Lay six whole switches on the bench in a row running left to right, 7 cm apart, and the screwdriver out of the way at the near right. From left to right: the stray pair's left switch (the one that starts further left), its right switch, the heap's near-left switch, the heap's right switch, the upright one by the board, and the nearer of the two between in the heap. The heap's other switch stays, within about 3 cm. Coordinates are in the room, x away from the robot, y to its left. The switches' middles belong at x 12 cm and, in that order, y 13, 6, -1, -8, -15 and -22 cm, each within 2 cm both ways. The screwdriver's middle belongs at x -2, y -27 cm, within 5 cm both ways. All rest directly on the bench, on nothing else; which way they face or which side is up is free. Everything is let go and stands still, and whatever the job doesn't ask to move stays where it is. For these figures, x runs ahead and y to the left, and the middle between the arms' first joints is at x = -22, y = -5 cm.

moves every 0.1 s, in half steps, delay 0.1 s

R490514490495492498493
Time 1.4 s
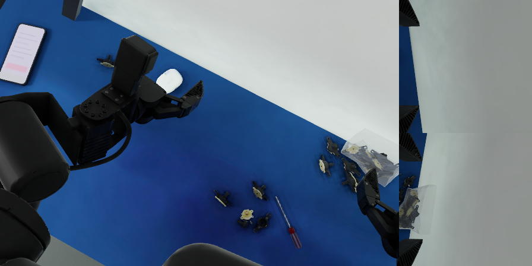C577 R587658270525558578595501469108e563644146 L489660319547556568582501442109e413649224

R479526477488486500493
R469540464481480499483
R465544460481476499485e566444457
R478530473487484498490e560448463
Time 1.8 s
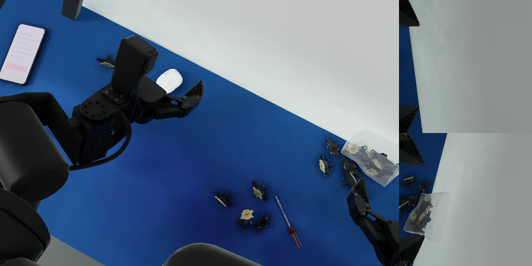C577 R582663265516564575598498480097e567640142 L489660319547556568582501442109e413649224

R480540468483482498484
R467546464481476499488
R478534471486484499491
R475536470486484499485e544462492
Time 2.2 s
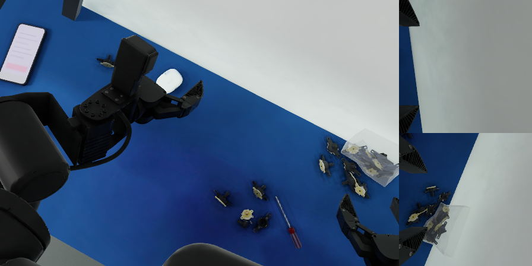C577 R576671259507572569600496494081e578630137 L489660319547556568582501442109e413649224

R467544464481478499488e560452497
R474536469484482500490
R475534470484482500485
R466544462481478499487
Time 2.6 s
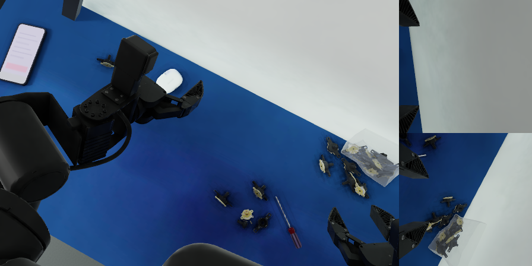C577 R571678253499579562600495508067e586624136 L489660319547556568582501442109e413649224

R475532475488484500491
R477532474486482499485e544470517
R468544463481476499487e556468531
R479532475487484498490
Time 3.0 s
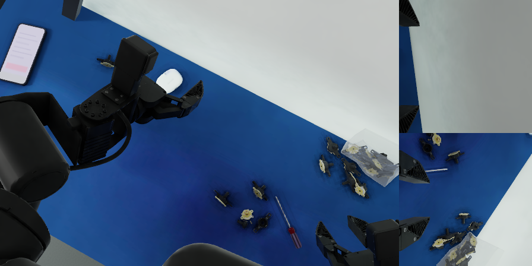C577 R565685246491585552597497522051e593619139 L489660319547556568582501442109e413649224

R477530474488486500485
R471532472486482499488e532488530
R474532473486482499491e534488534
R488518486493490499500
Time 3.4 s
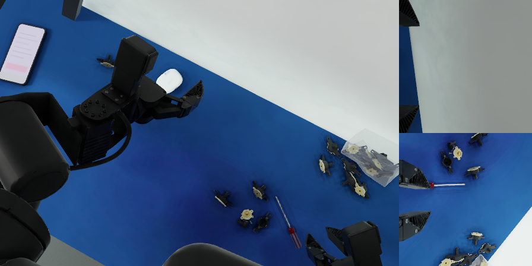C577 R559692240486590542594499534035e599616144 L489660319547556568582501442109e413649224

R489514488497496499495
R487514484497498499500
R482514480e507490501
R485512485498498501500e510488501
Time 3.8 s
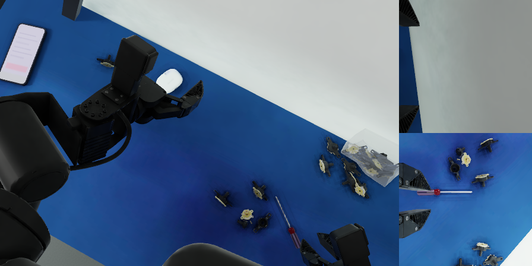C577 R557695238485591539593499537030e601616146 L489660319547556568582501442109e413649224

R488512486
R492510489497498499500
R492508489
R492508493
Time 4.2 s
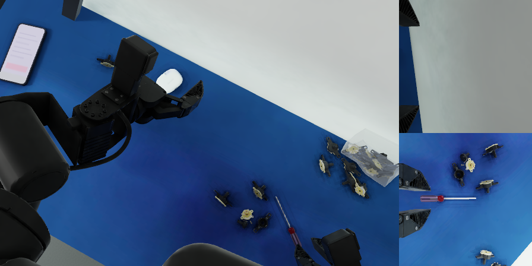C577 R554697235485591537592500538030e602614146 L489660319547556568582501442109e413649224

R491508491500498500500
R492504493e506492503
R495500496
hold
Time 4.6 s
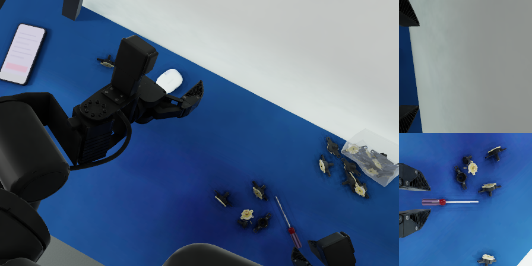C577 R553698234484592537592500539030e602614146 L489660319547556568582501442109e413649224

hold
hold
R498502505
R496506509
R495506512
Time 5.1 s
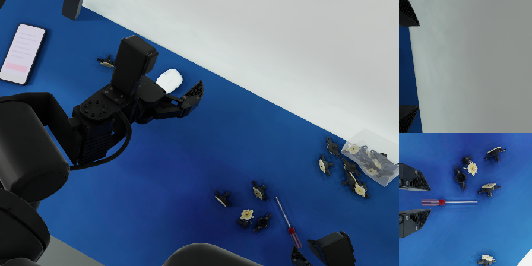C577 R553698234484592537592500539030e602615146 L489660319547556568582501442109e413649224

R496506514
R496506514
R498506513
R500508512e503506514
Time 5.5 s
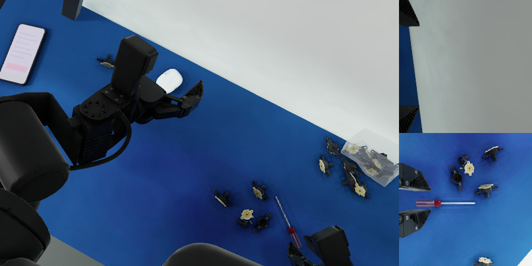C577 R551699236484592537592500539030e601619148 L489660319547556568582501442109e413649224

R499510510e506504515
R498510508
R498510508
R499512507
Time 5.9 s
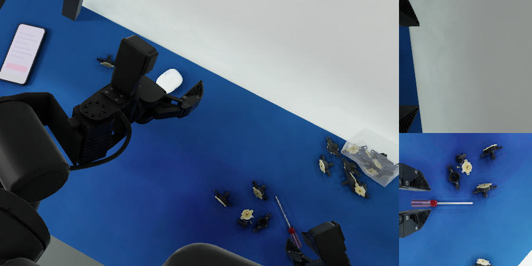C577 R551701238484591537592500539030e601620150 L489660319547556568582501442109e413649224

R498514505
R498512505
R497512506
R498512505
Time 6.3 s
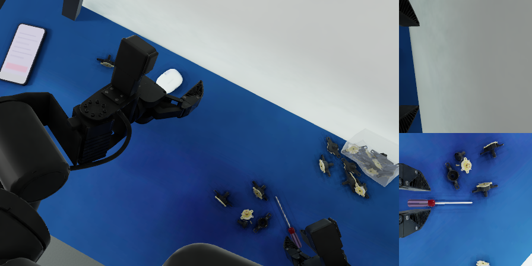C577 R551704239484592537592500539030e600622151 L489660319547556568582501442109e413649224

R497514504
R500514504
R499510503
R501510502
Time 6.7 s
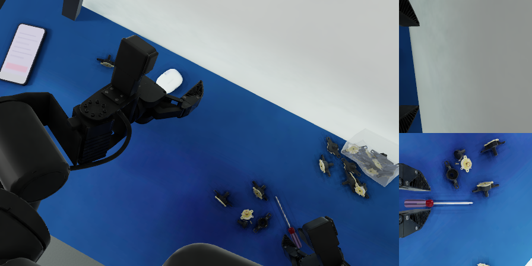C577 R550706240484592537592500539030e599623152 L489660319547556568582501442109e413649224

R501512502
R500510500
R500510500
R500512500
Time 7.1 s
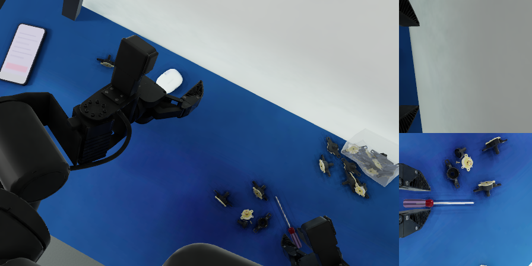C577 R550708240484592537592500539030e599624152 L489660319547556568582501442109e413649224

R500510500
R500510500
R501512502
R500510500
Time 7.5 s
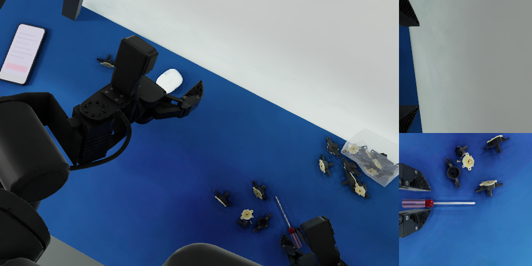C577 R550710240484592537592500539030e599624152 L489660319547556568582501442109e413649224

R500510500
R501512502
R501510502
R500500500
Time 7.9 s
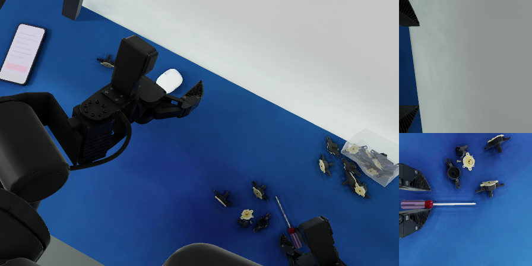C577 R550711240484591537592500539030e599624152 L489660319547556568582501442109e413649224

R500500500
hold
hold
hold
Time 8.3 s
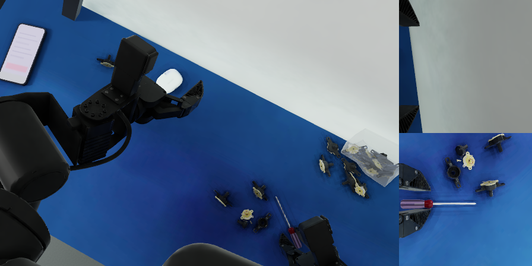C577 R550711240484592537592500539030e599624152 L489660319547556568582501442109e413649224

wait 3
R503498501
R503496501
R503496501500500500476
R500496500500500500476
R500498500500500500483
R500498500500500500492
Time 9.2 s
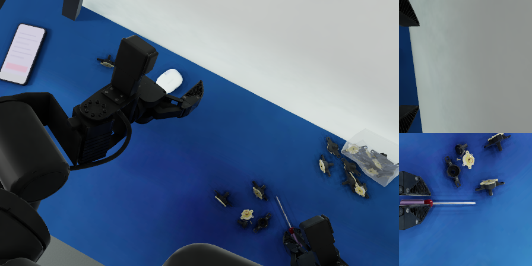C577 R550711240484592537592500539015e599624152 L489660319547556568582501442109e413649224

R500498500500500500492
R500498500501500502492
R498484501
R499472498
R500456500
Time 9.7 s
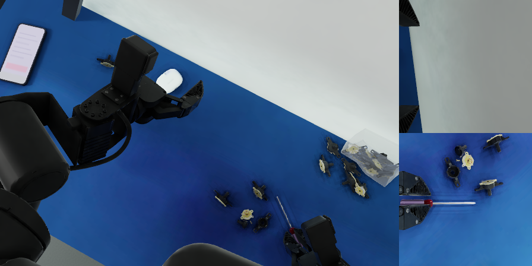C577 R550709240484591537592500539015e599624152 L489660319547556568582501442109e413649224

R501448502
R502466504
R500488504
hold
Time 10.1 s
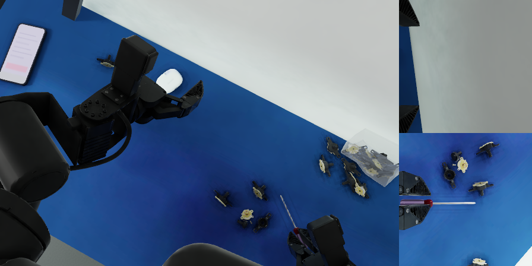C577 R551701240484591537592500539015e600622151 L489660319547556568582501442109e413649224

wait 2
R515498478500506500490
R533498460500512500490
R545502441497514499490
R549502435497516499490
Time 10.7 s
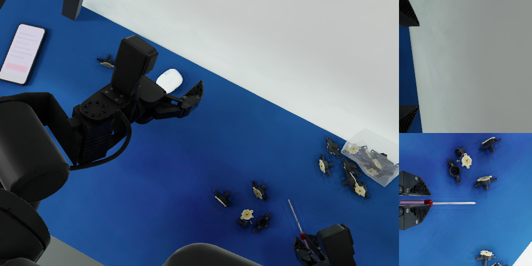C577 R555701237486591540594500534015e603614147 L489660319547556568582501442109e413649224

R545504437497514499490
R536516437496512500490
R533524443496512500490
R528524451496512500490
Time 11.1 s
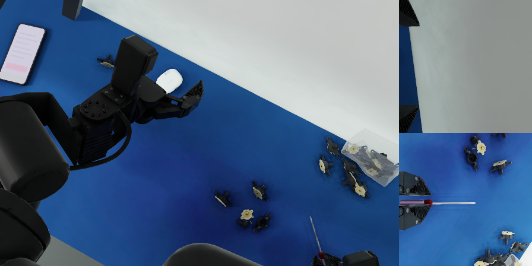C577 R563701227490591541597500524015e606597141 L489660319547556568582501442109e413649224

R521516468497508499490
R511518483
R506522494
R503524496
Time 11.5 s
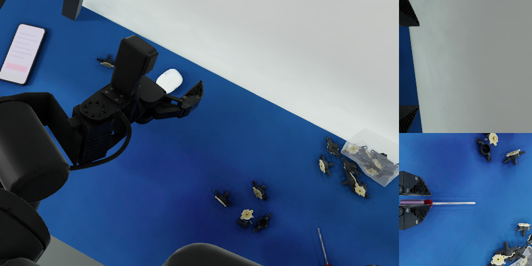C577 R567705222492591540598500519015e603595136 L489660319547556568582501442109e413649224

R504518500
R504516500
R504516500
R504514500
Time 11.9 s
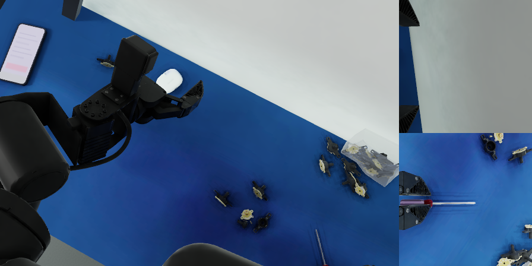C577 R567708221492591540598500519015e604596137 L489660319547556568582501442109e413649224

R504514500
R503508501500500500520
R503502501500500500520
R501500502500500500517
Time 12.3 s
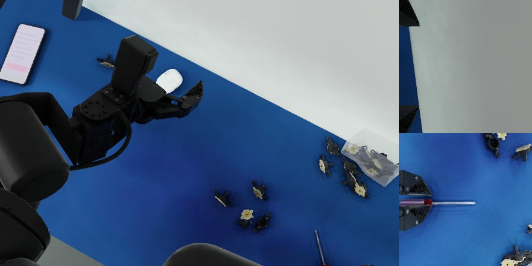C577 R567710221492591540598500519022e604597138 L489660319547556568582501442109e413649224

R500500500500500500507
hold
hold
hold
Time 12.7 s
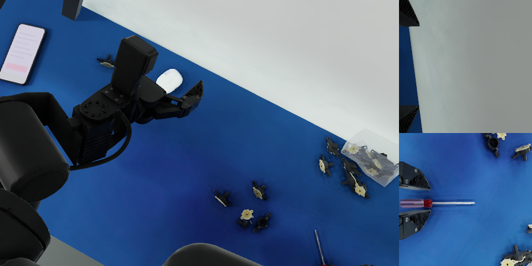C577 R567710221492591540598500519033e604597138 L489660319547556568582501442109e413648224

hold
R501480490 L478518498493500504500
R504458482 L456534494487500509500
R492460493498494501500 L440542498485500510500e461480508
R484472509498490501500 L438542499485500510500e447472511
R480474522502488499500 L432546501484498513500
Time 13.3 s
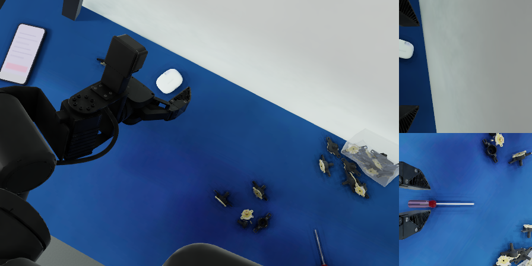C577 R567704219491592539598500522033e604592137 L482666318546564562581500441109e409647225

R472482540502484499500 L437546498484498513500
R460490556500478500500 L439546497485500510500e452468508
R465494562502476499500 L441544496485500510500e442458511
R478500555499474494506e563440725 L438544495484500513500
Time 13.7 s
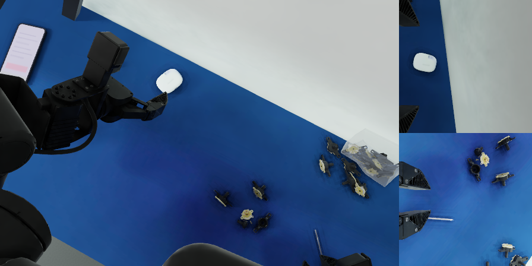C577 R560700228486591539595501532033e614589155 L470675317540574554581500441109e401641227

R448504551497470499506 L441542496486500512500
R453502548499476498500 L449538494487500509500e455460513
R457498555502478499500 L470522498491500505500e461462512
R456498558500476500500 L485510501
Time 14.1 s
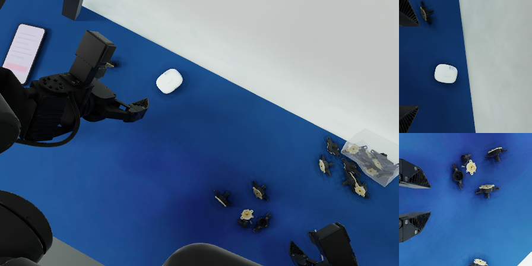C577 R552700239481591536588500548038e621582190 L460682316535581547580499440109e392634229

R461496558500478500500 L496502500
R461498558502478499500 Le476474506
R462500555502480499500 Le471466509
R466500550500482500500 L495506498
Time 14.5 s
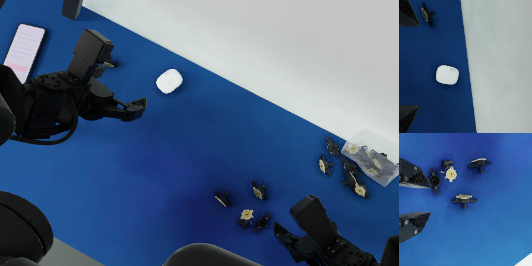C577 R543700250475591532579500561039e617581208 L459682316535581546580499441109e389631231

R478500535500488500500
R484504529502492499505 Le477472508
R484508525 Le472464511
R485508522 L496504497
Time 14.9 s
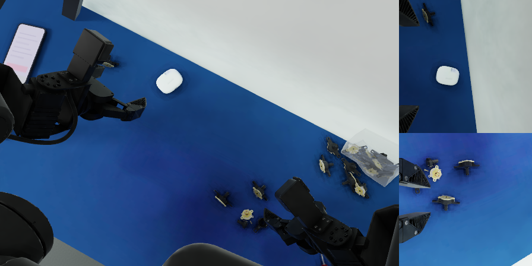C577 R539700257473591531574499567041e614581217 L459683316535581546580499441109e386628232

R487506518500498500500
R490506515
R492504514
R492504511500498500500 Le483478507
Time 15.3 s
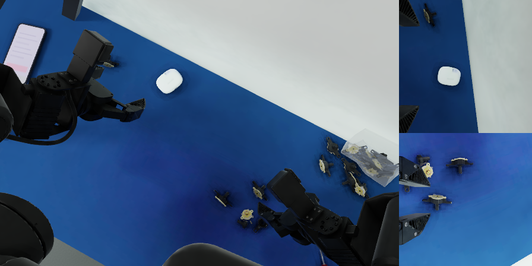C577 R536702260473591530573499568043e611582221 L458683316535582546580499441109e385626232

R493504513 Le485478506
R493504513
R494502510
R497502504
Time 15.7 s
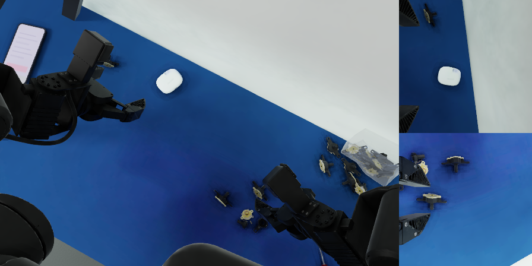C577 R535702262472591530572499569043e610583223 L458683316535582546580499441109e383623233

hold
hold
hold
hold
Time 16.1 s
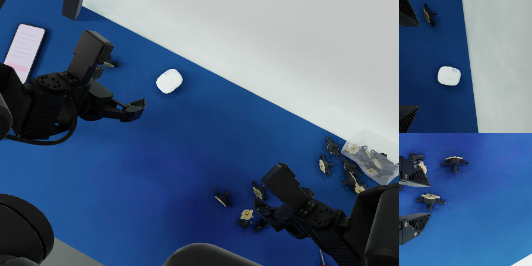C577 R534703262472591530572499569043e609583224 L458683316535582546580499441109e383623233

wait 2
R492514507
R484530513500504500500
R483540514
R483542511
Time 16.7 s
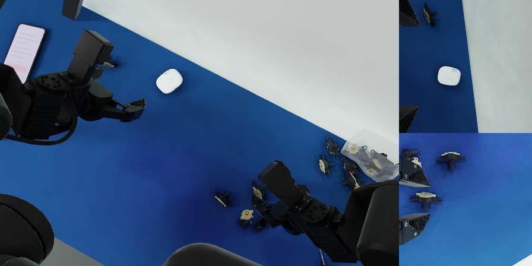C577 R533706264473591531574499568043e608586226 L458683316535582546580499441109e383623233

R489526506
R494508501498500501473
R498500501500500500473
R501498502500500500479
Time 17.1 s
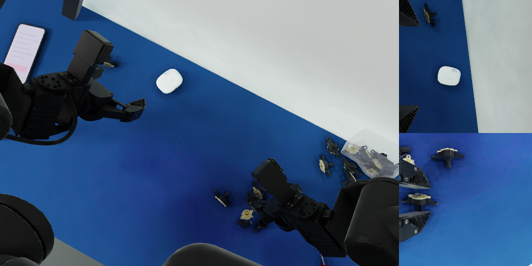C577 R531711265473591530574500567034e606590228 L458683316535582546580499441109e383623233

R500500500500500500487
R500500500500500500487
R500500500500500500487
R500486500
R500472500
R499454503
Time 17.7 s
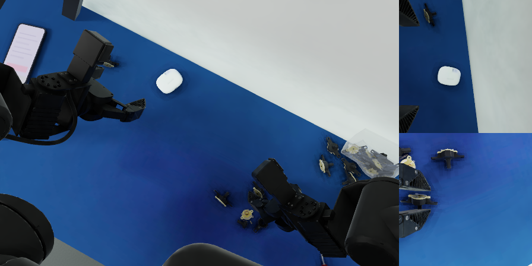C577 R531709265473592530574500567030e606589228 L458683316535582546580499441109e383623233

R499444503
R500462504
R500484504
hold
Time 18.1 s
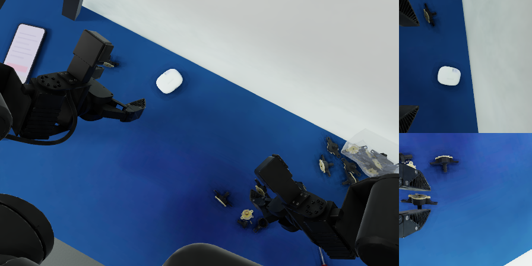C577 R531702265473591530574500567030e607584227 L458683316535582546580499441109e383623233

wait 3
R481498524503508501490
R465496549505518502490
R452498558507520505490
R452500558506520506490
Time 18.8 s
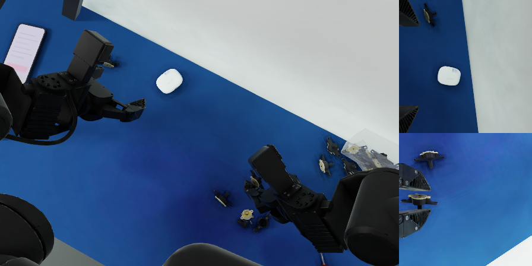C577 R527701272475590535579498561030e605586230 L458683316535582546580499441109e383623233

R451500556506522506490
R469500535505512504490
R467502532504512503490
R463500550504518503490
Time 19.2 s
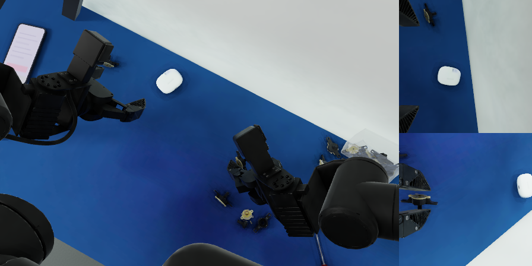C577 R520700282478588541586498550030e599591235 L458683316535582546580499441109e383623233

R447496558506520506490
R472500536505512504490
R471510527504512503490
R473516535504516503490
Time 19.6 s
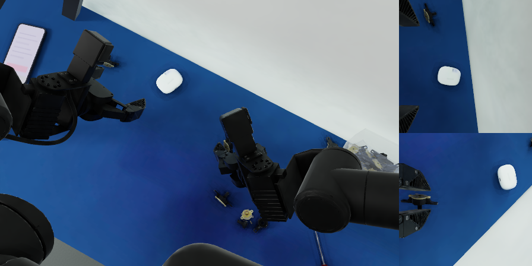C577 R513700291481586547592499540030e594596240 L458683316535582546580499441109e383623233

R465516535505514504490e472548506
R480512522504510503490e485540497
R486520508
R493524504
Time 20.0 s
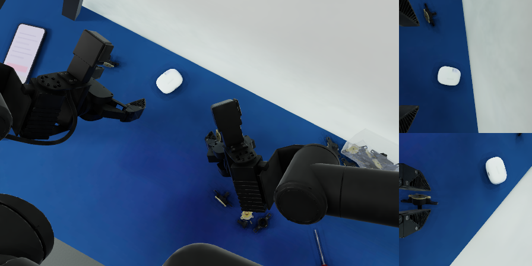C577 R509703297484585551595499532030e589603241 L458683316535582546580499441109e383623233

R496524502
R498522501
R498520501
R498518501e499524489
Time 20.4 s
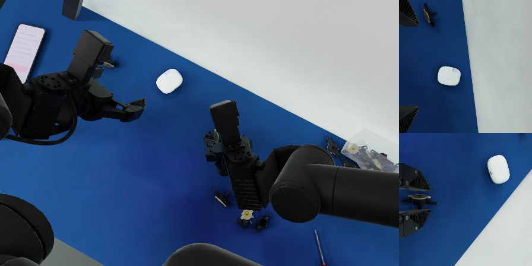C577 R508706298484585551595500532030e588606241 L458683316535582546580499441109e383623233

R497518499e500528487
R497518499
R498510501
R498504501500500500520
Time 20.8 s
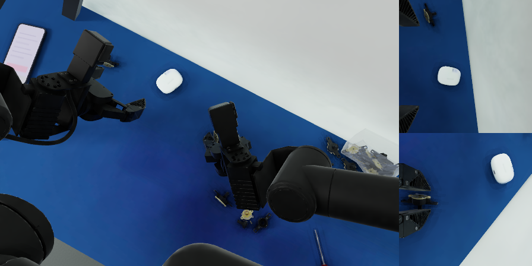C577 R508709297484585551595499532030e587610239 L458683316535582546580499441109e383623233

R498500501500500500520
R498500501500500500516
R500500500500500500506e503508494
Re503508494
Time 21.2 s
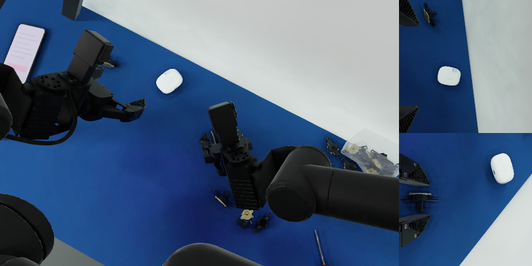C577 R508709298484585551595499532048e587610239 L458683316535582546580499441109e383623233

hold
hold
hold
R505480488 L488510511503490501493
R509458475 L478522523505480502493
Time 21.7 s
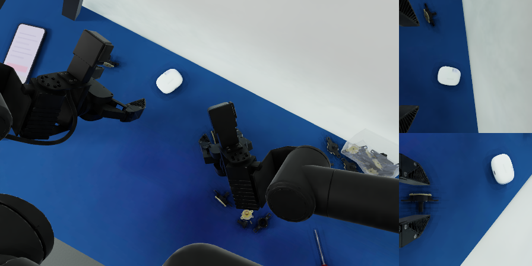C577 R508709297484585551595499531048e588610238 L458683316534581547581500442108e383624233

R525452466498504501500 L474534528505474502483
R542458464498508501500 L471538534504470500486
R534474475501506502500 L480526522502478499490
R539482475501508502500 L485522519503482501486
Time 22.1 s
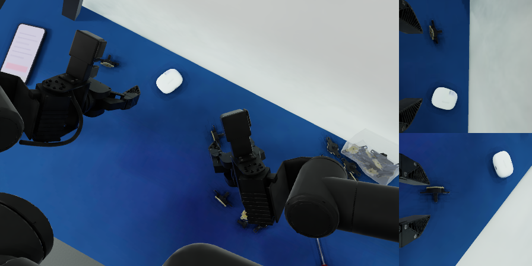C577 R514701291486585551596499528048e595607234 L452689322523580556591503458093e387629229

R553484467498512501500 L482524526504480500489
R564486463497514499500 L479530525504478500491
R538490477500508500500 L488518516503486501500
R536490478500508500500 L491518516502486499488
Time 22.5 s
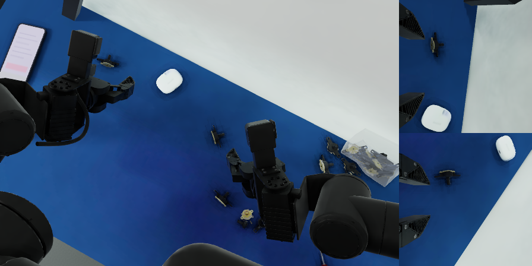C577 R524698286490585551598500520048e603604226 L447694327514578561596505471081e391633227

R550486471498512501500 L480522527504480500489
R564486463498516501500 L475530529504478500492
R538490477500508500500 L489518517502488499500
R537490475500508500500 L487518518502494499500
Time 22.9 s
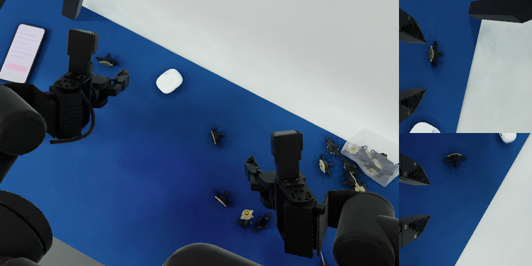C577 R534696280494585552599500511048e609602218 L443698332506577564598506484070e395637226

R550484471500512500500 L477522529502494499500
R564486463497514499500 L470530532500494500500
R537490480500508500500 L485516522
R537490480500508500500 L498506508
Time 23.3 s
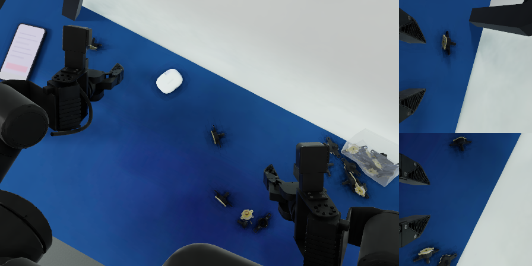C577 R544694275498586551600500503048e614599209 L438703337503576565599506488070e396638228

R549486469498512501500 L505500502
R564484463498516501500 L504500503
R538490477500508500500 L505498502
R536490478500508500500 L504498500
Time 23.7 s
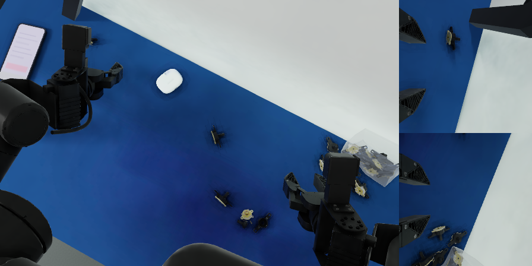C577 R554691270503586551600500495048e618596198 L438703338503576565599506488070e396638229

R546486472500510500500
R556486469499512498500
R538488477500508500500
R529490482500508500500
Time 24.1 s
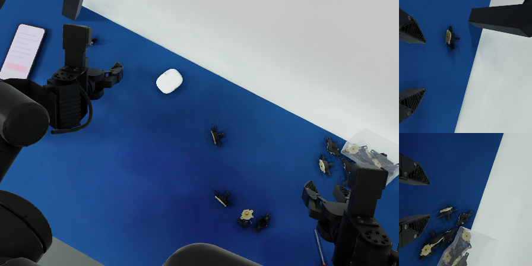C577 R564689265507586550599500488048e620593188 L438703338503576565599506488070e396638229

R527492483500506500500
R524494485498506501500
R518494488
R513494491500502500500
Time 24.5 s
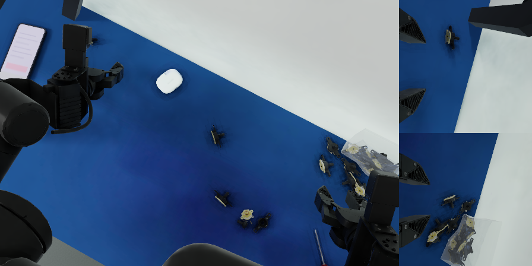C577 R569688262509586549598500483048e621591181 L438703338503576565599506488070e396638229

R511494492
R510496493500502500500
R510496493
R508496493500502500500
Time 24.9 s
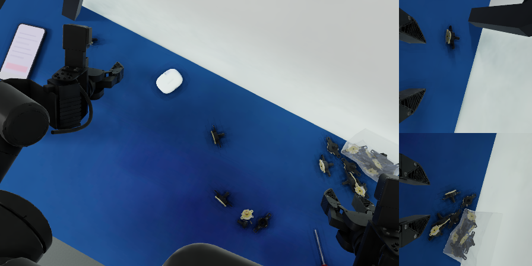C577 R572687261510587549598500481048e621590178 L438703338503576565599506488070e396638229

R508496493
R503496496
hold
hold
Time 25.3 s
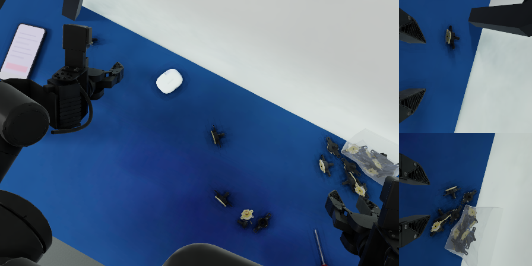C577 R574687260511586549598500480048e621590176 L438703338503576565599506488070e396638228

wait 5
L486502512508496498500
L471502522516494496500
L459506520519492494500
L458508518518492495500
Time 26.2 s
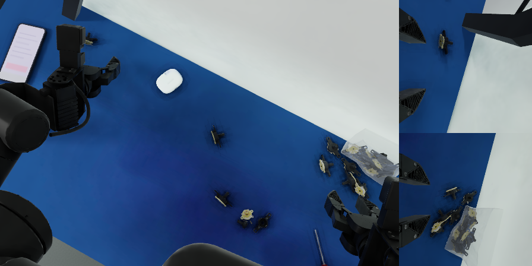C577 R573687260510587549598500480048e621590176 L435702342504570571599504491070e396638226

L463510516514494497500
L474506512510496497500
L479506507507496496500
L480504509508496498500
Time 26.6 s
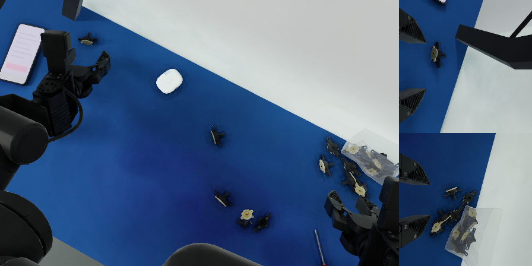C577 R573687260510587549598500480048e621590176 L430703345503562578600502494070e396637222

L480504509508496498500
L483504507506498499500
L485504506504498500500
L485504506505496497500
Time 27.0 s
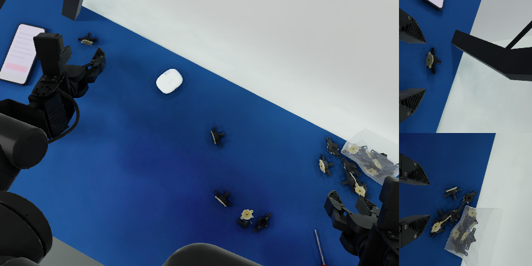C577 R573687260510587549598500480048e621590176 L427703348503558581600501496070e397637220

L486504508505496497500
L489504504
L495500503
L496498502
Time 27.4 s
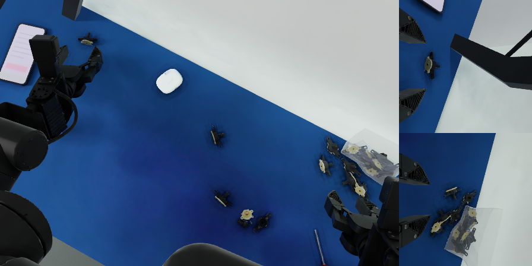C577 R573687260510587549598500480048e621590176 L425704348502556583600499498070e398638220

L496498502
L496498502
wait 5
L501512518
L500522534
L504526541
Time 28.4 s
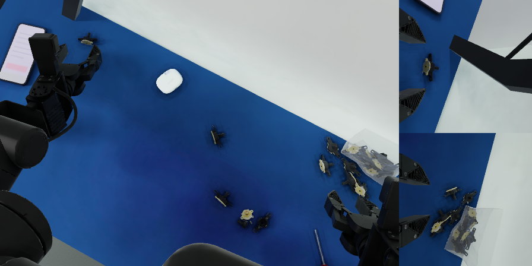C577 R573687260510587549598500480048e621590176 L424705351502556583600499498070e398639221

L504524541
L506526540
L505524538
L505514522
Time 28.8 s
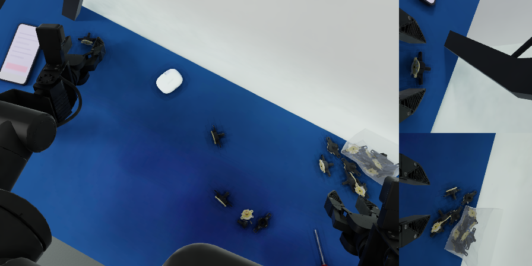C577 R573687260510587549598500480048e621590176 L424710359502556583600499498070e401642229

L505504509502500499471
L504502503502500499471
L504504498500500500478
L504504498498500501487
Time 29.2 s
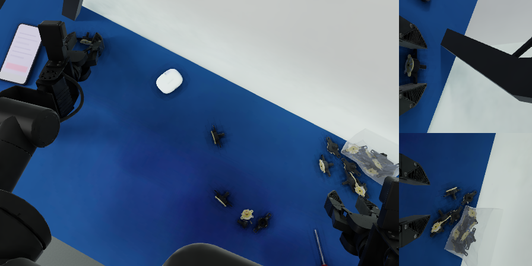C577 R573687260510587549598500480048e621590176 L424711361502555584600499499055e402643231

L504504498498500501487
L504502498500500500487
L503488496
L503474496
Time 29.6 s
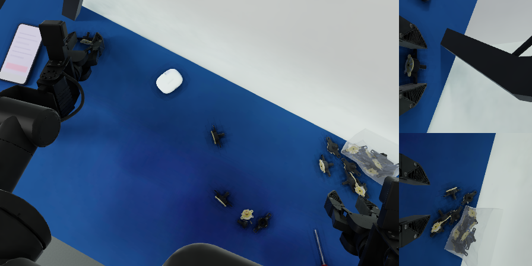C577 R573687260510587549598500480048e621590176 L424711361502555583600499499055e402643231

L496454502
L494440506
L496458505
L495482503
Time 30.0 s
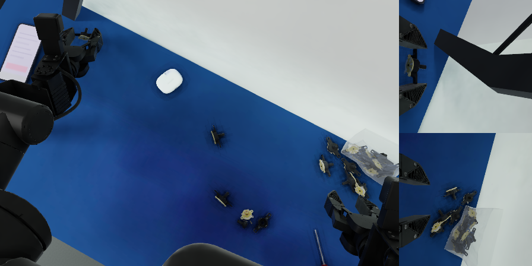C577 R573687260510587549598500480048e621590176 L425703361502555583600499499055e400641230

L496498500
L496496502
L496496502
L496496502
L496496502
hold
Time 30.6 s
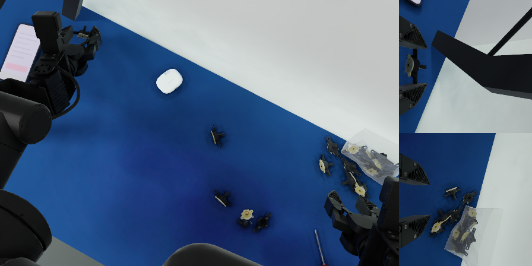C577 R573687260510587549598500480048e621590176 L425702361502555583600499499055e400641230

hold
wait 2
L524500482498510501490
L548500463496520502490
L540504469496516502490
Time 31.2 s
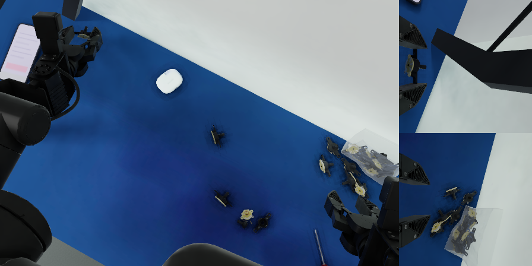C577 R573687260510587549598500480048e621590176 L427701359505555583600500495055e398640229

L541504466496516502490
L553502460498522501490
L562504450496526502490
L540504465496518502490
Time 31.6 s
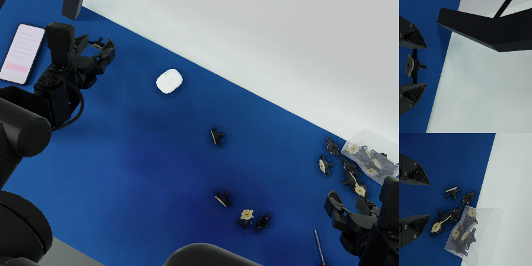C577 R573687260510587549598500480048e621590176 L437702351515557581598501481055e395637226

L541502466498518501490
L552502458498522501490
L564502449496524502490
L541502466498516501490
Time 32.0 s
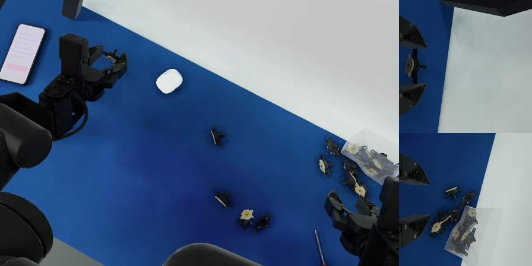C577 R573687260510587549598500480048e621590176 L446702344526558577595501467055e392633225

L543504465498518501490
L552502458496522502490
L563500452496524500490
L541502466498516501490
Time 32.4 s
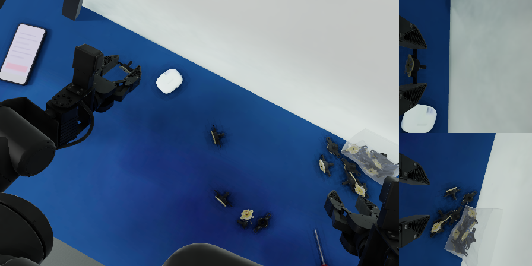C577 R573687260510587549598500480048e621590176 L456701336535560572589502455055e389630225

L540504465496518502490
L554502457496522502490
L563500452496524502490e497496506
L542504464497518499490e500500500
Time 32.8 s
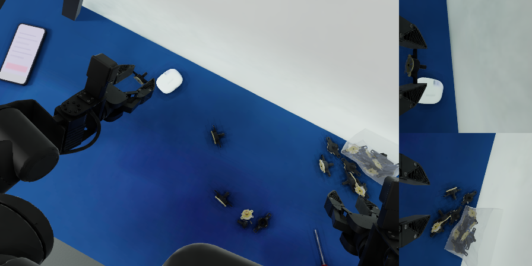C577 R573687260510587549598500480048e621590176 L465702329544562565582502443055e387628227

L541500466497516499490
L550500459496520502490
L564500449496526502490
L543498470498518501490
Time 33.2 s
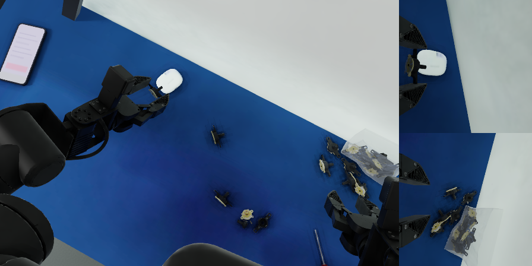C577 R573687260510587549598500480048e621590176 L474702321552564557573501432055e386628228

L542500468498518501490
L553500460498522501490
L563498452497524499490
L542498468497516499490
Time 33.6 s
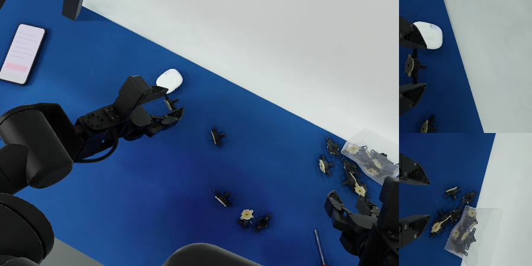C577 R573687260510587549598500480048e621590176 L483702313559565548563501422055e386627233

L539506472498518501490
L544512467498520501490
L542514468498518501490
L527512478498512501490
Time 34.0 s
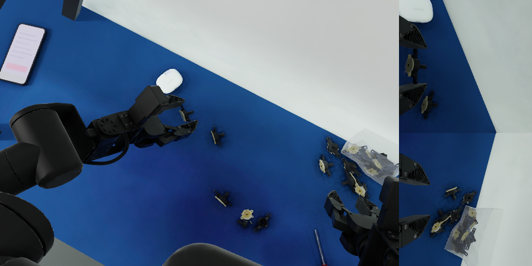C577 R573687260510587549598500480048e621590176 L492703307564566540553500415055e386628237

L513518491498506501490
L504526495
L505526497
L505520497
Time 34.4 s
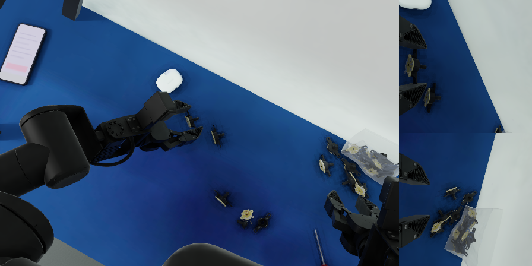C577 R573687260510587549598500480048e621590176 L494707304565567537549500413055e388630239

L505516497
L505514497
L505514497
L504514498
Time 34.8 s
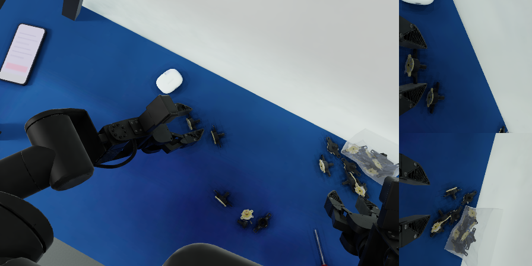C577 R573687260510587549598500480048e621590176 L495710304565567537549500413055e389631238

L504512498
L504504498500500500520
L504500498500500500520
L502500499500500500516
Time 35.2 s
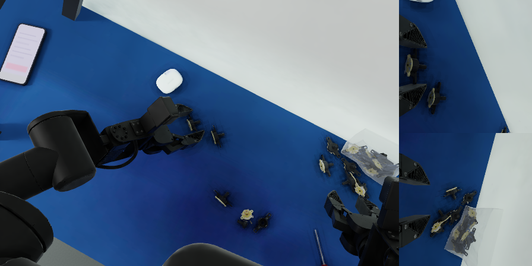C577 R573687260510587549598500480048e621590176 L495711304565567537549500413063e390632238

L502500499500502500507
hold
hold
hold
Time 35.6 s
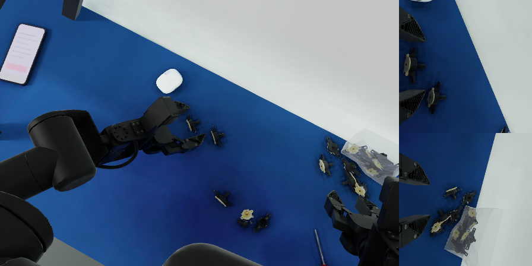C577 R573687260510587549598500480048e621590177 L495711304565567536549500413074e389631238

hold
R498516517497496499500 L486486492
R496530534494492497500 L471470484
R495538550492486493500 L465464482
R494538551492486493500 L468470483
R495532546494488494500 L474476487
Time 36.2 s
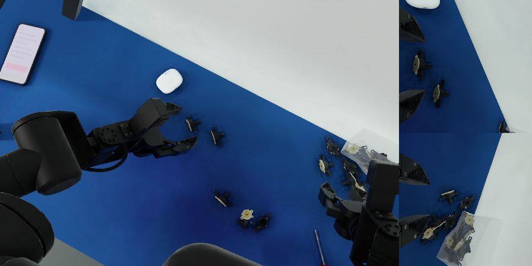C577 R572693266509589545599496487048e621591187 L490706301565567536548500412074e385626237

R498522530496492497500 L484484491
R499518523496494497500 L484484491
R501516522496494497500 L482480492
R498514522497494499500 L483482493
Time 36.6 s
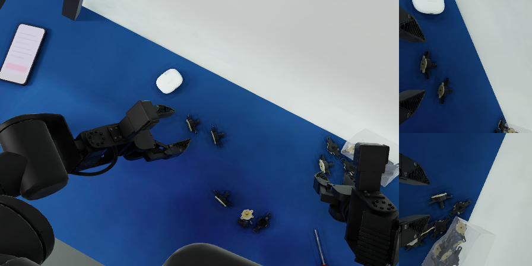C577 R571698272508590543600494493048e619593197 L486703299565567536548500412074e381621235

R501512518 L485486494
R500510516499498498500 L490488494
R498510513496498497500 L490488494
R499510510 L491488496
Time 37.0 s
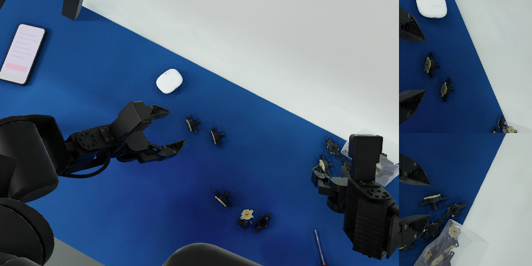C577 R571700275508590542600493496048e618593201 L484700298565567536549500413074e379617233

R500510512499496498500 L491490496
R499510510 L493490495
R500506504 L497494495
R500504500 L499496498
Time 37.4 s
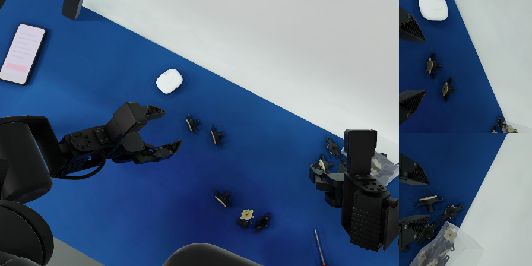C577 R571701277508591542600492498048e617593204 L482698297565567536549500413074e378615232

hold
hold
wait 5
R505516513
R508532523
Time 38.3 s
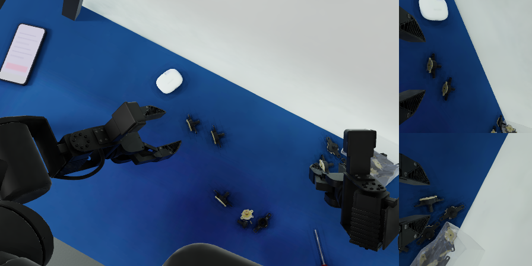C577 R571702278508591541600492498048e617594205 L482698297565567536549500413074e378614232

R506540524
R504542520
R503526510
R501510502497502499468
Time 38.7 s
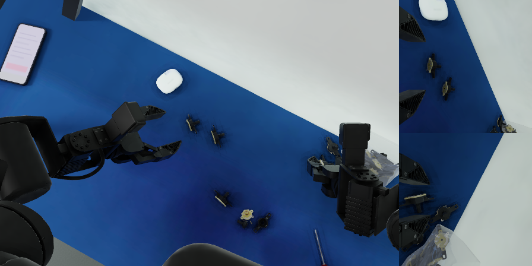C577 R572709282508591542600492498048e615597209 L482698297565567536549500413074e378614232

R499502498498502501468
R499500498500500500475
R502500499500500500487
R499500498500500500487
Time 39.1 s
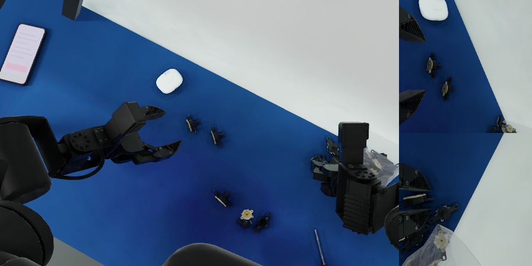C577 R572710282509591541600492498030e615597210 L482698297565567536549500413074e378614232

R499500498500500500487
R499486498
R500472500
R500454504
R501442506
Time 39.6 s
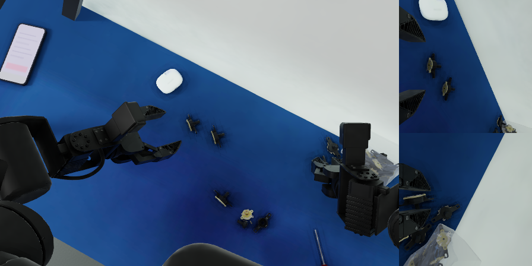C577 R572707281508591540600492498030e615596209 L482698297565567536549500413074e378614232

R501460506
R502482508
R501496502
hold
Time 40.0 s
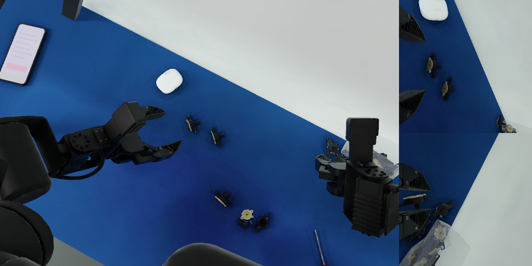C577 R572701282508591541600492498030e616593208 L482698297565567536549500413074e378614232

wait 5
R473500505500504500490
R447500511500506500490
R420502512499506503490
R419502510499508503490
R423502510501506502490
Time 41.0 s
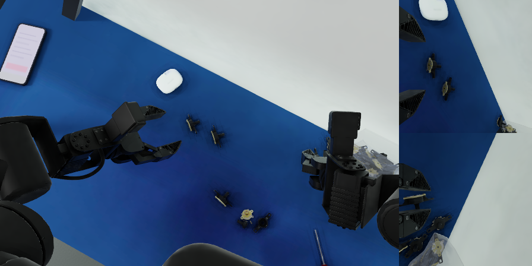C577 R563700285511591540599491492030e613596215 L482698297565567536549500413074e378614232

R423502510501506502490
R422502508498506501490
R424502512498506501490
R427502512501508502490
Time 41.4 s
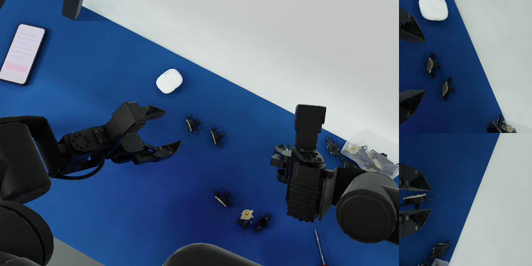C577 R548700287514591540599491487030e606602224 L482698297565567536549500413074e378614232

R426504511501508502490
R425504509498508501490
R432512512498508501490
R440518512499506503490
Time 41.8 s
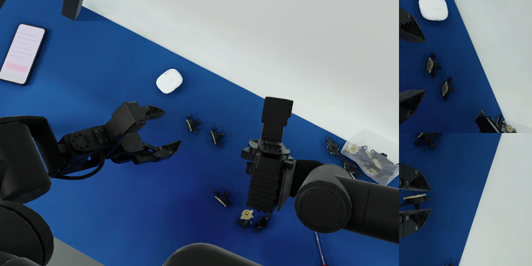C577 R534700290516591539598491481030e596608232 L482698297565567536549500413074e378614232

R453520505499506503490e457516530
R468516504e468506524
R485520501
R496524502
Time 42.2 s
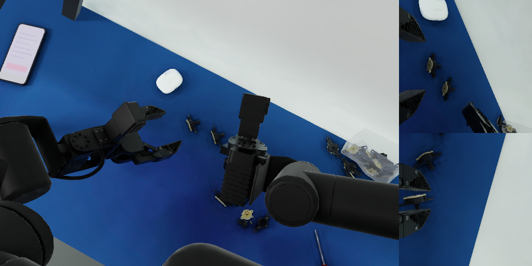C577 R526703291516591538597493478030e589611237 L482698297565567536549500413074e378614232

R499526498
R498522496
R497520499
R497518499
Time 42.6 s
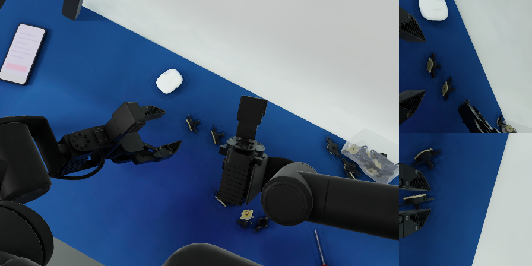C577 R525707291516591538597492477030e587613237 L482698297565567536549500413074e378614232

R497518499
R497518499
R499512498499500498520
R499506498499500498520
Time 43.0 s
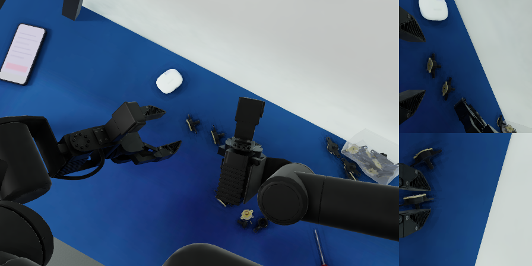C577 R525709292516591538597492477031e586614238 L482698297565567536549500413074e378614232

R499502498500500500516
R501504497500500500507
R501504497
R499502498
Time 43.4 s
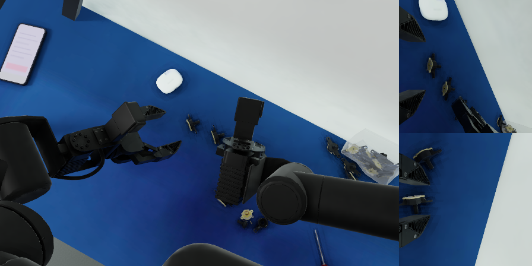C577 R525709292516591538597492477048e586614238 L482698297565567536549500413074e378614232

R499502498
hold
R497480490
R493458483
R508452486503508501500
R528458489505514502500
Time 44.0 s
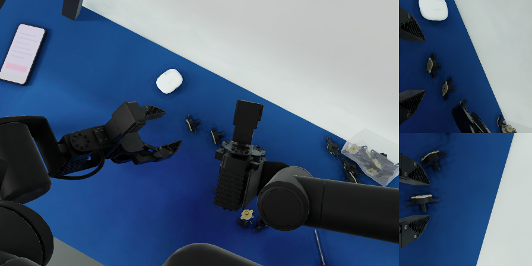C577 R525705289517591538597491476049e587614237 L482698297565567536549500413074e378614232

R553474494507522501492
R567484498507526501491
R554494498505520502493e522484490
R554494498507520501491e519480494
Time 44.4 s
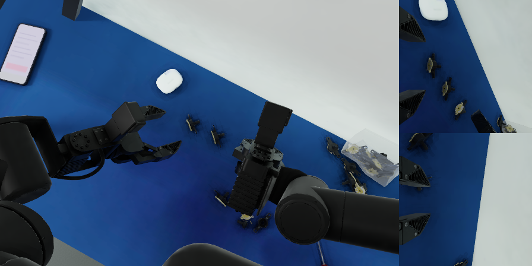C577 R535700288522589539592494462042e594612232 L482698297565567536549500413074e378614232

R566490500508524498493
R558494498504520498495
R555496497504520500492
R564494497507526501494
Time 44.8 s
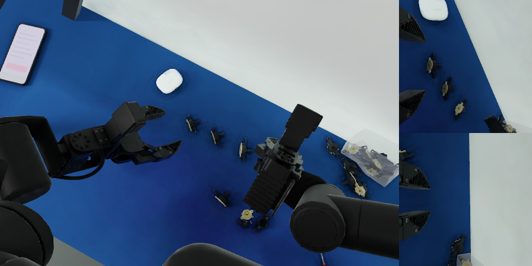C577 R547699288529587539585495448034e598610230 L482698297565567536549500413074e378614232

R555496497505522502495e516484491
R551496497505520502492e513480495
R557494501506520499493
R556498499505518497495
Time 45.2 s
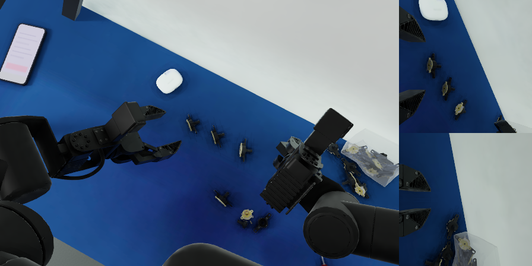C577 R558698287534586538576499435026e601608227 L482698297565567536549500413074e378614232

R538498500504512498500
R530504497502506499500
R529508498500504500500e508482502
R527508499e506478506
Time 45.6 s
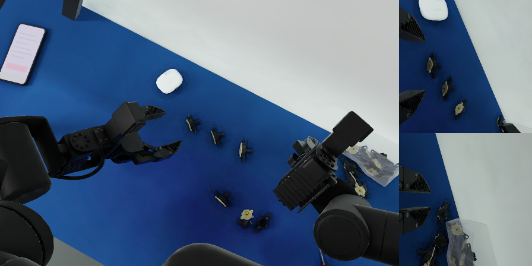C577 R566699287537585537570500429023e604607224 L482698297565567536549500413074e378614232

R523500505502502499500
R520502503
R521504500
R518502499502502499500e501486506
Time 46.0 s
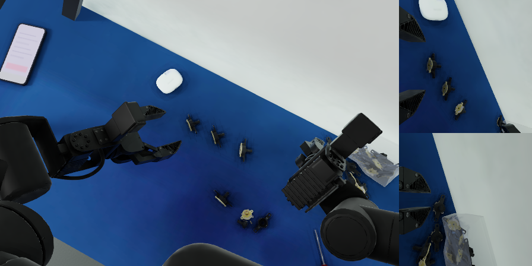C577 R570700287537585537570500428023e605605224 L482698297565567536549500413074e378614232

R519502501e500484509
R514500501499502498500
R508500502
R505498504
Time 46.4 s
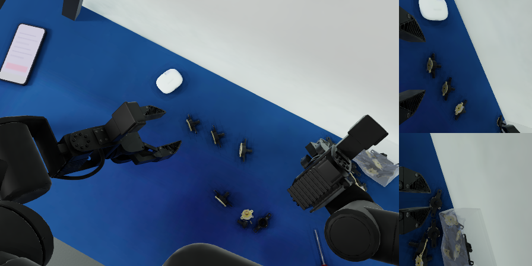C577 R573701286538585536569500427023e605603224 L482698297565567536549500413074e378614232

R502496504
R500496504
R499498503
R501498502
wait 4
R510510510
R519522519
R521530518
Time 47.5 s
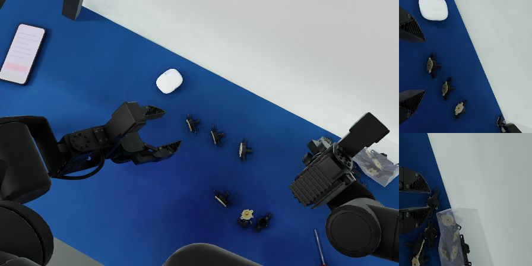C577 R574702288539585536568500427023e605603225 L482698297565567536549500413074e378614232

R516536512
R507524505500500500477
R500510500500500500477
R498502501500500500485
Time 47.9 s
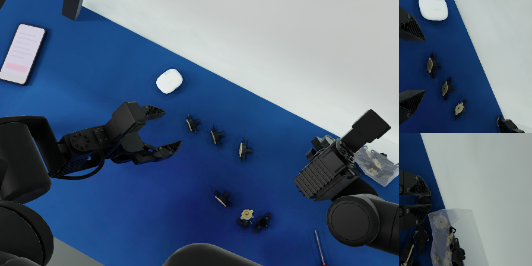C577 R577707290539585536568500427011e604605225 L482698297565567536549500413074e378614232

R497502499500500500495
R497502499500500500495
R499502498500500500495
R499488498
R499474498
R499454503
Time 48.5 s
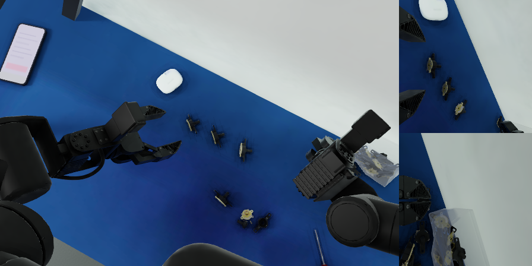C577 R577706290539585536568499427006e604604225 L482698297565567536549500413074e378614232

R500442504
R500462504
R499484503
hold
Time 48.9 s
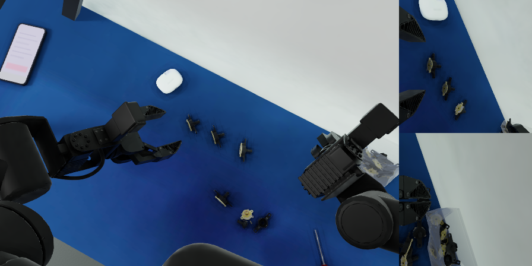C577 R577698291539585536568500427006e606600224 L482698297565567536549500413074e378614232

hold
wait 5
R479500482500494500495
R456500465500486500495
R442502452498484501495
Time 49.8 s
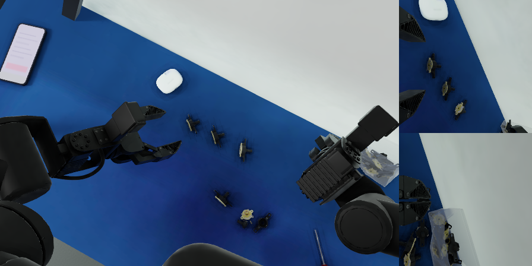C577 R575697289538584538570500429006e607600224 L482698297565567536549500413074e378614232

R440504448498484501495
R440504448498484501495
R444512451498484501495e484508520
R450518459498486501495e478508523
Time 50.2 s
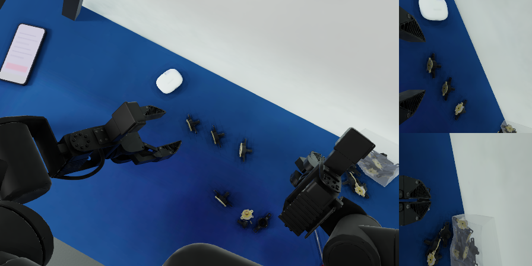C577 R563697279534584541577500437006e605602225 L482698297565567536549500413074e378614232

R461516466500488500495
R473512476500492500495
R483522482
R490526494
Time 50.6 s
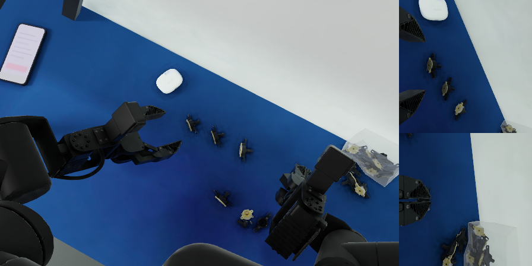C577 R556700274531585544582500442006e602604228 L482698297565567536549500413074e378614232

R495526496e484506516
R496520497e484500518
R499516498
R501514502
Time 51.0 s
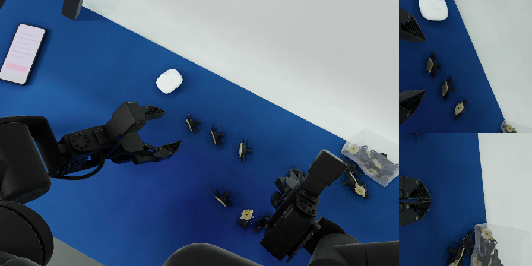C577 R555704273530585543582500443006e600606230 L482698297565567536549500413074e378614232

R499516498
R498518496
R498512496e487498514
R497506499500498500524e489490517
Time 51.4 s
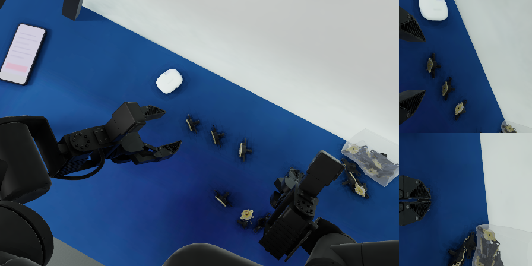C577 R555706272531585543582500442006e599607230 L482698297565567536549500413074e378614232

R499500503500498500524
R500500500500500500520
R500498500500500500508
hold
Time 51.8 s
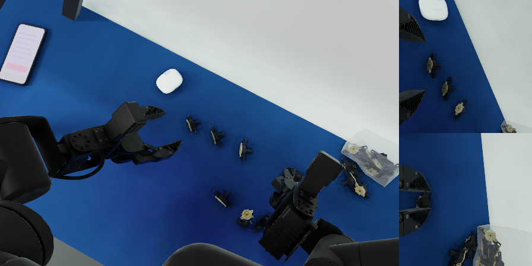C577 R555707273531585543582500443027e598606232 L482698297565567536549500413074e378614232

hold
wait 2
R499482489
R496462480499502503500
R508468485496514509500
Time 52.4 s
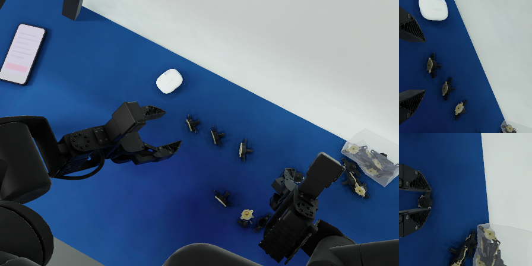C577 R555704271530585543582500443028e599605232 L482698297565567536549500413074e378614232

R519482494490526515500
R529488503489532517500e529476478
R531488506491532516500e529476473
R536488508491532516500
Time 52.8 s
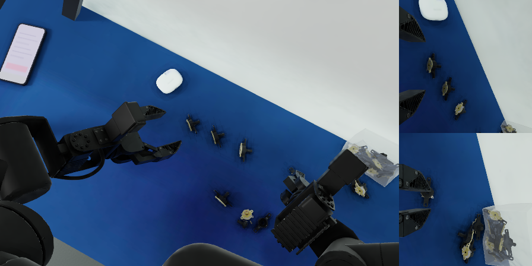C577 R559702268528591530570502429028e604601227 L482698297565567536549500413074e378614232

R536492508489532517500
R539492509489532517500
R541494508489532517500
R541498505489532517495
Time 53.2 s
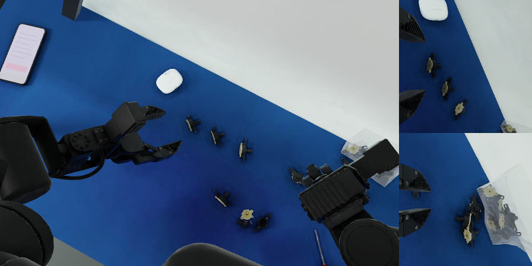C577 R567701268522596516552502415028e610598219 L482698297565567536549500413074e378614232

R540500506491532516495
R523500505496520509500
R521504505499508503500
R521508500499504503500
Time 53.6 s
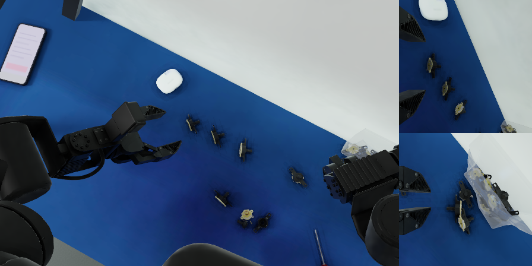C577 R573701269515599507537501407024e613597213 L482698297565567536549500413074e378614232

R525508500498506501500
R519506501
R516506500499504503500
R516506500
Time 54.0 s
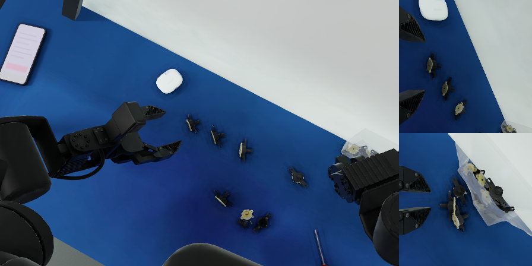C577 R576702269514599506535501406024e614597211 L482698297565567536549500413074e378614232

R516504500
R513504500498504501500
R512504500
R508502502
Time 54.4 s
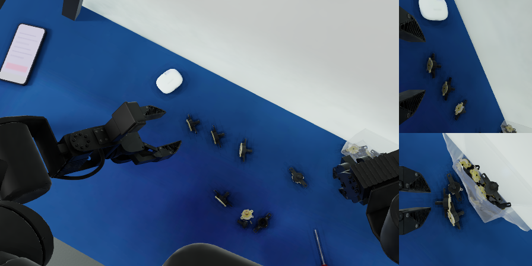C577 R579703268513599505534500406024e615597209 L482698297565567536549500413074e378614232

Re501508493
Re501508493
hold
hold
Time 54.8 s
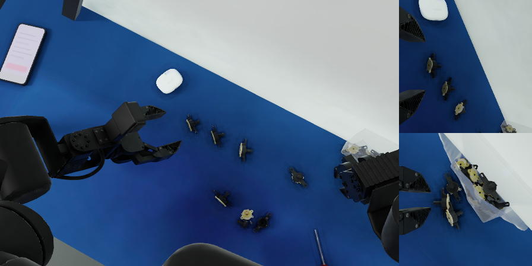C577 R579703269513599505533500406024e615598209 L482698297565567536549500413074e378614232

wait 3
R508516502500498500500
R514532504500496500500
R514542501
R508546498
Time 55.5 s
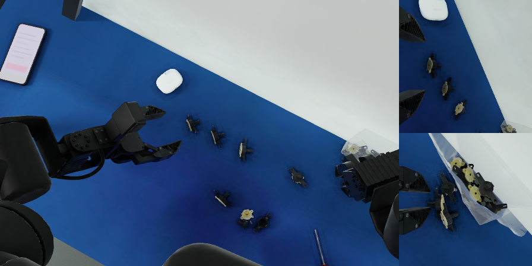C577 R582707270513599505534501406024e615599209 L482698297565567536549500413074e378614232

R504528498499498498476
R498510496500498500476
R497502499500500500484
R499502498498500501495
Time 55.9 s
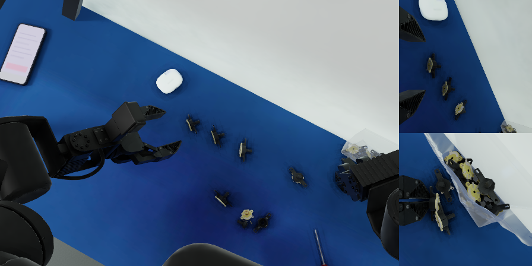C577 R582711270513599506535501406006e614601210 L482698297565567536549500413074e378614232

R497502499498500501495
R497502499500500500495
R485494492
R470488487
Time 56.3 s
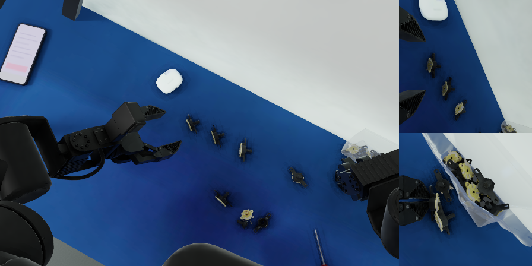C577 R582711270513599505534500406006e614601210 L482698297565567536549500413074e378614232

R475490491
R485466494
R493440495
R496454505
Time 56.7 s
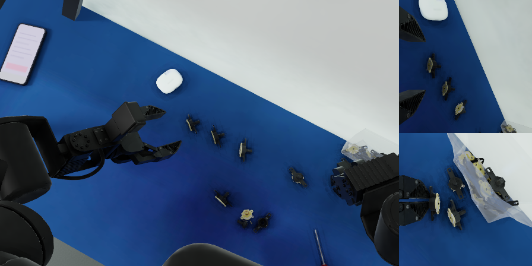C577 R578706267513599504534499406006e614600209 L482698297565567536549500413074e378614232

R499480510
R500496504
R499496503
R499496503
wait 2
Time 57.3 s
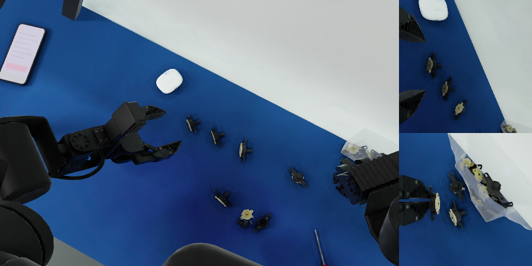C577 R578703268513599505535500406006e615598209 L482698297565567536549500413074e378614232

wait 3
R494500497500492500495
R489500492500484500495
R484500488500474500495
R479500486500466500495
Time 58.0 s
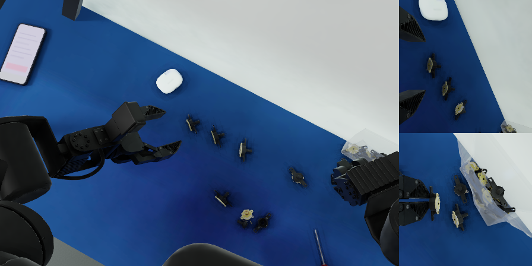C577 R576702267512599506542500409006e615597208 L482698297565567536549500413074e378614232

R479502486499464498495
R483506486499466498495
R484512488500470500495
R483518489500472500495
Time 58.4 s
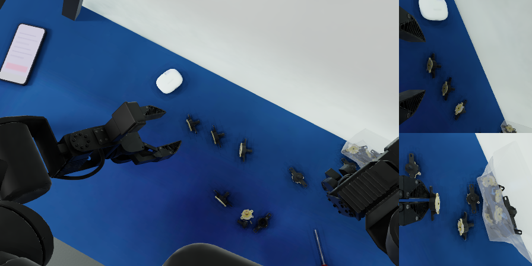C577 R571703265511599509563500422006e616595208 L482698297565567536549500413074e378614232

R491524491499484498495
R497526495
R500526496
R499524494
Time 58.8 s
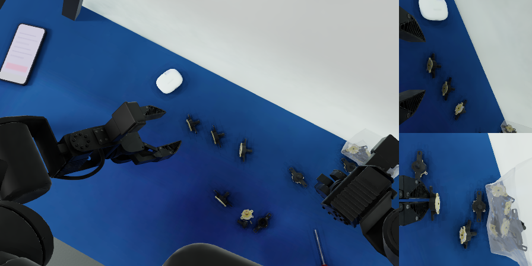C577 R569706264510599510570500429006e615596209 L482698297565567536549500413074e378614232

R500520496
R498518496
R498518496
R500518496
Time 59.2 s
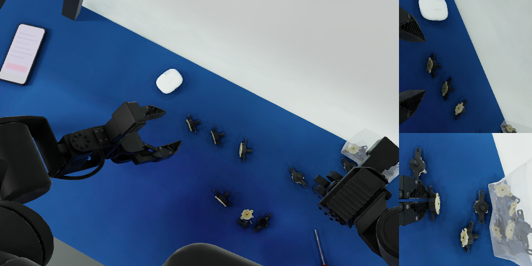C577 R569709264510599510570500429006e614597210 L482698297565567536549500413074e378614232

R502512495498500501516
R501506497498500501516
R501502497500500500513
R502502499500500500506
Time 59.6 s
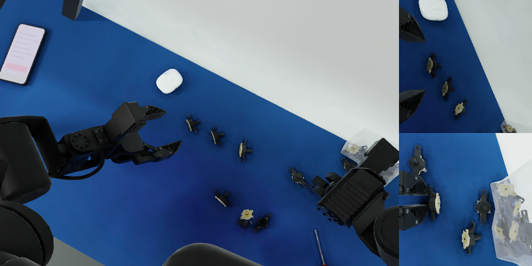C577 R569711263510599510570500429017e614598211 L482698297565567536549500413074e378614232

hold
hold
hold
hold
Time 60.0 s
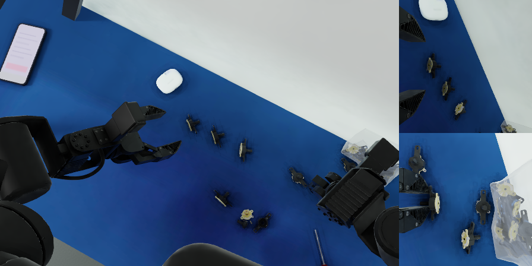C577 R569711263510599510570500429021e614598210 L482698297565567536549500413074e378614232

hold
R498480496
R496456493
R514452501507500496511
R533460507517500493511
R554480503519502489528
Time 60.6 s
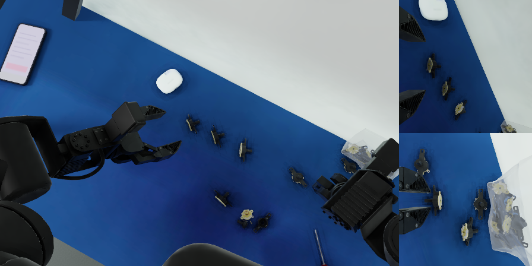C577 R571704263512598513570501429026e616595207 L482698297565567536549500413074e378614232

R556496499518500490522
R550502500516500491515
R533500498511502494506
R526500497507500496519
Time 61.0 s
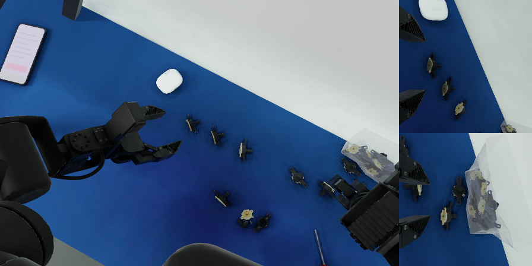C577 R581703264518595525570505429050e619594198 L482698297565567536549500413074e378614232

R522500499507500496518
R524500498506500494513
R519500501507500496505
R515502499
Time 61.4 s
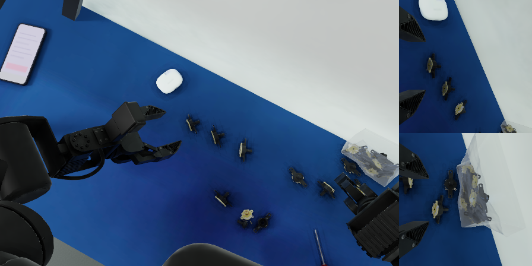C577 R586702264521593530571507430067e619593195 L482698297565567536549500413074e378614232

R515502499504500498500
R516500500504500495500
R516500500504502495500
R512502498
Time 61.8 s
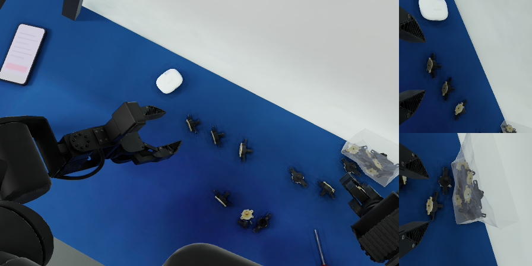C577 R589702264523592533571508430067e620593193 L482698297565567536549500413074e378614232

R508502498
hold
hold
hold
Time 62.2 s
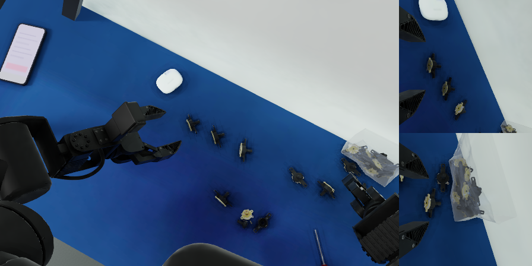C577 R590703264524591533570508429067e620594193 L482698297565567536549500413074e378614232

R506514506502498499500
R512530514
R514540513
R511540512
R505524509500500500474
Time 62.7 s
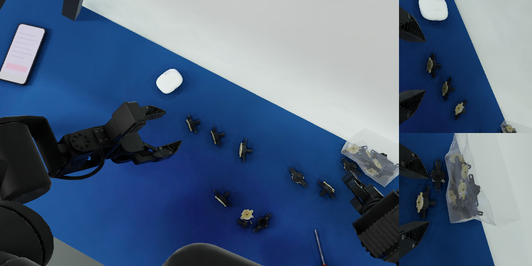C577 R592709266524591534571508430067e619595195 L482698297565567536549500413074e378614232

R500508504500500500474
R499500503500500500480
R498500501500500500487
R498500501500500500487
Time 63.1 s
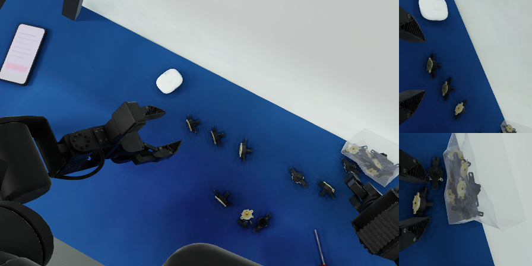C577 R593711267524591534571508430055e619596196 L482698297565567536549500413074e378614232

R498500501500500500487
R500486500
R500472500
R499452503
R498442505
R499460507
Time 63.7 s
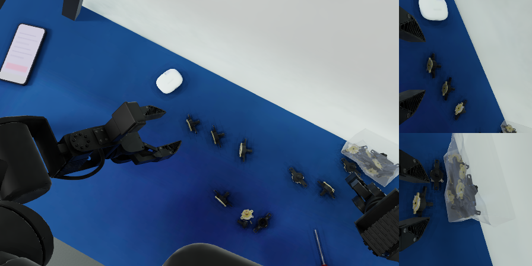C577 R592705266524591533571507430055e619594194 L482698297565567536549500413074e378614232

R501484506
hold
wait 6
R481500506500490500490
R463498511500478500490
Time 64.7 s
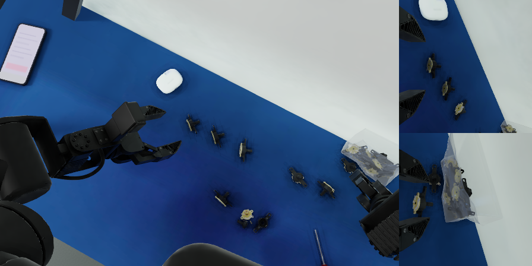C577 R592701267524591534572508431055e620592193 L482698297565567536549500413074e378614232

R443498517500468500490
R435498519500464500490
R429498520500462500490
R432498521500462500490
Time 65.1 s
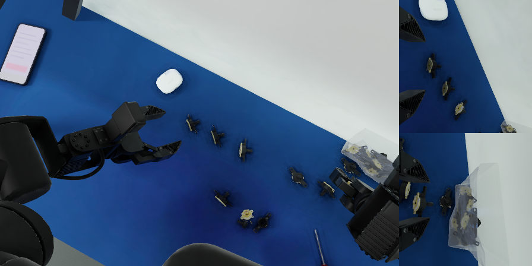C577 R580701270515591539586508449055e619591198 L482698297565567536549500413074e378614232

R432498521500462500490
R435498522502462499490
R435498524502462499490
R435500522499462498490
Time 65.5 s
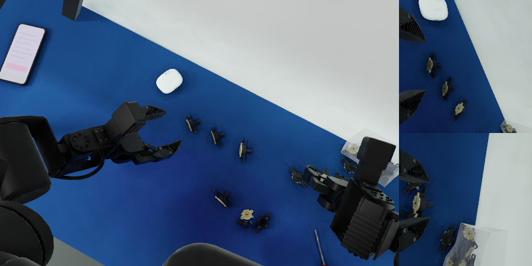C577 R565701274503591541596508475055e617590206 L482698297565567536549500413074e378614232

R435498524501462497490
R435496526502462499490
R436496525502462499490
R437496527502462499490
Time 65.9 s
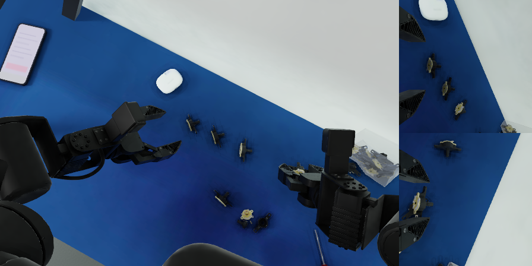C577 R551701277492591540600508502055e613588216 L482698297565567536549500413074e378614232

R463498520502478499490
R473506517504480498490
R469516514502476499490
R475516509499482498490
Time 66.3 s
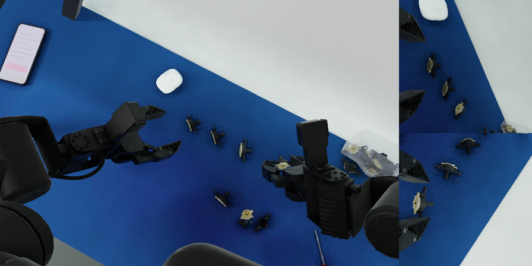C577 R542701280484591539597508522055e610587223 L482698297565567536549500413074e378614232

R492520507499494498490
R497524504
R496526500
R496524500
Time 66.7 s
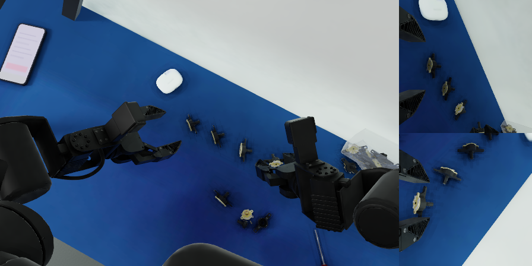C577 R539705281483591537596508527055e607589227 L482698297565567536549500413074e378614232

R497520499
R500518500
R498516501
R498516501
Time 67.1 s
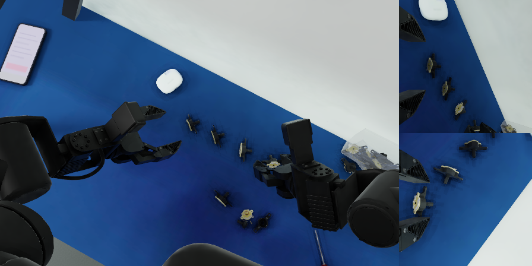C577 R539708281483591537596508526055e606591228 L482698297565567536549500413074e378614232

R497512499
R499508498500500500520
R500502500502500499520
R501502502502500499517
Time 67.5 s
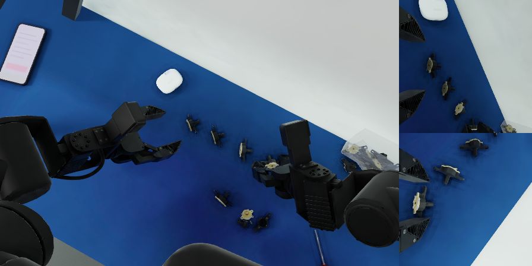C577 R539710281483591537596507527062e605592228 L482698297565567536549500413074e378614232

R499502498500500500507
hold
hold
hold
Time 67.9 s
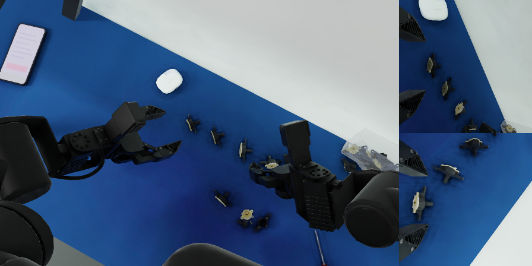C577 R539710281483591538596507527074e606592228 L482698297565567536549500413074e378614232

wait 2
R506478490
R512454480
R537444471502500499505
R557446462504502498505
R565460460504502498512
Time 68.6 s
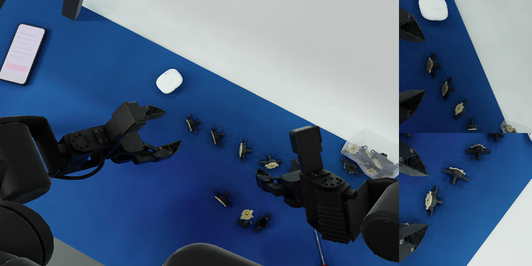C577 R543702276483591538596507527076e610587222 L482698297565567536549500413074e378614232

R561468462504502498510
R562472464505502497507
R539480479
R539482479502502499508
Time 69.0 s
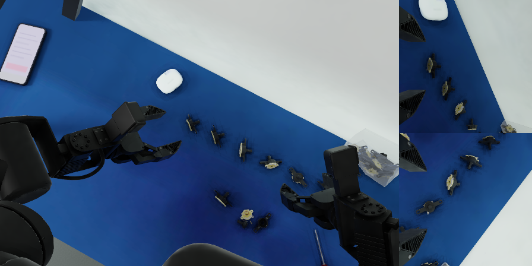C577 R555697268485590541596505526087e618581206 L482698297565567536549500413074e378614232

R548476471504502498508
R562472464503504496506
R539480479
R539478483504502498508
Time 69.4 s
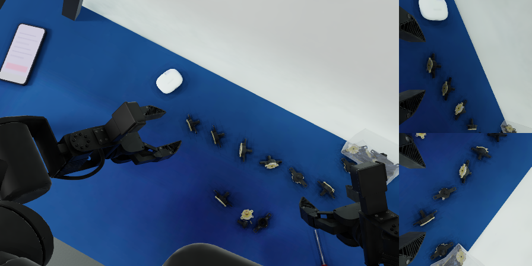C577 R564693262486590542597503525094e621578192 L482698297565567536549500413074e378614232

R548476471505500497508e502506399
R554474470504504498506e497514386
R538478482
R531480490504502500507
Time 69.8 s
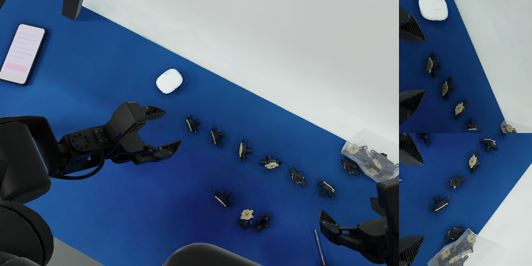C577 R573689256488590543597502524101e621579175 L482698297565567536549500413074e378614232

R527484487504500498507
R526486488504502498506
R519486494
R515488494
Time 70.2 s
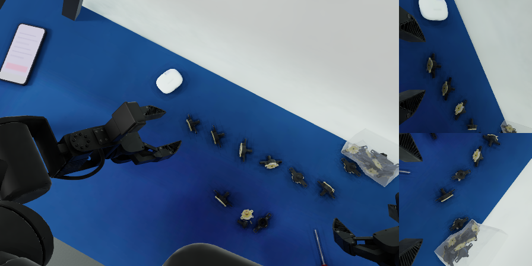C577 R578687253489589544597500524108e619583163 L482698297565567536549500413074e378614232

R514490497
R513490500
R513490500
R511490499504502498500
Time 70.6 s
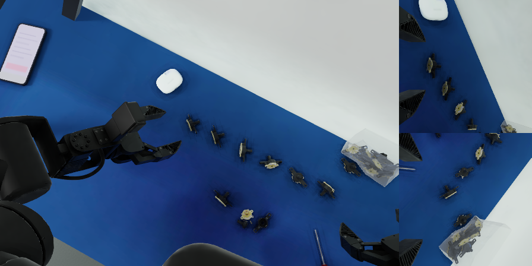C577 R581686251488589544597501524108e616586157 L482698297565567536549500413074e378614232

R511490499
R505492502
R503494505
R502496504
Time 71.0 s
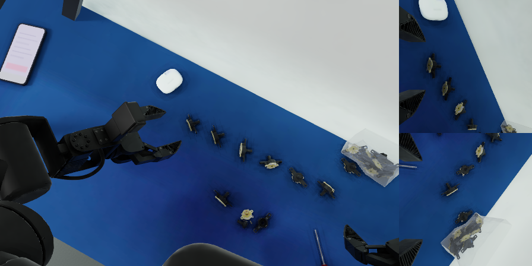C577 R582685251489589545597500523108e615588153 L482698297565567536549500413074e378614232

R502496504
R502496504
R500496504
hold
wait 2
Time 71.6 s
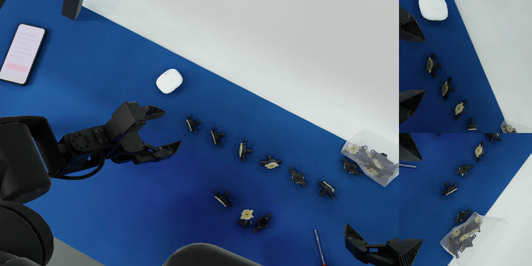C577 R582685251490588546597499523108e615588153 L482698297565567536549500413074e378614232

hold
hold
hold
hold
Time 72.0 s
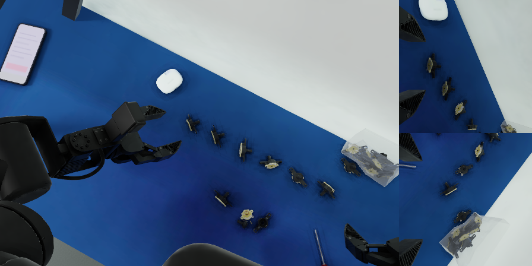C577 R582685251490588546597500523108e615588153 L482698297565567536549500413074e378614232

hold
hold
hold
hold
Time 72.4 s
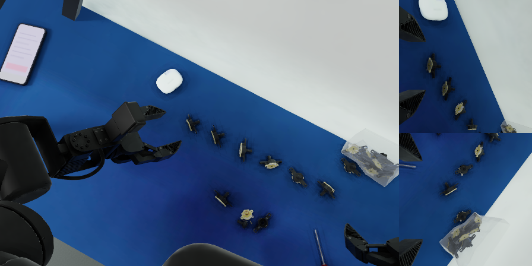C577 R582684251490588546597500523108e615588153 L482698297565567536549500413074e378614232

hold
hold
hold
hold
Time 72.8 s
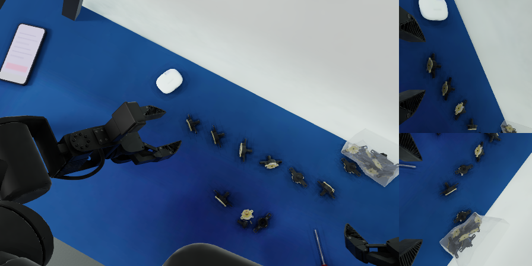C577 R582684251490588546597500523108e615588153 L482698297565567536549500413074e378614232

done
